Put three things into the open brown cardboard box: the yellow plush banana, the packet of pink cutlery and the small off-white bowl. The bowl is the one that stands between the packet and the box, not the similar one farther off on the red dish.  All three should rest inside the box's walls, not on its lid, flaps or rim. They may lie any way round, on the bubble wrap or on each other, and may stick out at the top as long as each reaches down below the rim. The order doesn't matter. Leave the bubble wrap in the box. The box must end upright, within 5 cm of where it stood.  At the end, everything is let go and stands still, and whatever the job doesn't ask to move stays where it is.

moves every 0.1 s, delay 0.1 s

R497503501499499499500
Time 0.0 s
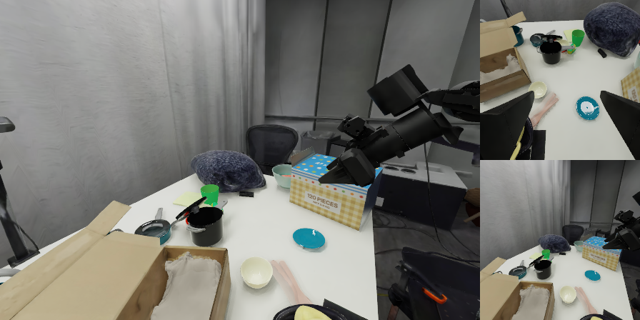C519 R548549353435564541554501584086

R489510503498496496500
R478520505496493493500
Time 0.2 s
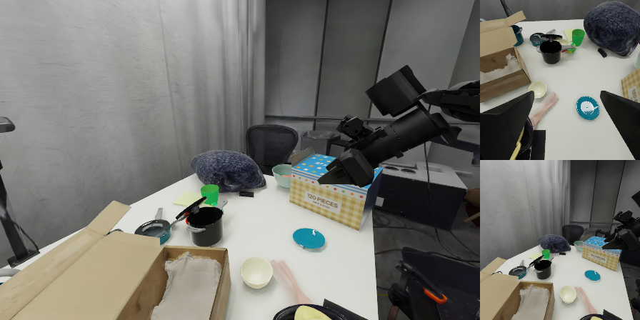C519 R547550354436565540554501584086

R468531506494489490500
R462542507492486489500
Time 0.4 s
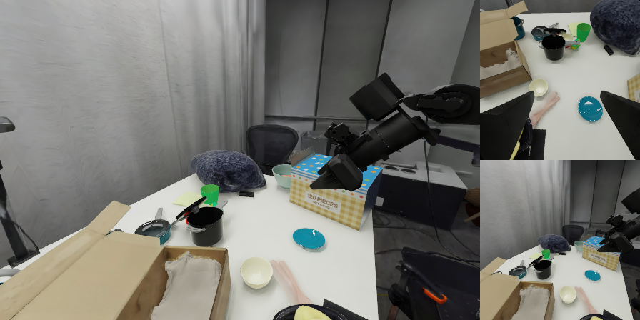C519 R543555355438570534549501587086

R459550507490484488500
R460556506488484488500
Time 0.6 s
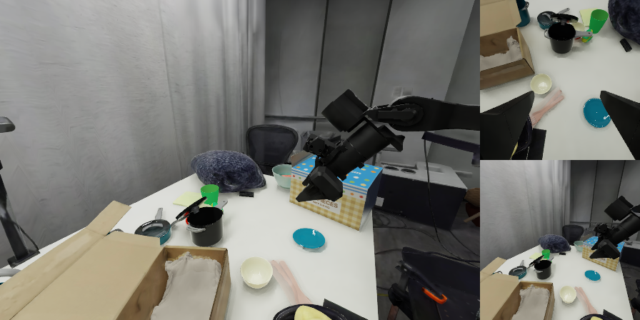C519 R533567356442579520537504593086

R462560504488484489500
R467562502488485490500
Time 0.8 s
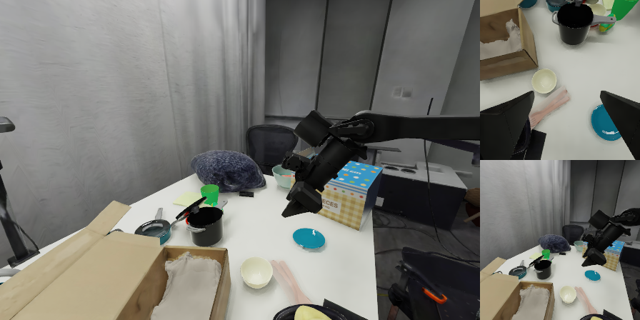C519 R526579357447585506528510596086

R473558500488487492500
R480551499489489494500
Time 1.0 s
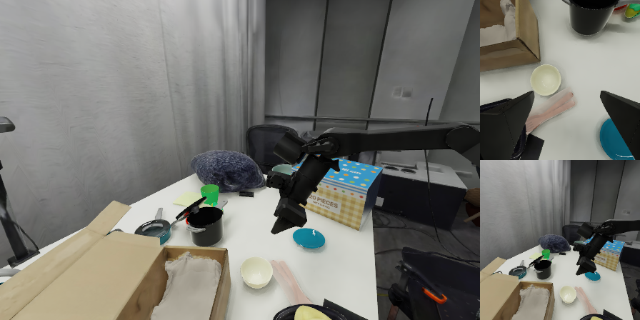C519 R520591357453588494519517597086

R486540498492491496500
R492524499495495497500
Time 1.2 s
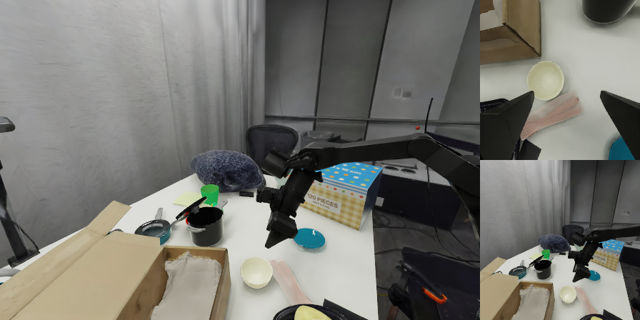C519 R517600356456589485514523596086

R497509500498498499500
hold
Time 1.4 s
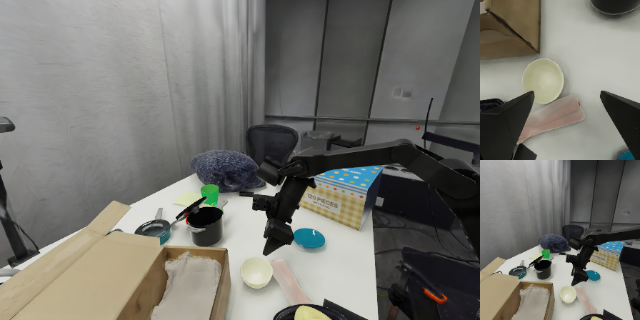C519 R517603356458589483513524596086

hold
hold
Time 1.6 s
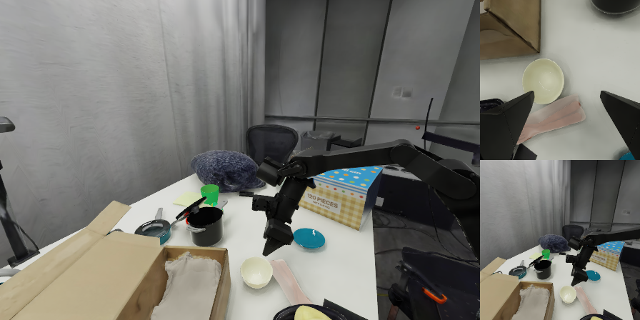C519 R517603356457589483513524596086

hold
R498505498500500500460
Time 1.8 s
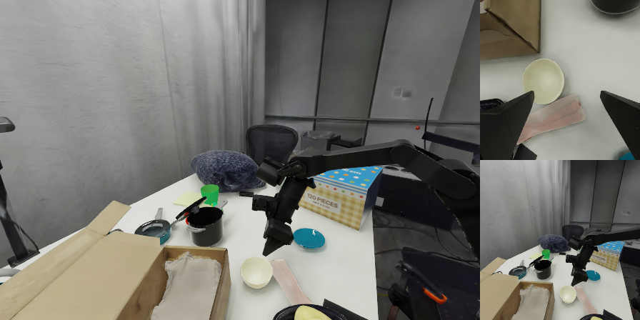C519 R517603356457589483512524596086

R496510497500500500460
R495512496500500500460
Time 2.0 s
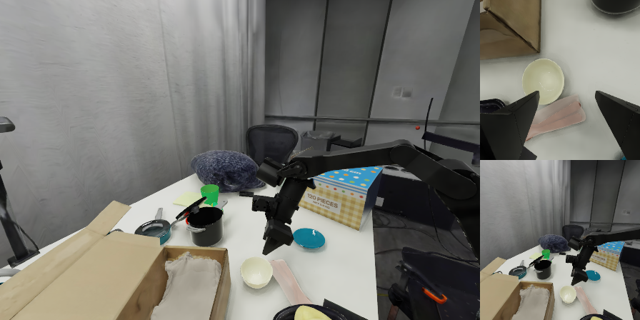C519 R516604355457589483512524596051

R495510497500500500475
R496509498
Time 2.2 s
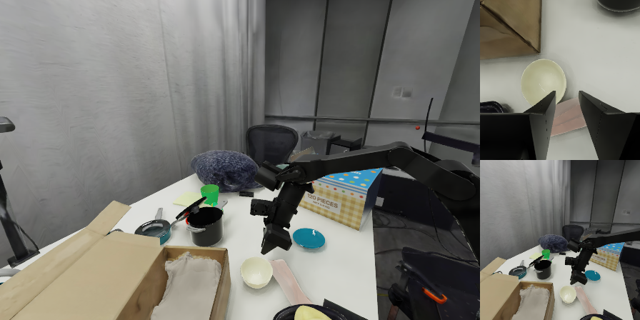C519 R515606355457589483512524596026

R496509499
R496508498
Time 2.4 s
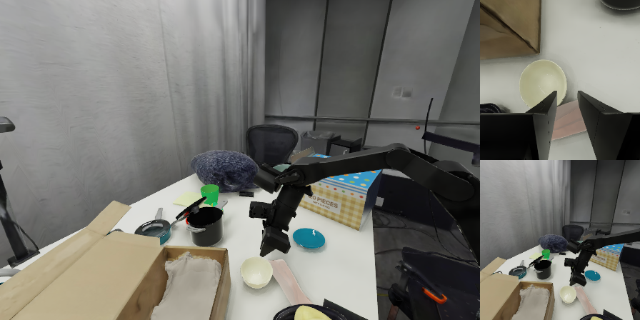C519 R514608354457589483512524596026

R497508498
R497506499
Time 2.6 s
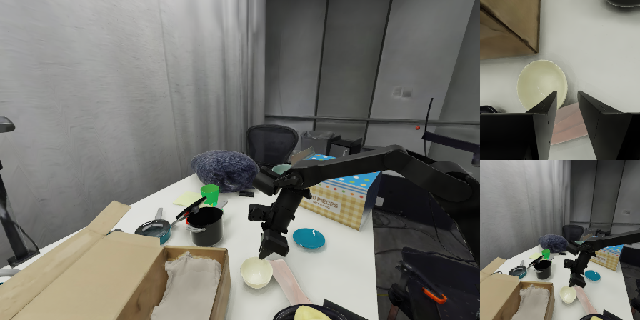C519 R514609354457589483512524596026

R498506499
R498504499
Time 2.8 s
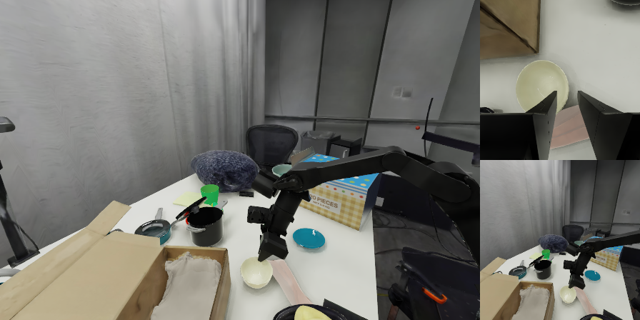C519 R513610353457589483512524596026

R498504500
R498504500
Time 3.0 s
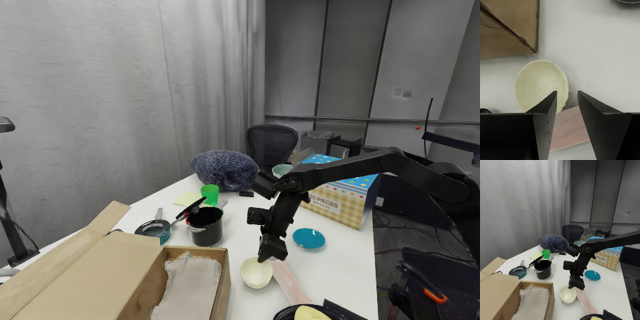C519 R513611353457589483512524596026

R498504500
R498504499
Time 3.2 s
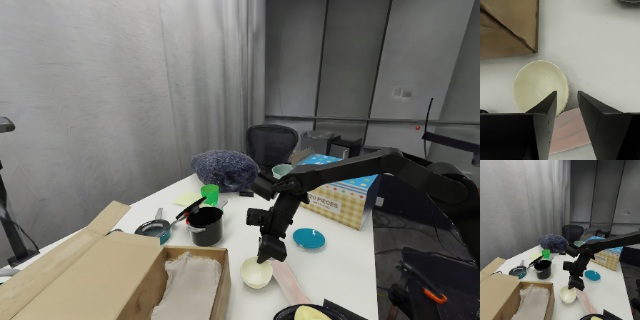C519 R513612353457589483512524596026

R498505499
R498504500
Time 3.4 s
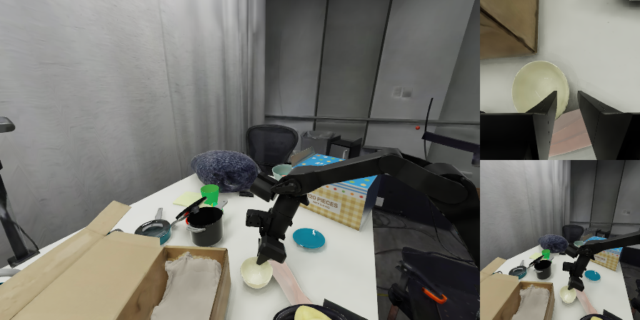C519 R512613353457589483512524596026

R497504500
R497504500
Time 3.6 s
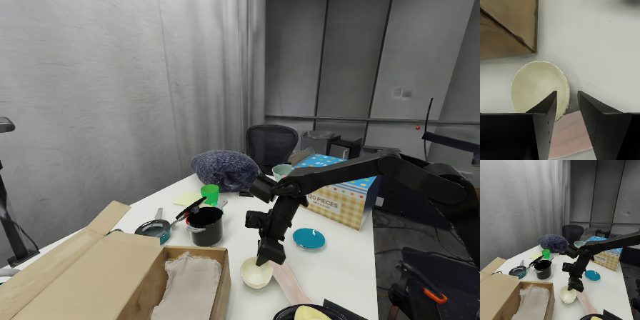C519 R512614353457589483512524596026

R498504500
R498504500
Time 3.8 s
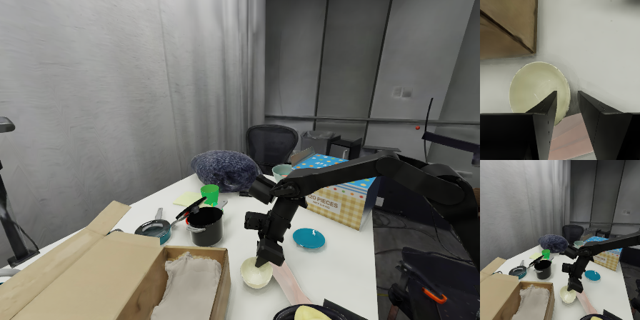C519 R511614353457589483512524596026

R498504500
R499504499
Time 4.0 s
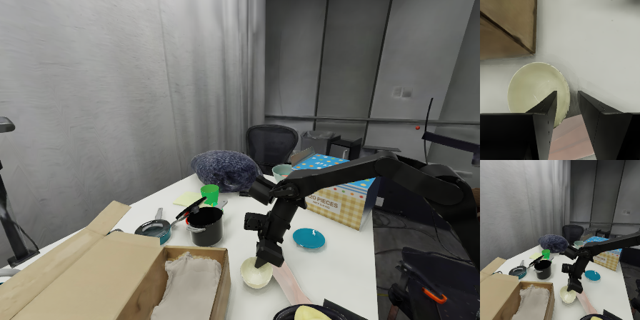C519 R511615353457589483512524596026

hold
hold
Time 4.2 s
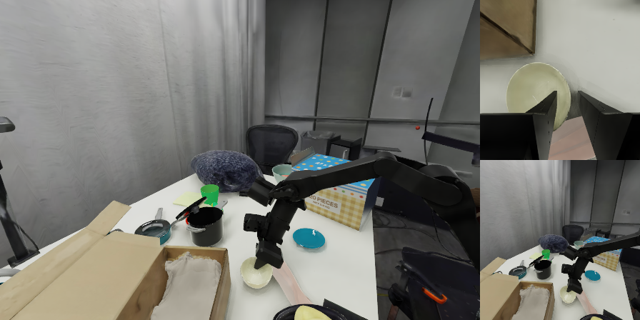C519 R511616352457589483512524596026

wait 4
R500499500500500500495
R500499500500500500495
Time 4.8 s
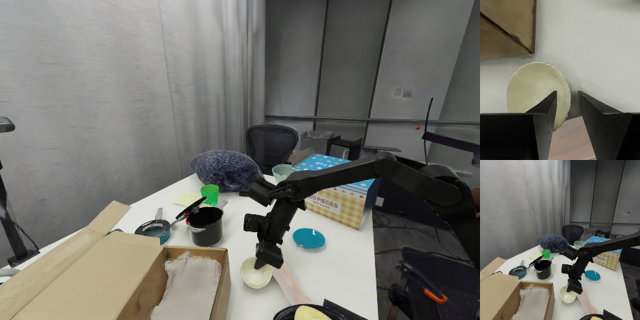C519 R511616352457589483512524596023

R500499501500500500490
R500500500500500500491
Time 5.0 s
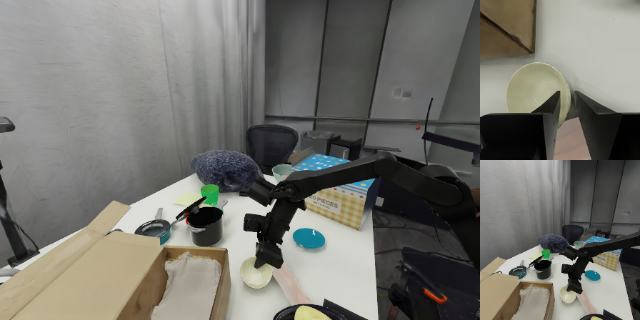C519 R511615352457589483512524596018

R500500500500500500495
R500500500500500500495
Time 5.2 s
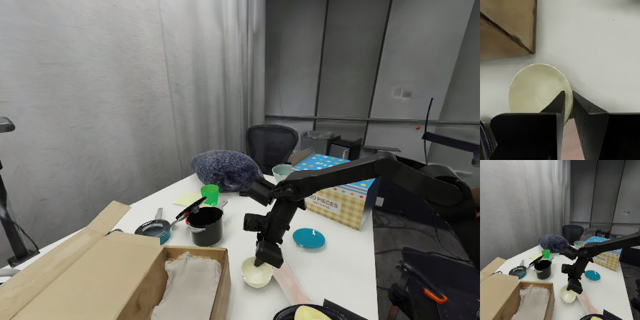C519 R511615352457589483512524596009

R500500500500500500495
R500500500500500500495
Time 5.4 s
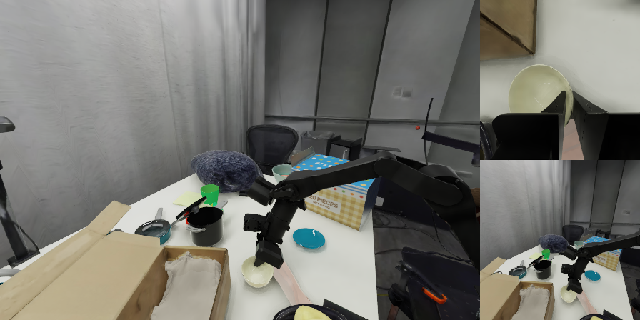C519 R511615352457589483512524596005

hold
hold
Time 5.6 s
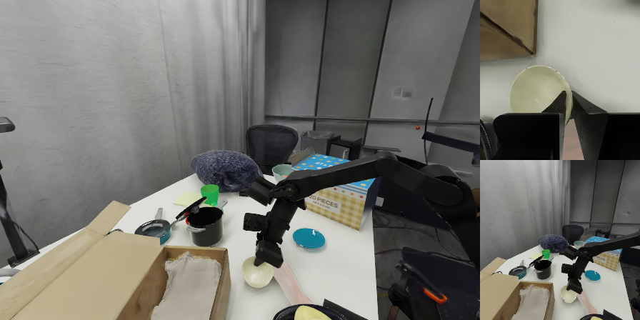C519 R511615352457589483512524596004

R500500500500500500505
R492480487501499501500
R478435456503497506500
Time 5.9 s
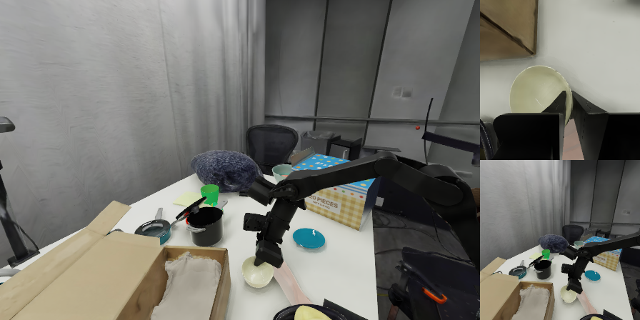C519 R510614352457589483512524596004

R474398429504495511500
R484407434503495511500
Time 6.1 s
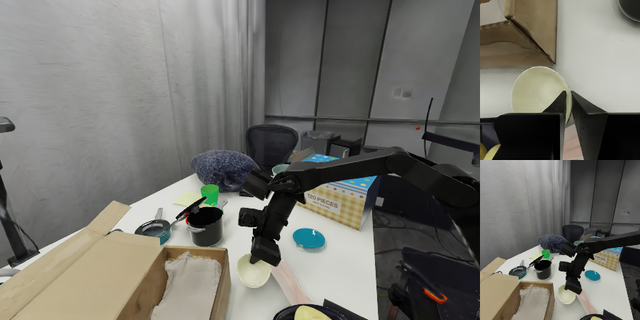C519 R504594338452586485507521598004

R496455468501498505500
R500491495
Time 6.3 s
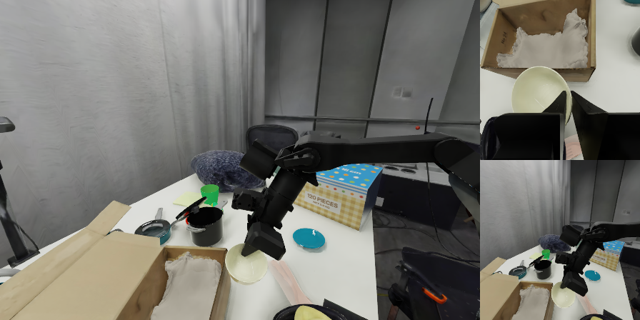C519 R502582329448584484503521598004

hold
hold
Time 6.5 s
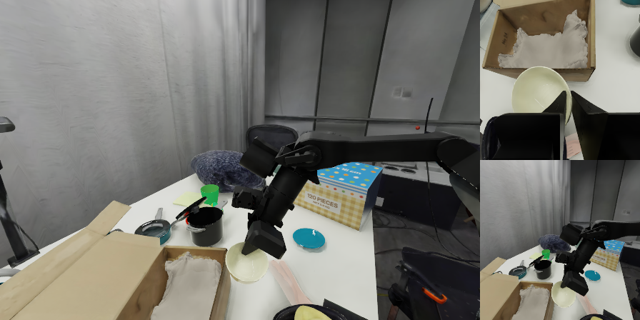C519 R503583330449584485505520598004

R500498499
R500498500
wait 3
R488497492503501502500
R460490472507503506500
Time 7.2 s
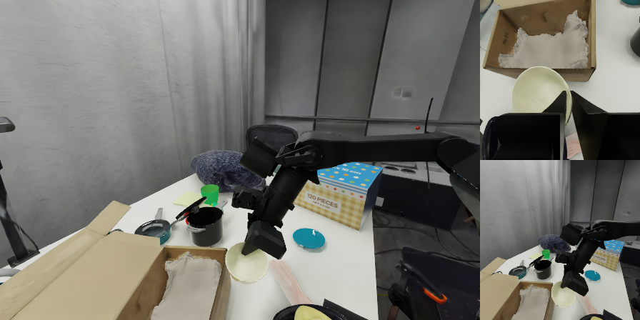C519 R502583330448584485504520598004

R441485453509505509500
R450485455506505509500
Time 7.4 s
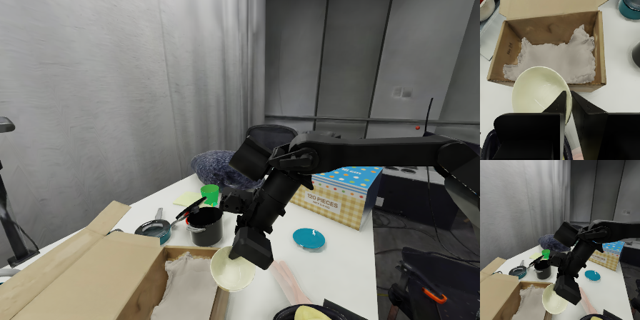C519 R489580320442581494507512599004

R477494478502502505500
R495499497
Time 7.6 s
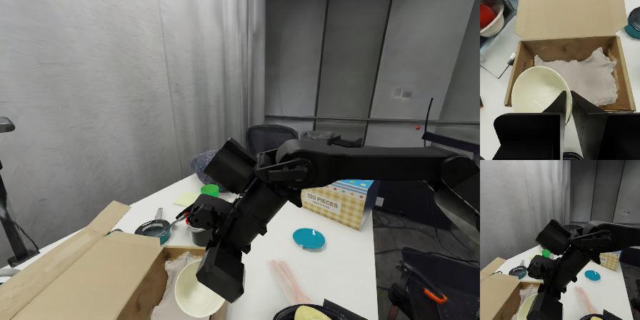C519 R483578314439579496508511599004

R500501503
hold
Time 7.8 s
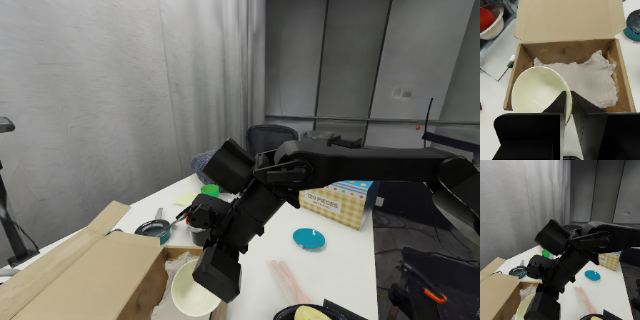C519 R483578315439579496508511599004

hold
hold
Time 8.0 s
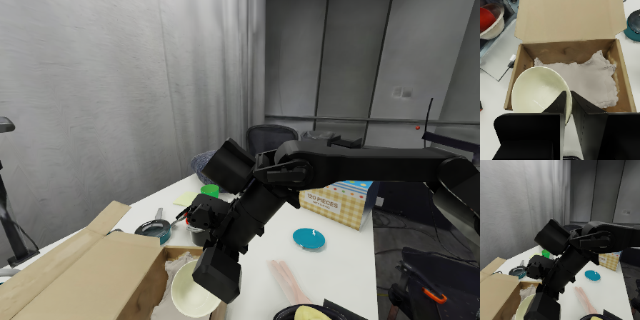C519 R483578315439579496508511599004

hold
R493508501501501500500
R476524503503501501500
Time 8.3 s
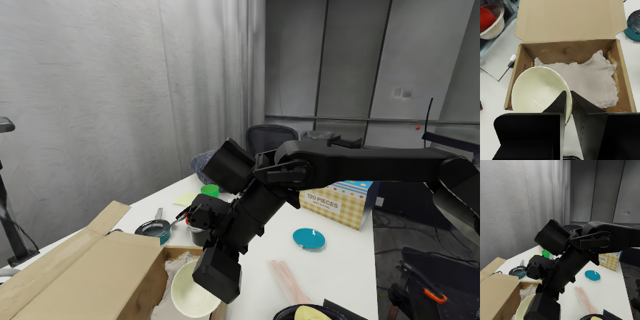C519 R483579315439579496508511599004

R459545505505502502500
R452558505507503502500
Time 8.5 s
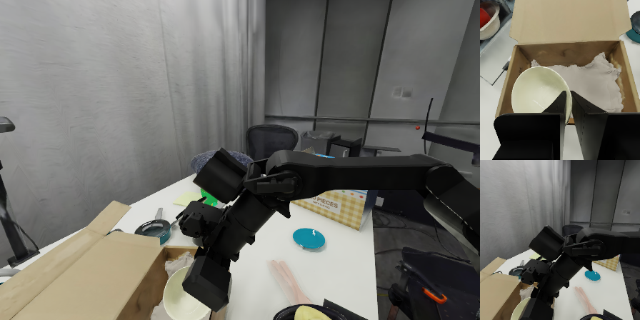C519 R475588316438578500509508599004

R458557504506503502500
R473540502504502501500
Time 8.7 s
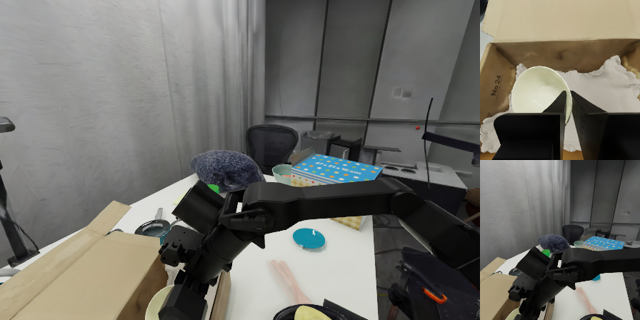C519 R466601316437578505511503599004

R489517502
R498506501
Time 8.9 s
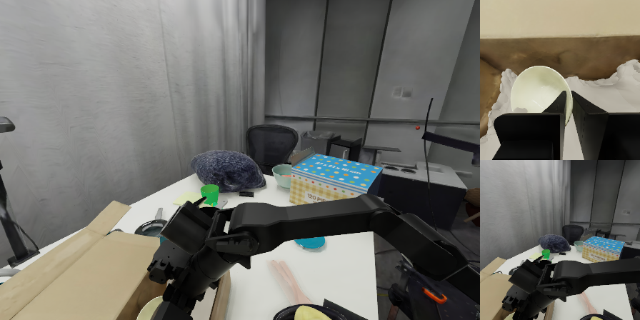C519 R463603317435576506512502599004

R501504500
R501503500
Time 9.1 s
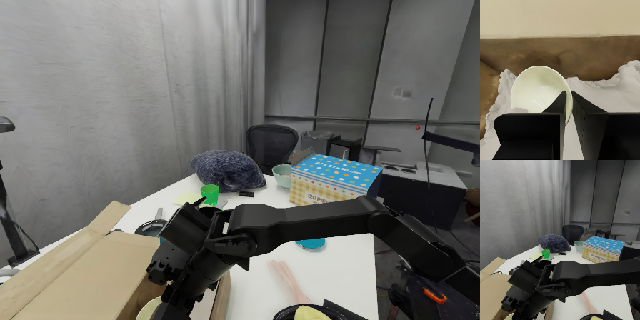C519 R463603317436576506512502599004

R501504500
R501504500
R500503500
hold
R500500499500500500540
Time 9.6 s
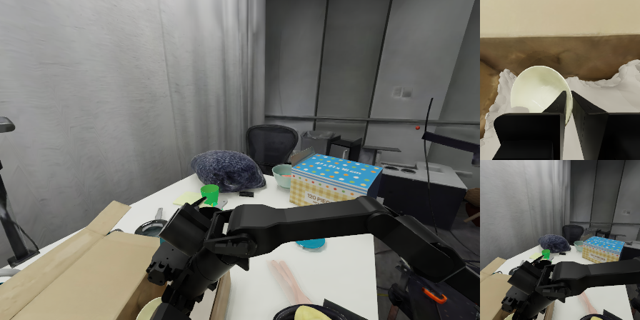C519 R463603317436576506512502599004

R500500499500500500540
R500500500500500500533
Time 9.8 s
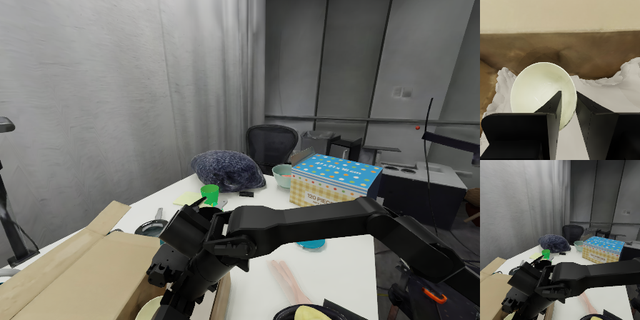C519 R464606317437578506511501599036

R500495501500500501512
R499496500
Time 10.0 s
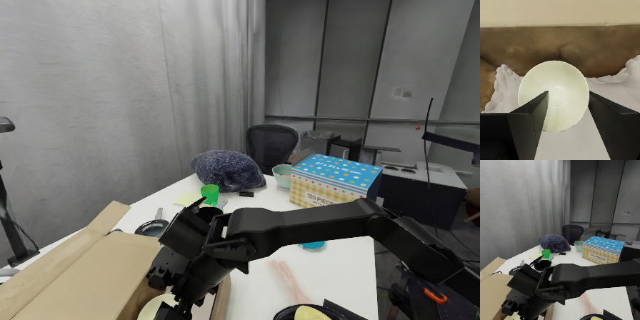C519 R463605317437578506511501599048

R499497501
hold
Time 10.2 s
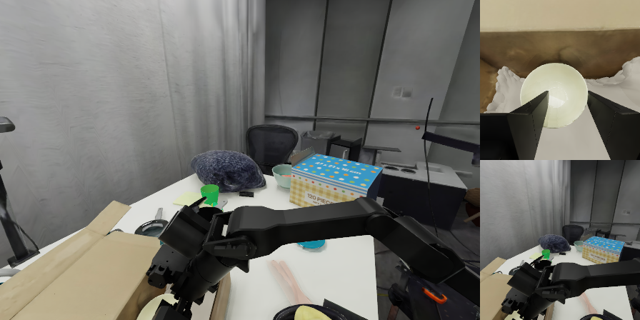C519 R463604317436577506512501599048

hold
hold
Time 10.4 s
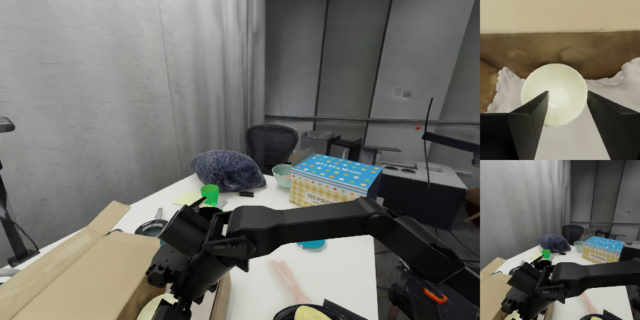C519 R463604317437577506512501599048

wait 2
R505495500500502499500
R519478501500507498500
R536462503499511496500
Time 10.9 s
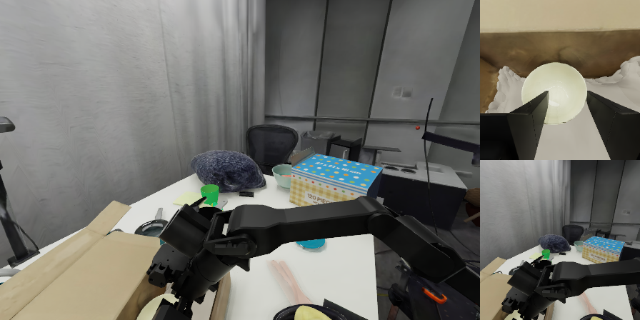C519 R466602317438578508515501599048

R547455503499514495500
R547458503499513495500
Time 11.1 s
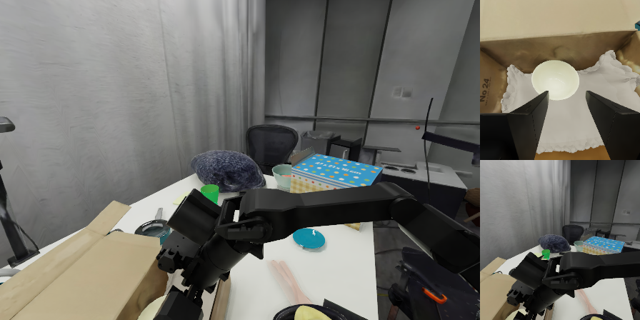C519 R472594317440579512521501598048

R534473502500509497500
R516488501500504499500
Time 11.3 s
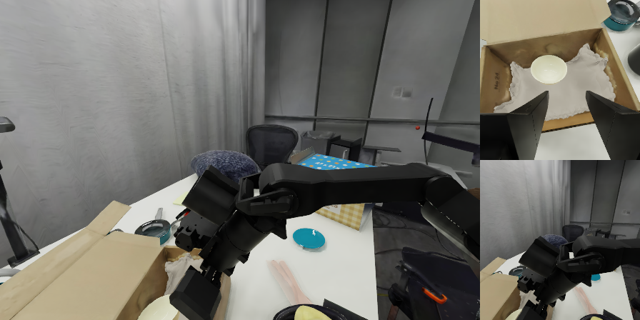C519 R483584318444581518531501595048

R504499500
hold
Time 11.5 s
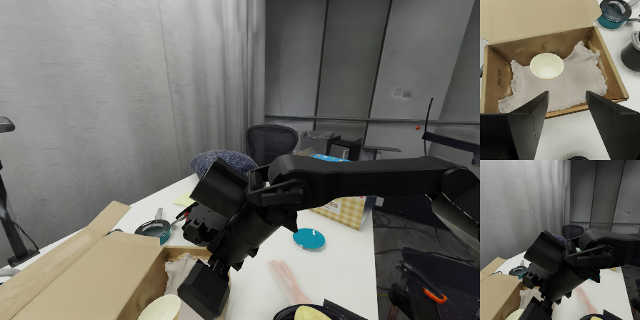C519 R483584318445581518532500595048

hold
hold
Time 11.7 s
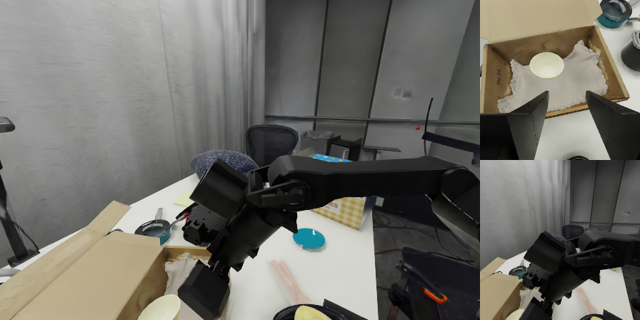C519 R483584318445581518532500595048

R509503503497503497500
R532509510490510492500
R562516515482518485500
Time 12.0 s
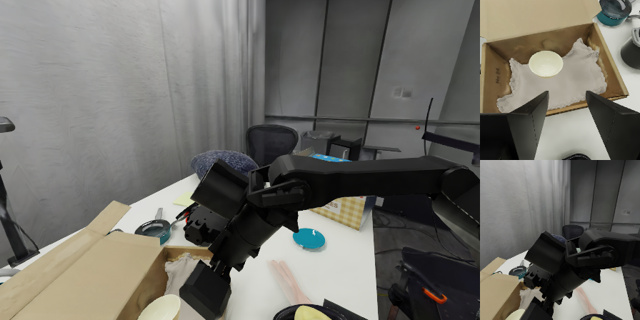C519 R488585319450585517537503593048

R584521515477526480500
R592519508476529478500
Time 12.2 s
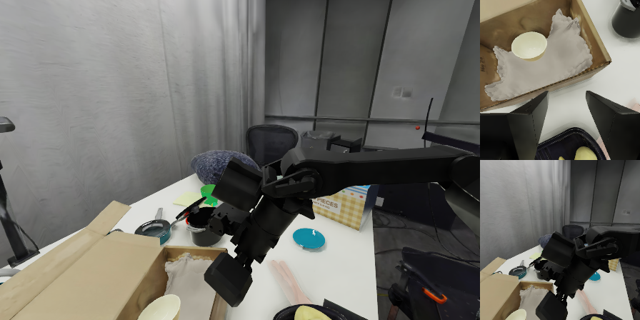C519 R505589323464593511554511584048

R583514502479527481500
R555508499486518488500
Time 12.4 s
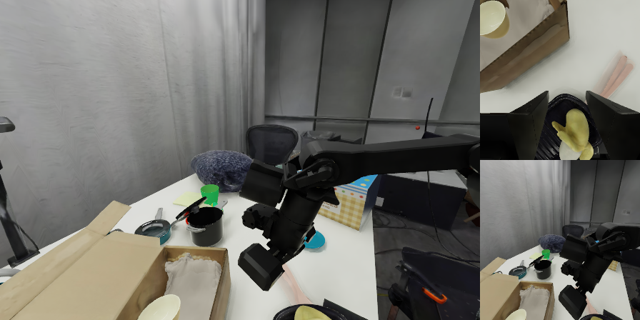C519 R518590323476597505568513573048

R523504498494507495500
R504501499
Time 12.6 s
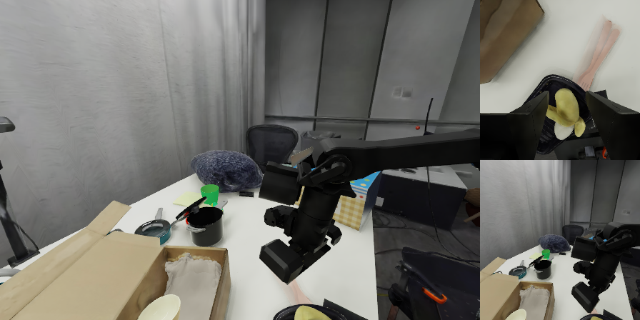C519 R528591323483599499576513563048

hold
hold
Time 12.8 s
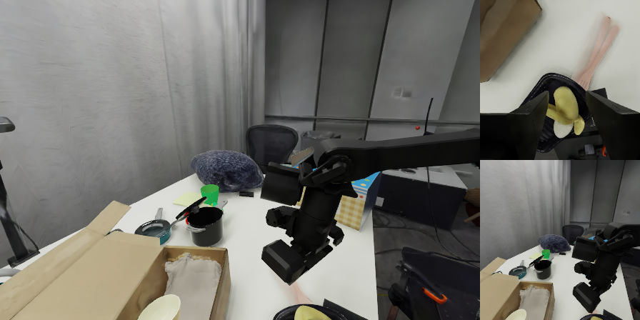C519 R528591323483599499576514563048

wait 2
R498516513503507498500
R498553540509522494500
R506583559513534491500
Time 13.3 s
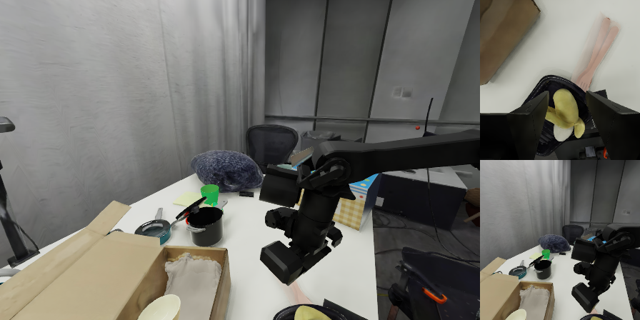C519 R528596326485599503580511559048

R512573551512530492500
R508534523506514496500
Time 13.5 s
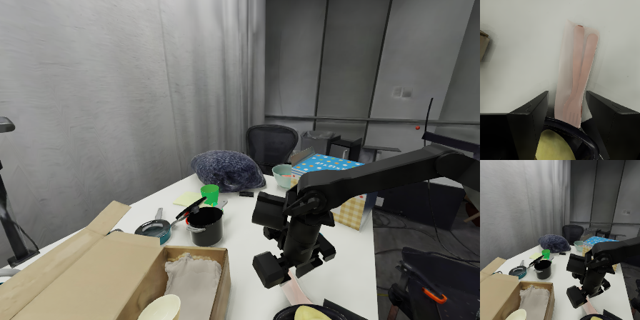C519 R529613338493599516592500538048

R501506505502503500500
hold
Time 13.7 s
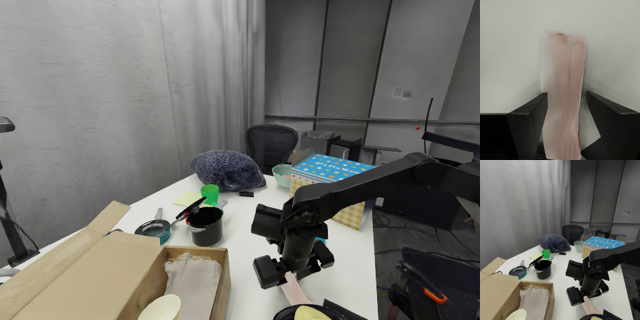C519 R531618342497598519595497532048

hold
hold
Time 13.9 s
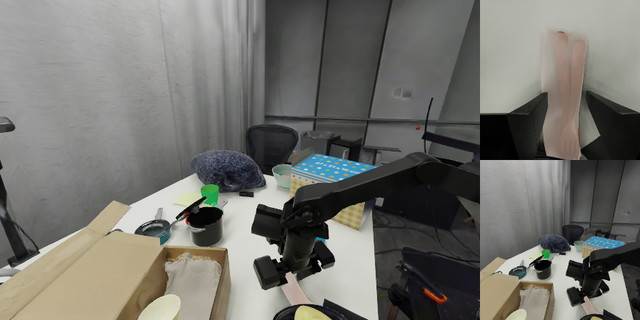C519 R530618342496598519595497532048

hold
R500499500500500500460
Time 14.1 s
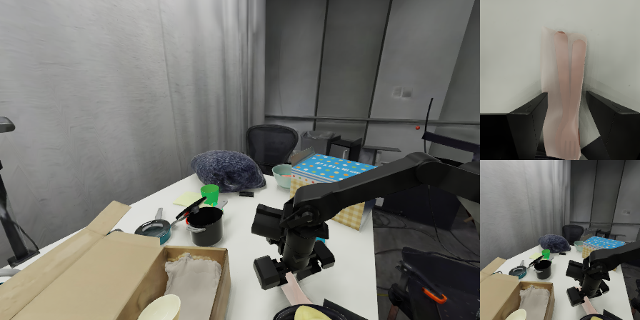C519 R530618342496598519595497532048

R500499500500500500460
R499499500500500500466
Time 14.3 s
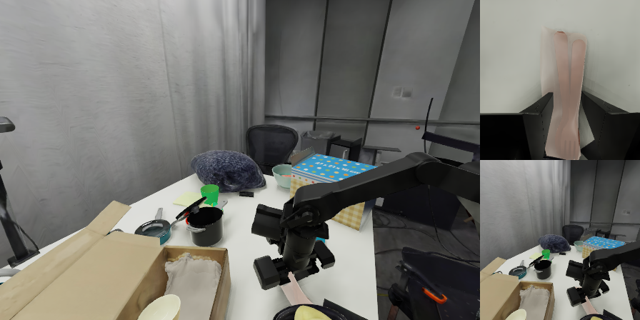C519 R530618341497598519595497532021

R500499500500500500480
R499499500500500500480
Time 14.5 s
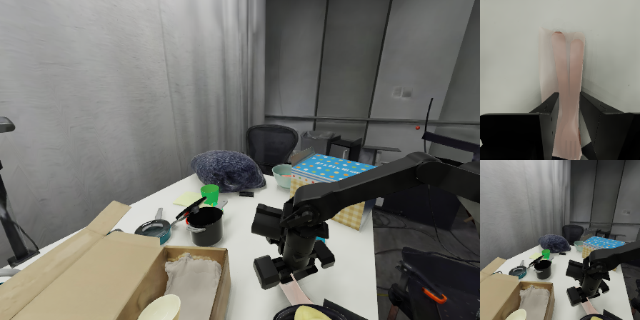C519 R530618342496598519595497532021

R500500500500500500480
hold
R499499506
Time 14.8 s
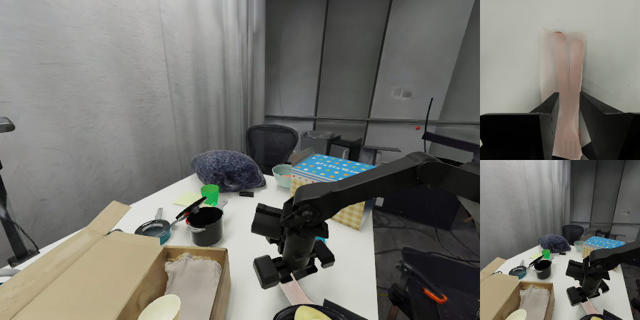C519 R530618342496598519595497532021

R497497511
R495496514
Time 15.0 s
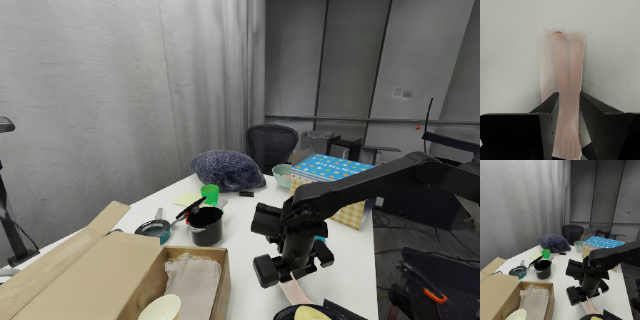C519 R530617343496598519595497531021

R497499508
R497496507
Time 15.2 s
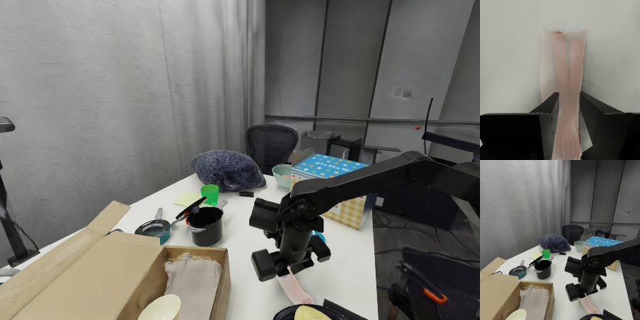C519 R529617346496598519595497531021

R496493508
R495491511
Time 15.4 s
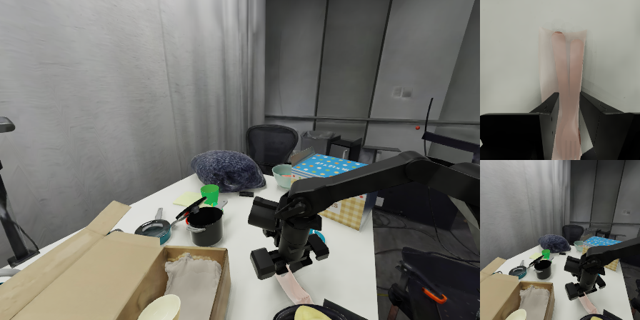C519 R528616347496598519595497531021

R497493508
R499491504
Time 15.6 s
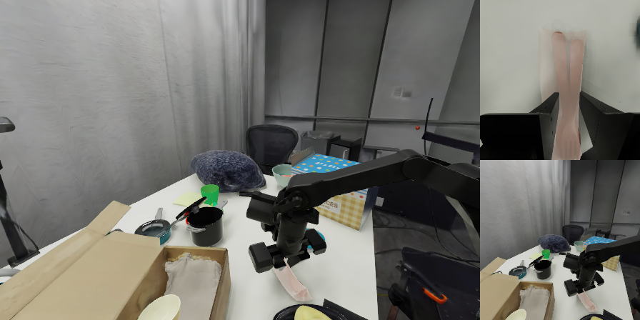C519 R528614350496598519595497531021

R499487501
R499485501
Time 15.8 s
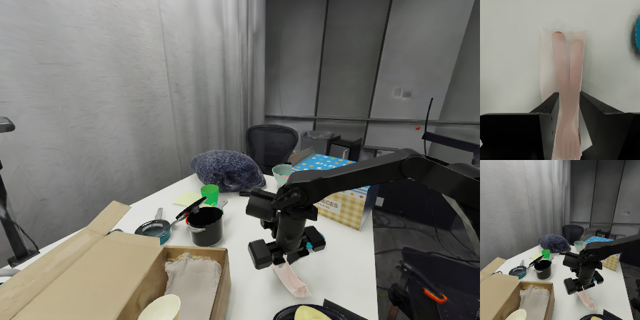C519 R528613350497598519595497531021

R499485501
R499486501
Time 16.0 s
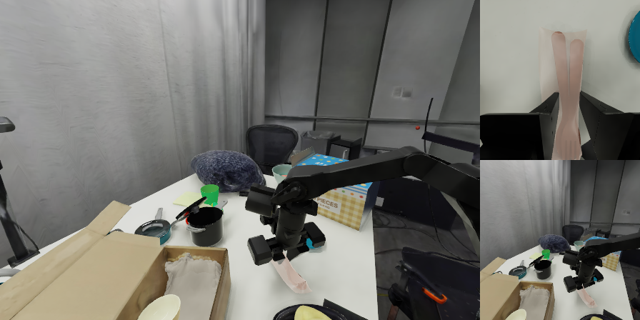C519 R527609350497598519595497531021

R500491501
R500497500
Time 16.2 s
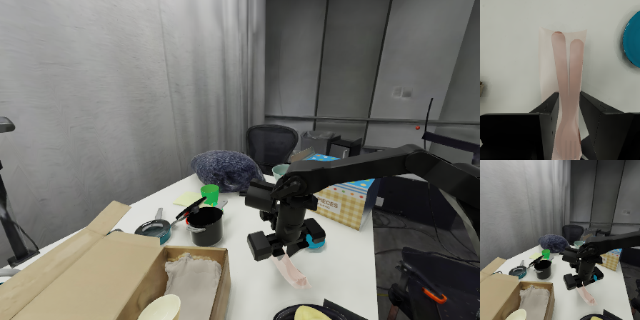C519 R527607350497598519595497531021

hold
hold
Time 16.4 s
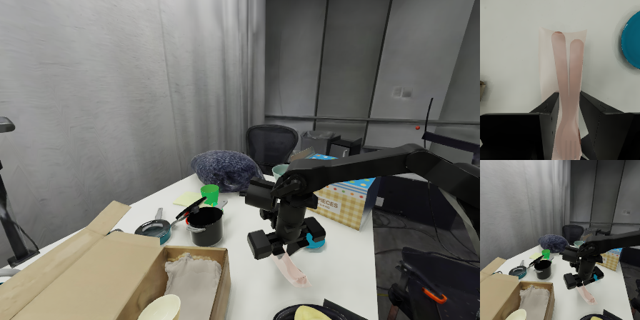C519 R527607350496598519595497531021

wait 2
R490494496500501503490
R466480483500503513490
R440461466498506524490
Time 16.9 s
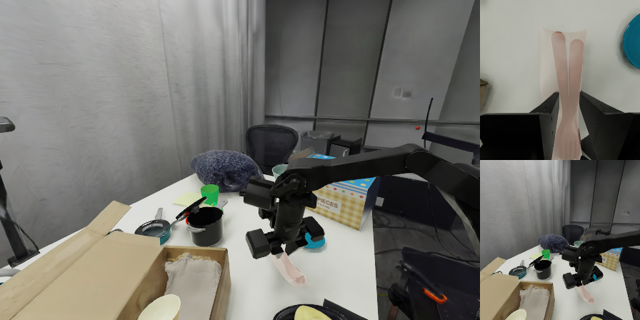C519 R524605349493598520595500531021

R426445449495507531490
R429436441491506532490
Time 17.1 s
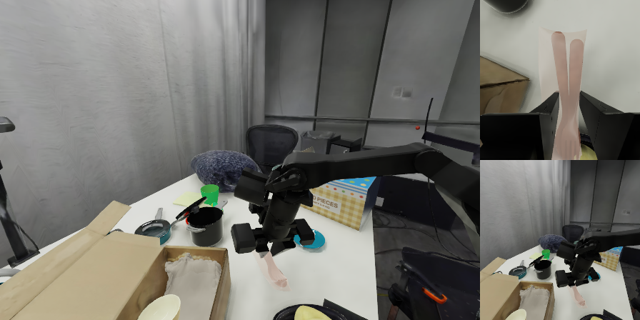C519 R507593339471594518594524525021

R444442442489505527490
R467459460492503518490
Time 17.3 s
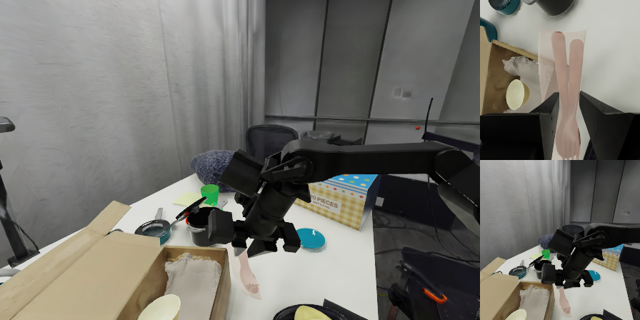C519 R494581326453588513588544519021

R487482482497501508490
R497498497
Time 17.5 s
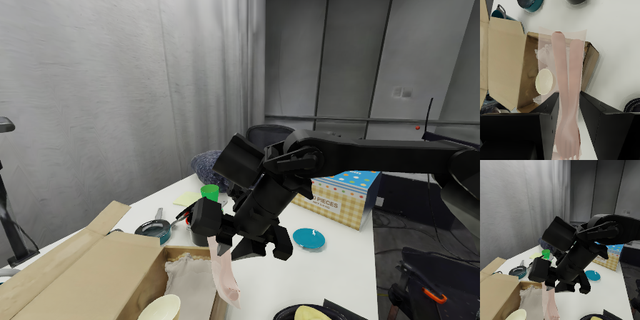C519 R491577322448585511585550517021

hold
hold
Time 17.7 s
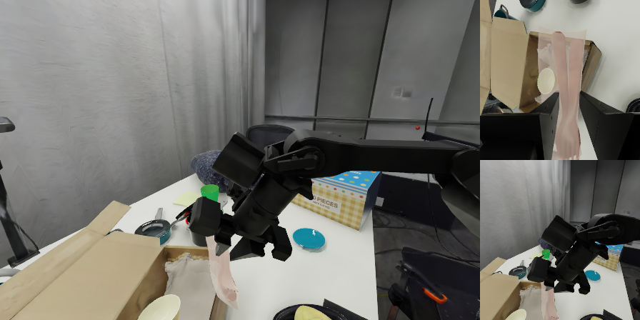C519 R490577322448585511585550516021

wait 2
R493505498498501501490
R475517491494505503490
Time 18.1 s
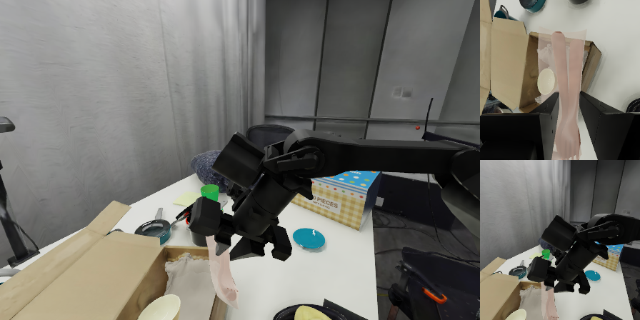C519 R490577322448584511585550516021

R456532482490509505490
R448543475487511507490
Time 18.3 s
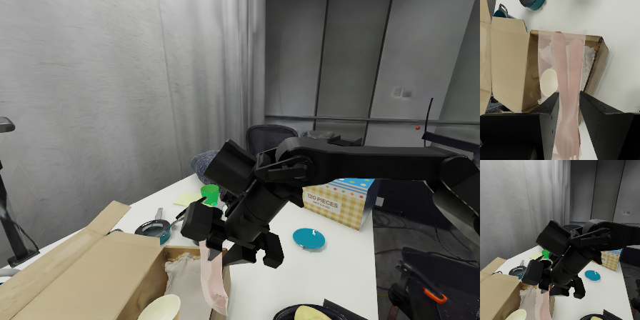C519 R481583319446583510584554508021

R453541475488510507490
R468529481491506505490
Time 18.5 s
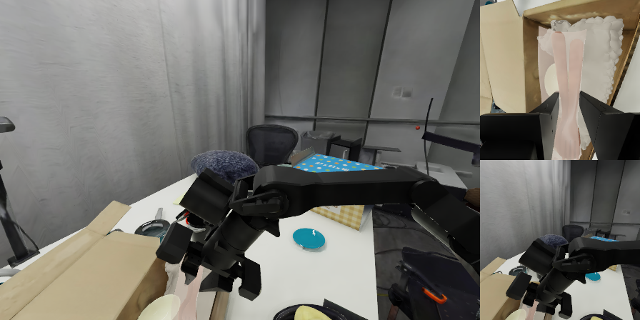C519 R471593314442581507581558496021

R487512492496502502490
R497502499
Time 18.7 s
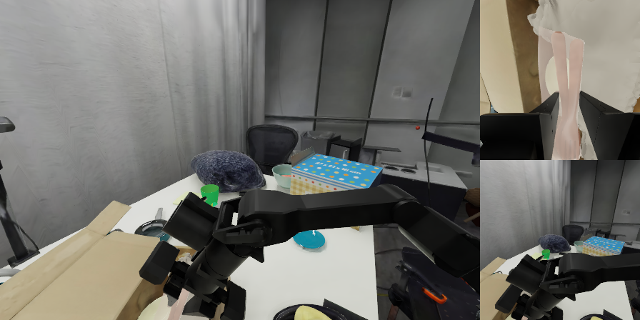C519 R468596311441581505580559493021

R500498501
hold
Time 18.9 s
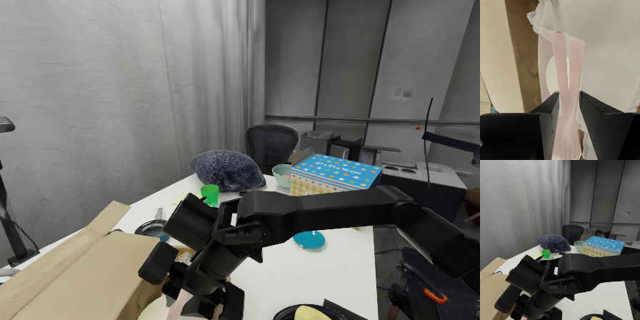C519 R468596312441580505580559493021

hold
hold
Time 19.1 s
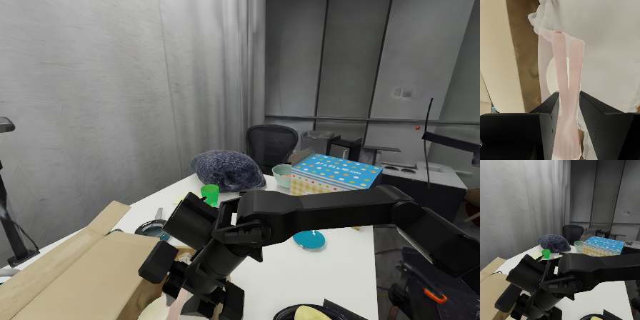C519 R468596312441580505580559493021

R500499499500500500514
R500499500500500500511
R502492499501499501510
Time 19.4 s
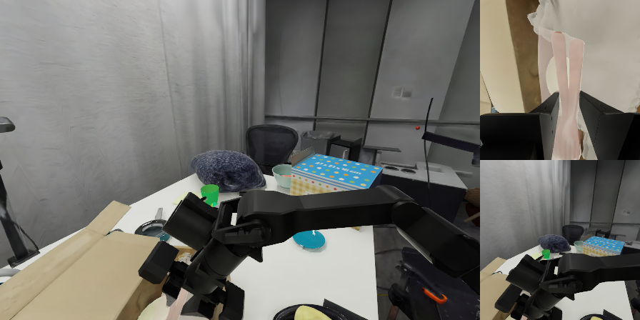C519 R468596312441580505580559493034

R504488500501497502500
R505485500501496502500
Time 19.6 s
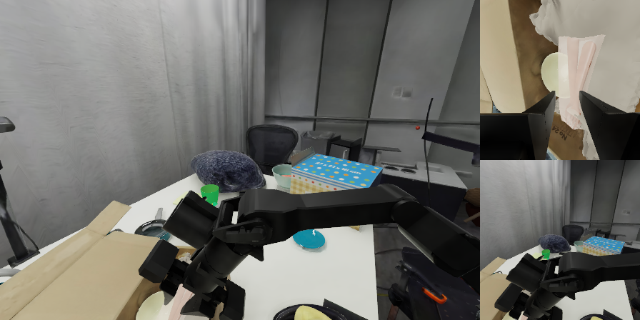C519 R469594311440580505580560494030

R504485500501496502500
R504488499501496502500
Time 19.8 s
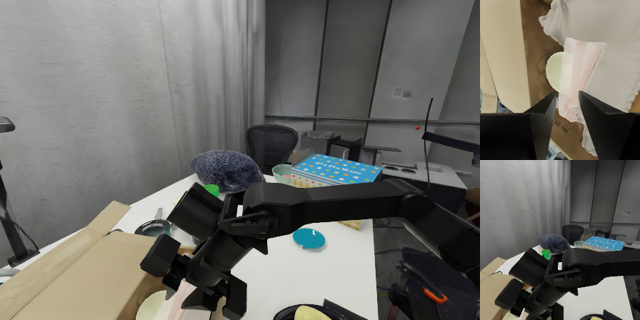C519 R470590312439579504579562497029

R505488499501496502500
R505487499501495502500
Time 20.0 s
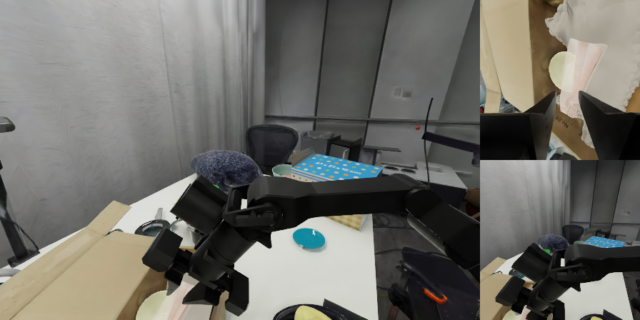C519 R471588311437578502578563500029

R506485500501495502500
R506486500501496502500
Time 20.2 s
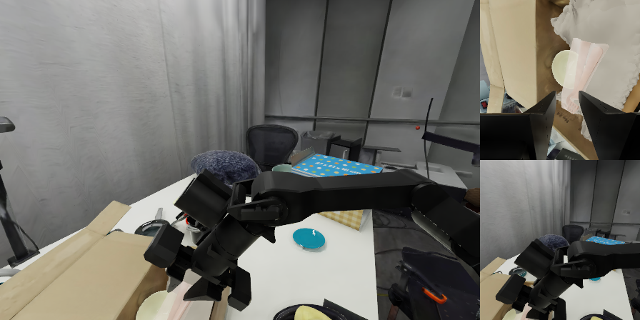C519 R471585311436577501577564503029

R506487499501496502500
R506487499501496503540
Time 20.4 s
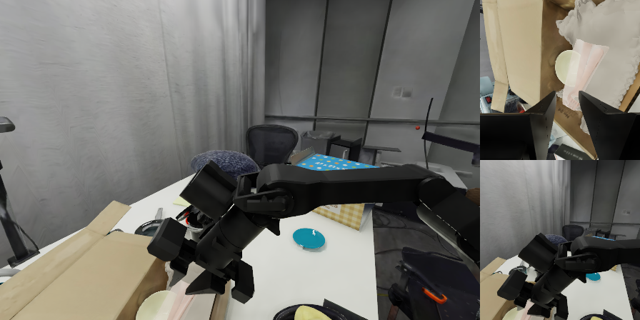C519 R473582311435576500576565505029

R506487499501496503540
R506487500501496503540
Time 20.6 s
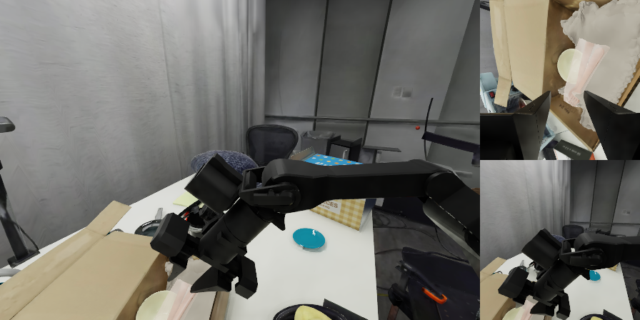C519 R474579311433574498574567508064

R506486499501496502522
R506487499502496502508
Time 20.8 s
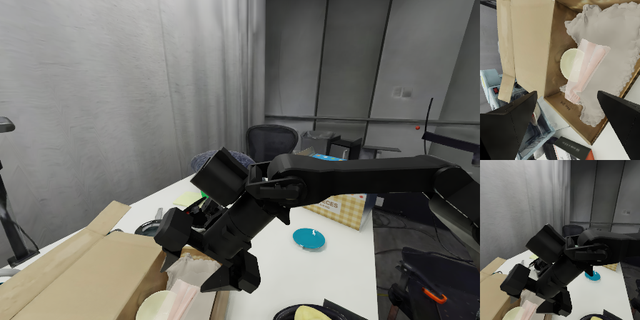C519 R475577311432573497573568511084

R504492499501497502500
R502498500
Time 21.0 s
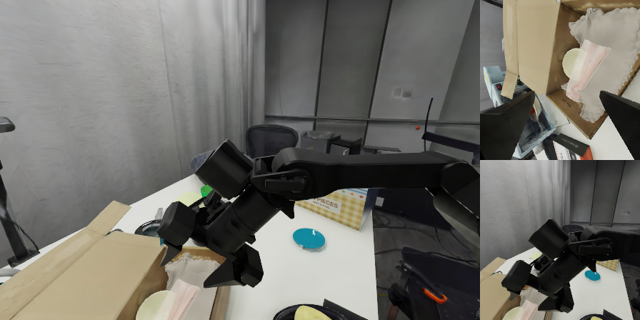C519 R476575311431573496572569513084

hold
hold
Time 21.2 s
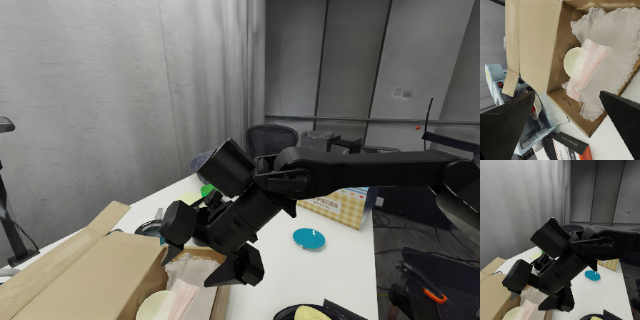C519 R476575311431572495571569513084

hold
R506503499500499497500
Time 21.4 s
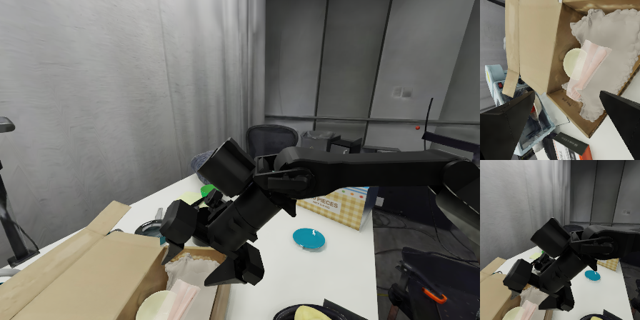C519 R476575311431572495571569513084

R522509500501495492500
R544517500503489486500
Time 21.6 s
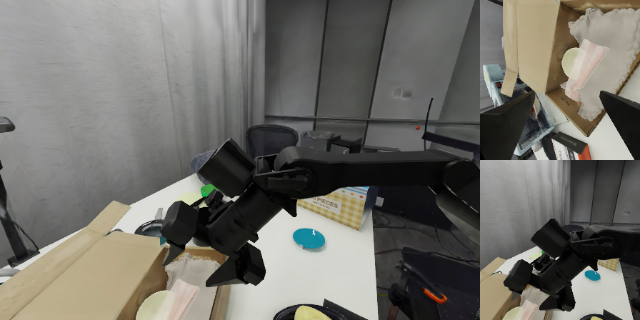C519 R478575311433574494573567514084

R564524499502484482500
R579526496500481479500
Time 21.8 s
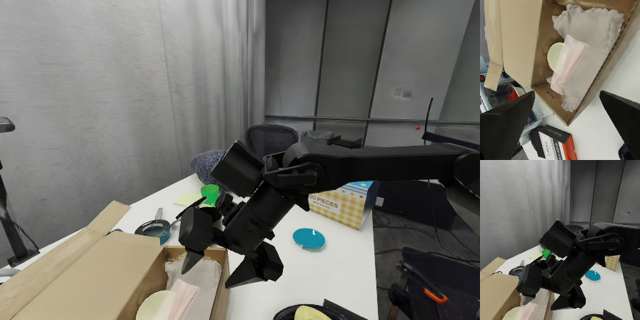C519 R492580310445583489579556525084

R588525492497480479500
R589520489495481480500
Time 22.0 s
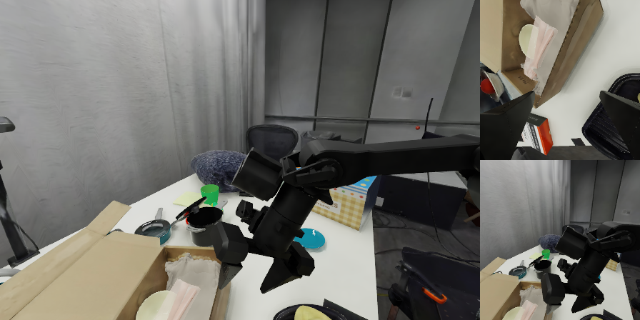C519 R510585309460590480583544535084

R581516487494483483500
R564509487494486488500
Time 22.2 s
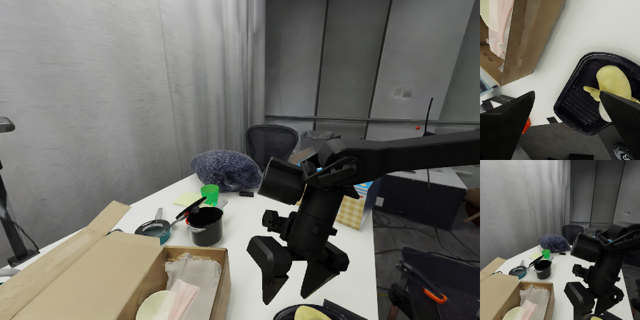C519 R523587307471592474583538541084

R540505491495492493500
R516502496498497497500
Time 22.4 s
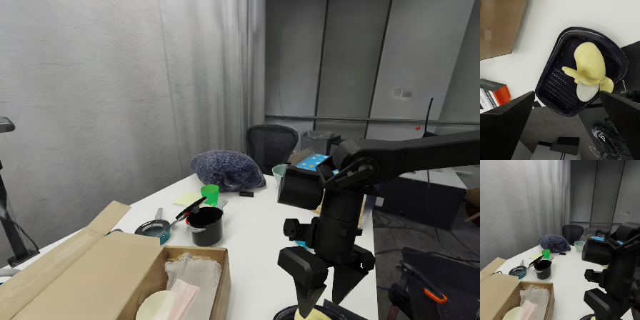C519 R537588304482592467581533548084

R503500500
hold
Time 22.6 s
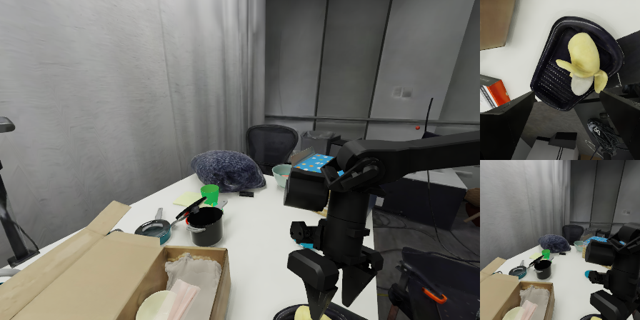C519 R537588304482592466581533548084

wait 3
R500504500502498501500
R499513502507492504500
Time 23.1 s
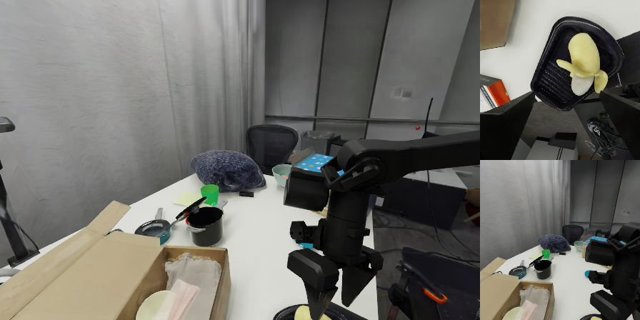C519 R537588304482593467581533548084

R499525503514485507500
R499533504520479509500
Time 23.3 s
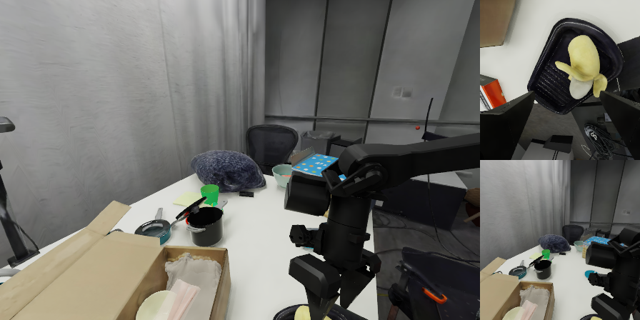C519 R537592304481594471577533555084

R500537505523476509500
R501535506524475509500
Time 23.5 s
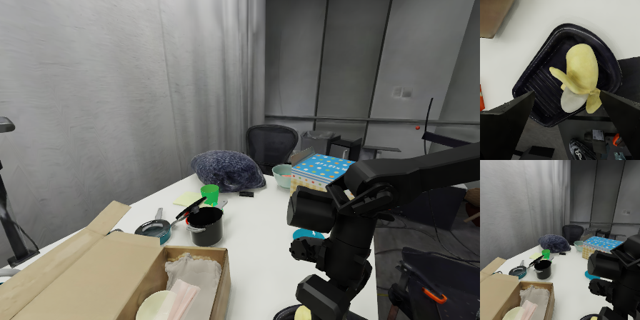C519 R538601306478596484561526575084

R502531505522478508500
R502523504518482506500
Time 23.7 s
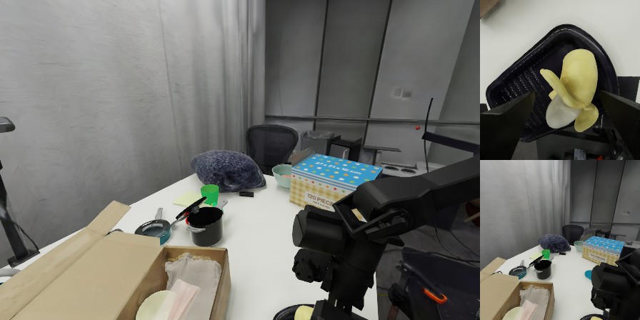C519 R538606307476597493549519585084

R502514503511489503500
R502506502505496501500
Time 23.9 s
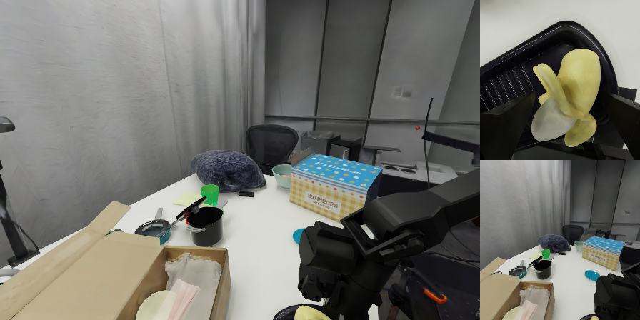C519 R539611308472596501537509593084

hold
hold
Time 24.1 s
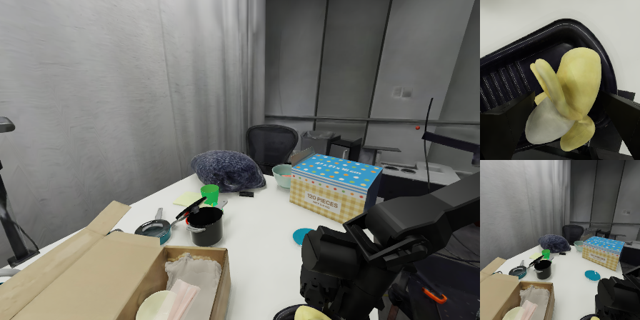C519 R539611308472596502536509593084

hold
hold
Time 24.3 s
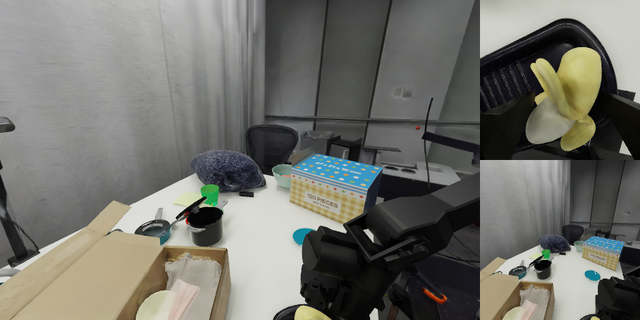C519 R539611308472596502536509593084

R499499500500500500494
R499498500500500500494
R500499500500500500488
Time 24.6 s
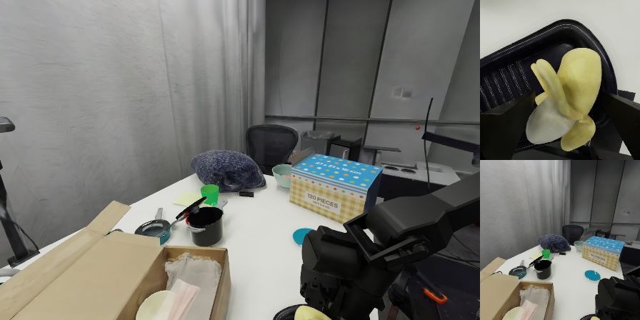C519 R539611308472596502536509593073

R501500500500500500488
R501501500500500500488
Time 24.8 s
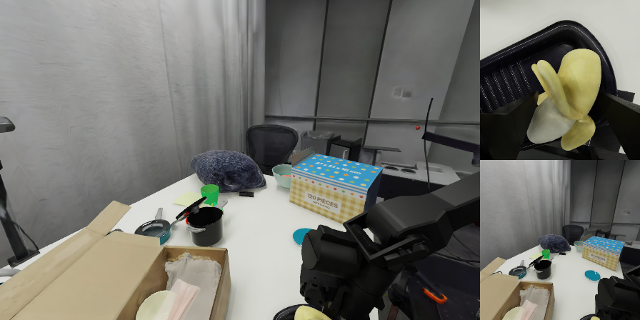C519 R539611308472596502536509593068

R500500500500500500488
R500500500500500500488
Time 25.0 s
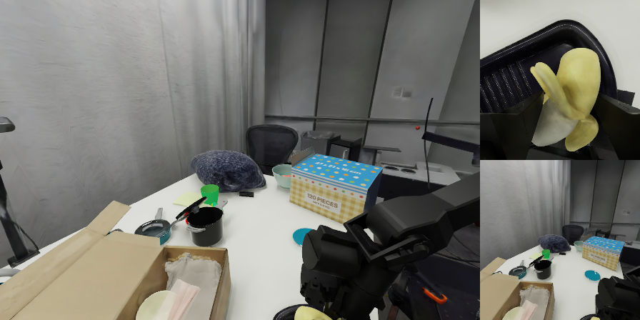C519 R539611308472596502536509593058

R500500500500500500488
R500500500500500500488
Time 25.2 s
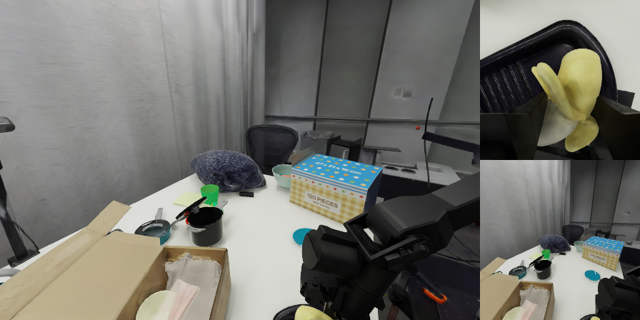C519 R539611308472596502536509593049

R500500500500500500494
R500500500500500500488
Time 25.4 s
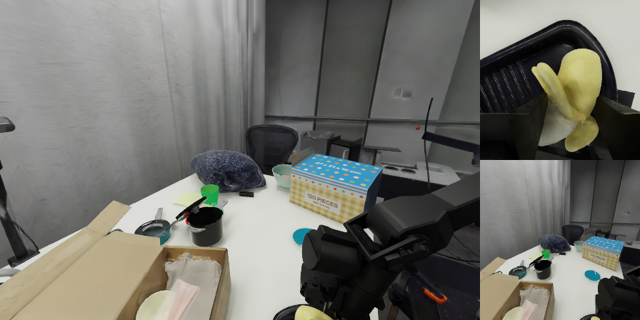C519 R539611308472596502536509593046

R500500500500500500488
R500500500500500500494
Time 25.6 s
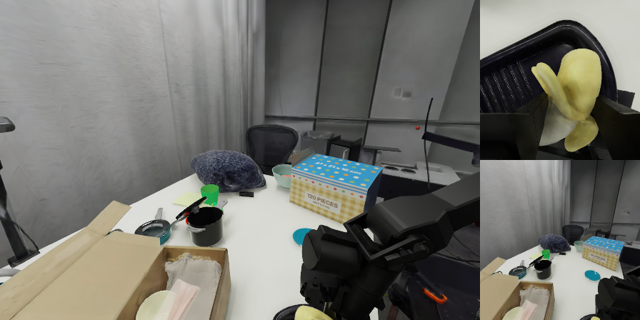C519 R539611308472596502536509593044

R500500500500500500488
R500500500500500500494
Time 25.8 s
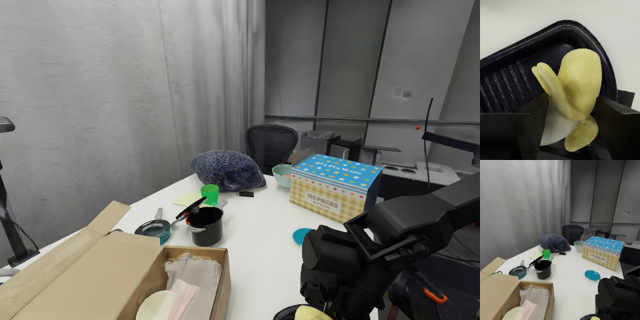C519 R539611308472596502536509593044

R488486499496502504494
R463453498487507514494
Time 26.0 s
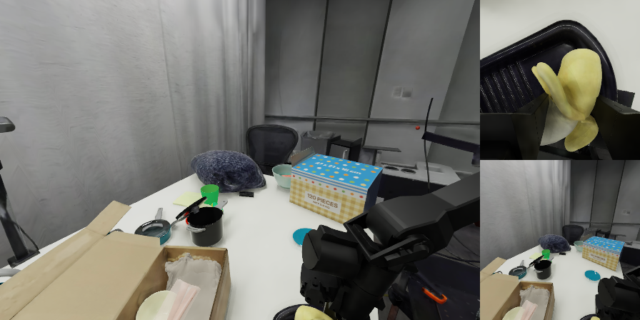C519 R538610308471596502537509593044

R448423499480510523504
R458430500483508520500
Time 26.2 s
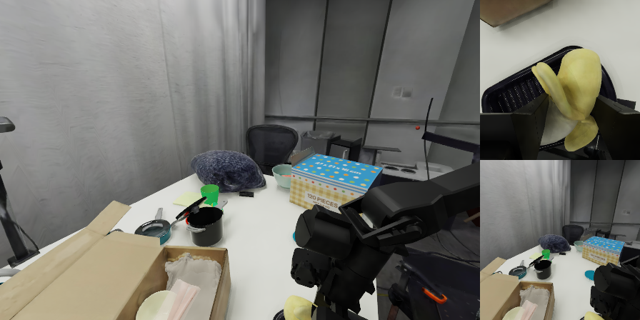C519 R527595307456589492541528587044

R482466500492504509500
R496492499
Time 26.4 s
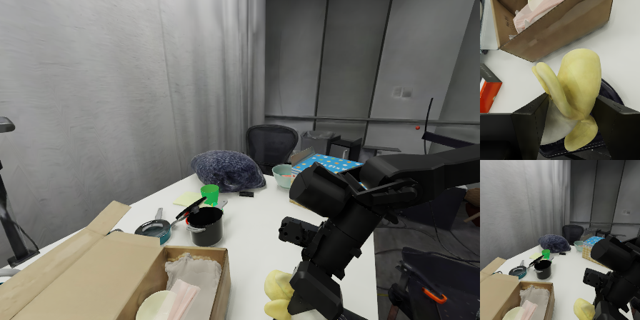C519 R522586307448584487541538583044

hold
hold
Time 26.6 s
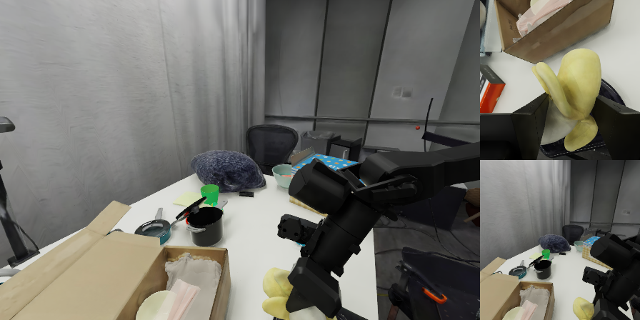C519 R522586307449585487542538583044

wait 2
R495498501500500501500
R479495504500503503500
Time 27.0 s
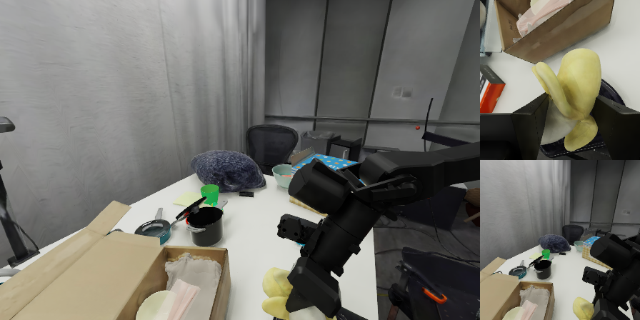C519 R521586307448585487541538583044

R460490507500506506500
R444487509500509508500
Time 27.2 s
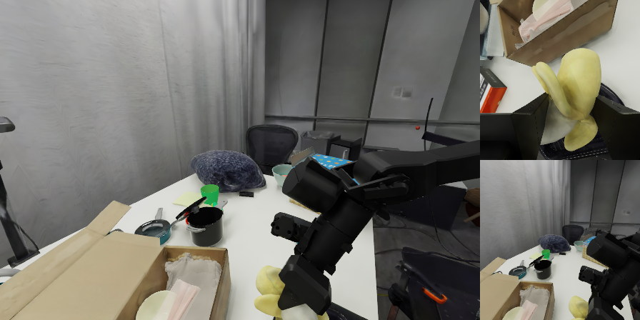C519 R514585309445583489543539581044

R434487510500510510500
R431488509499511511500
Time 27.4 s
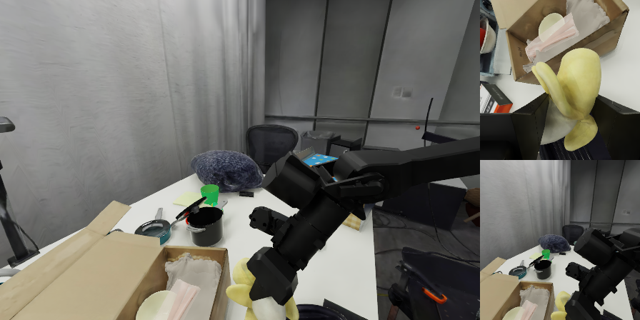C519 R504583310441580492545541579044

R435491508498511511500
R443493506498509510500
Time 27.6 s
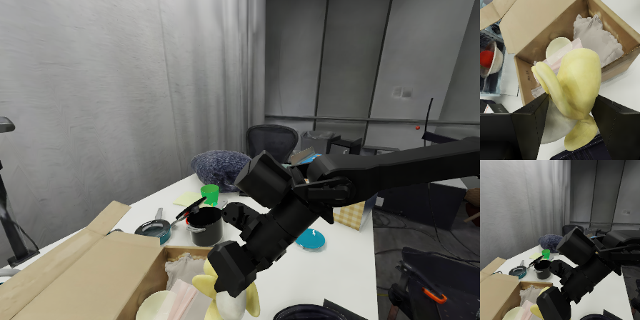C519 R487581312433574497548546574044

R455497505499507508500
R473498503499505505500
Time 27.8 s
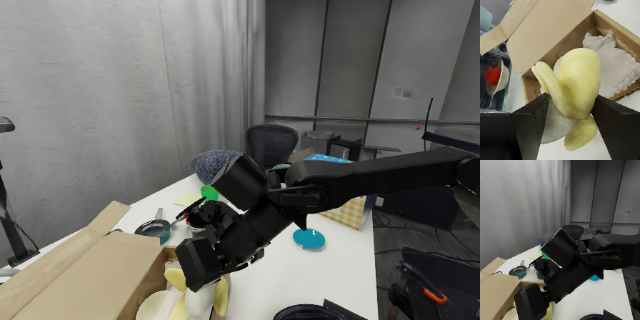C519 R477581313429570500550550571044

R489499501499502502500
R498499500
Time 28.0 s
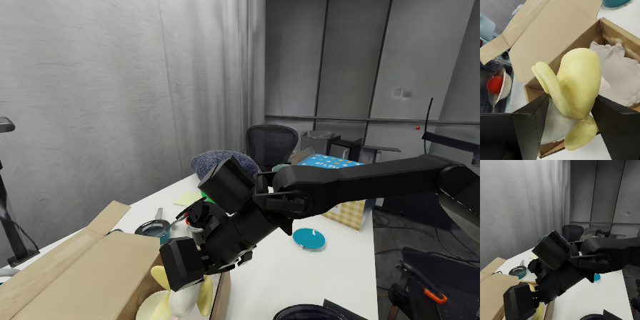C519 R474581313428569501550551570044

hold
hold
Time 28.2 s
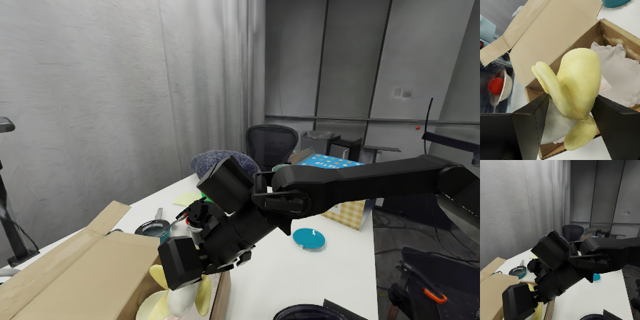C519 R474581313428569501550551570044

hold
R498504501503500499500
R495514502511499494500
R492524503520498489500
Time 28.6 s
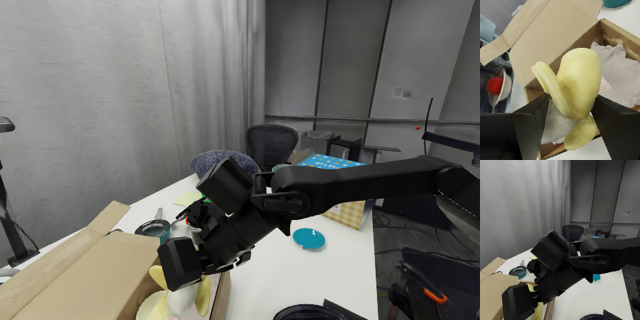C519 R473582314429570503550548572044

R493531504525497485500
R495528503524496485500
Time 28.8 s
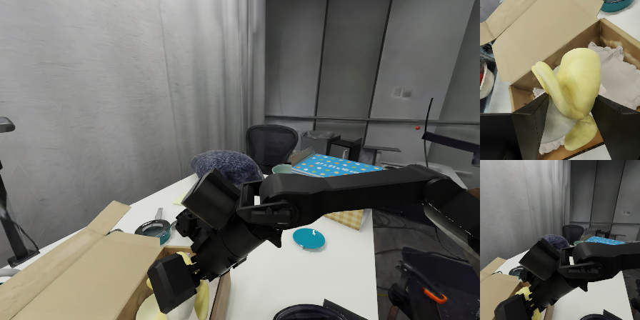C519 R472589314437576515552527581044

R498519502517497489500
R500507501507498495500
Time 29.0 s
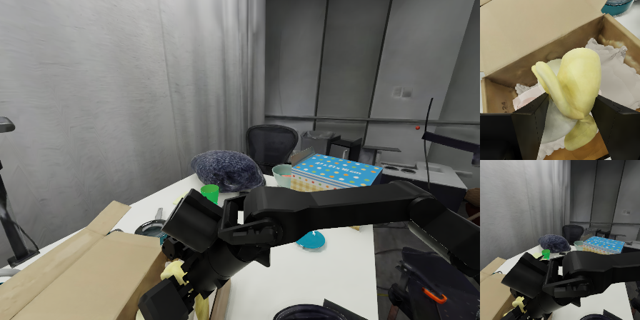C519 R472594315443579524551511585044

hold
hold
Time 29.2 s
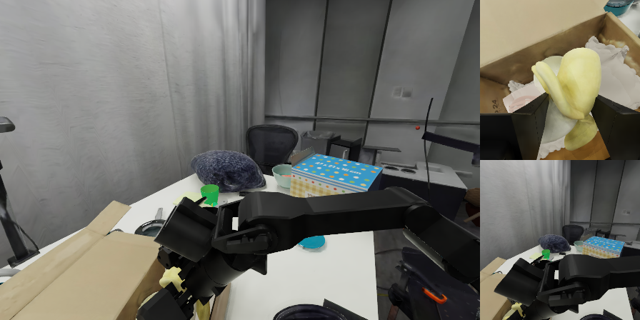C519 R472594315444579524551510586044

hold
hold
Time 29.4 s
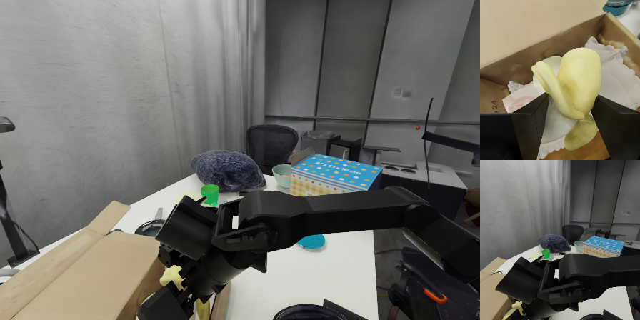C519 R472594315444579524551510586044

R499499500500500500527
R500499501500500500527
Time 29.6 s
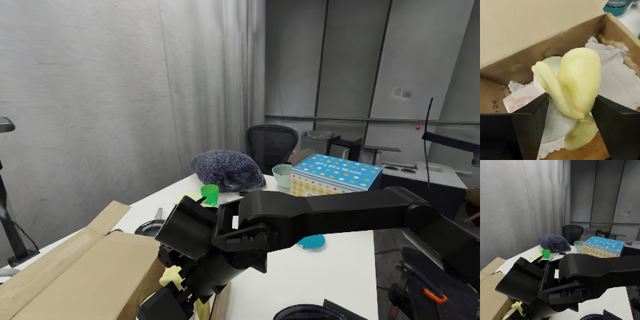C519 R472594315444579524551510586052

R500498501500500501517
hold
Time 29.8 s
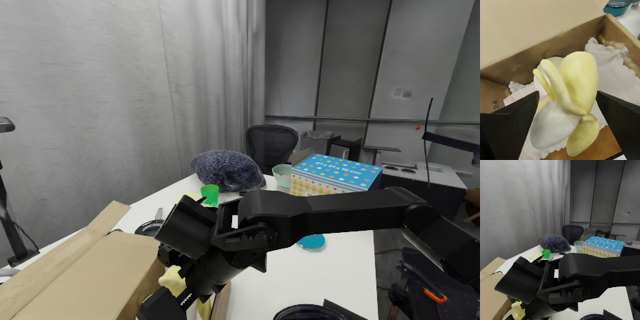C519 R472594315444579524551510586072

hold
hold
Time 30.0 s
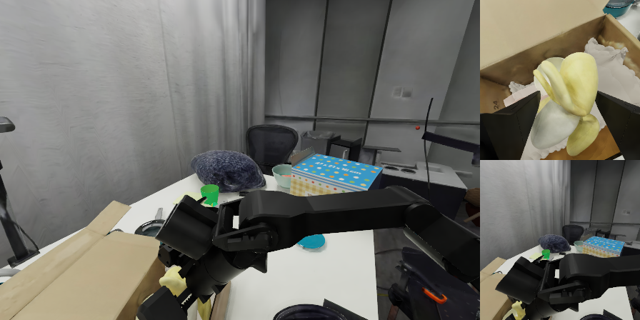C519 R472594315443579524551510586069

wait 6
R505482497501500502500
R517441491501500507500
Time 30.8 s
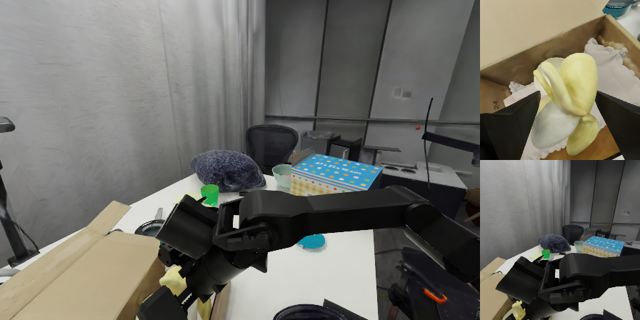C519 R472593315443578524551510586069

R530412486501500511500
R530422489500500511500
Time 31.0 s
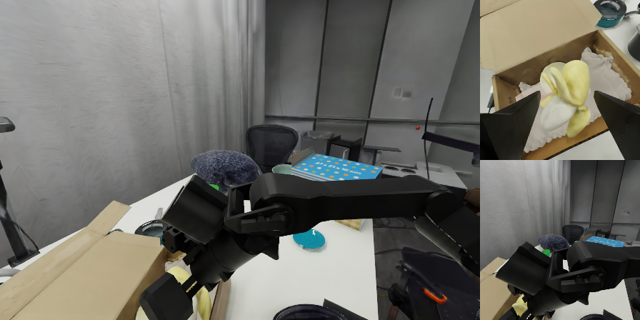C519 R477574312437573525549513586069

R516464495500501505500
R504496500
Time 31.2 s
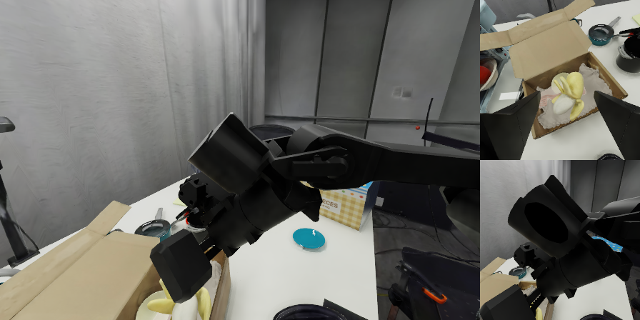C519 R481563311432569525549516586069

R500504500
hold
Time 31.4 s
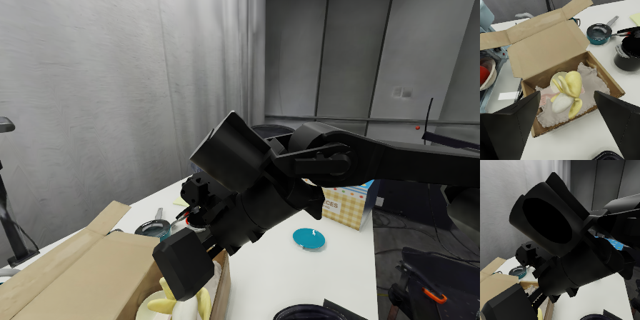C519 R481565311434571526549515586069

hold
hold
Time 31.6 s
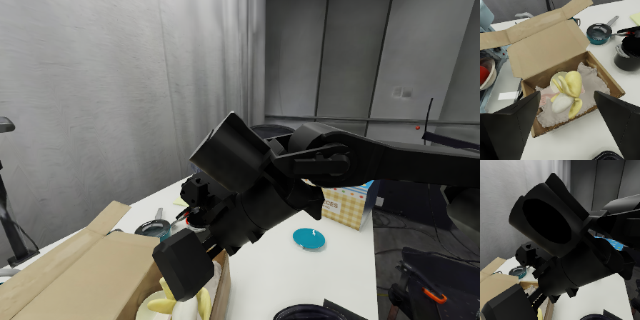C519 R481565311434571526549515586069

hold
hold
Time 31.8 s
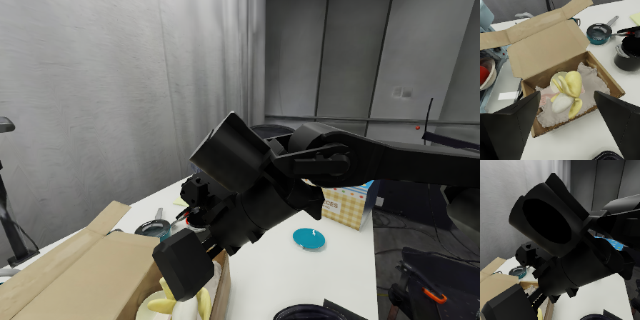C519 R481565311434571526549515586069

hold
hold
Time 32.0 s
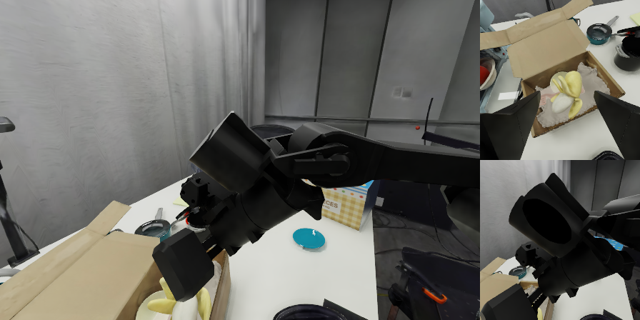C519 R481565311434571526549515586069

hold
hold
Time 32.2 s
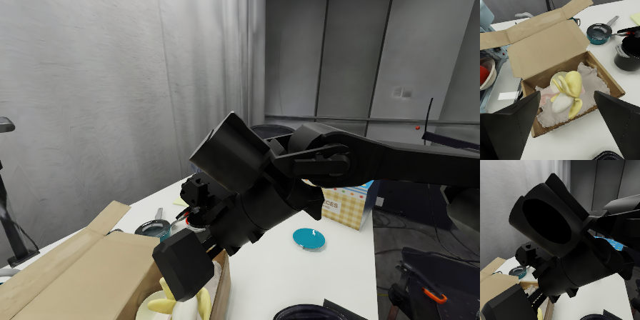C519 R481565311434571526549515586069

hold
hold
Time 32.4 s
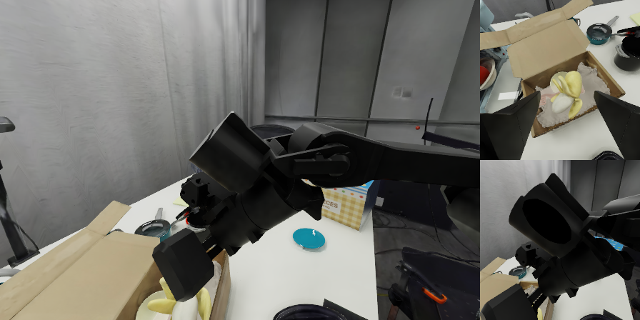C519 R481565311434571526549515586069

hold
hold
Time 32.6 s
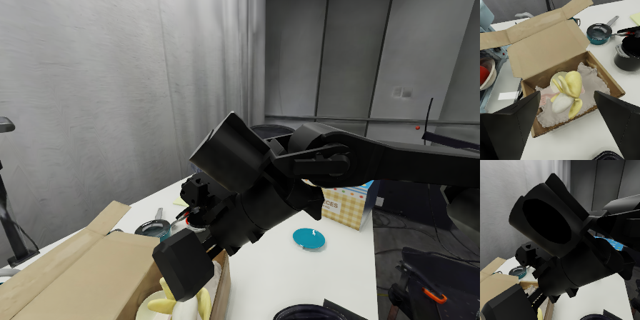C519 R481565311434571526549515586069

done
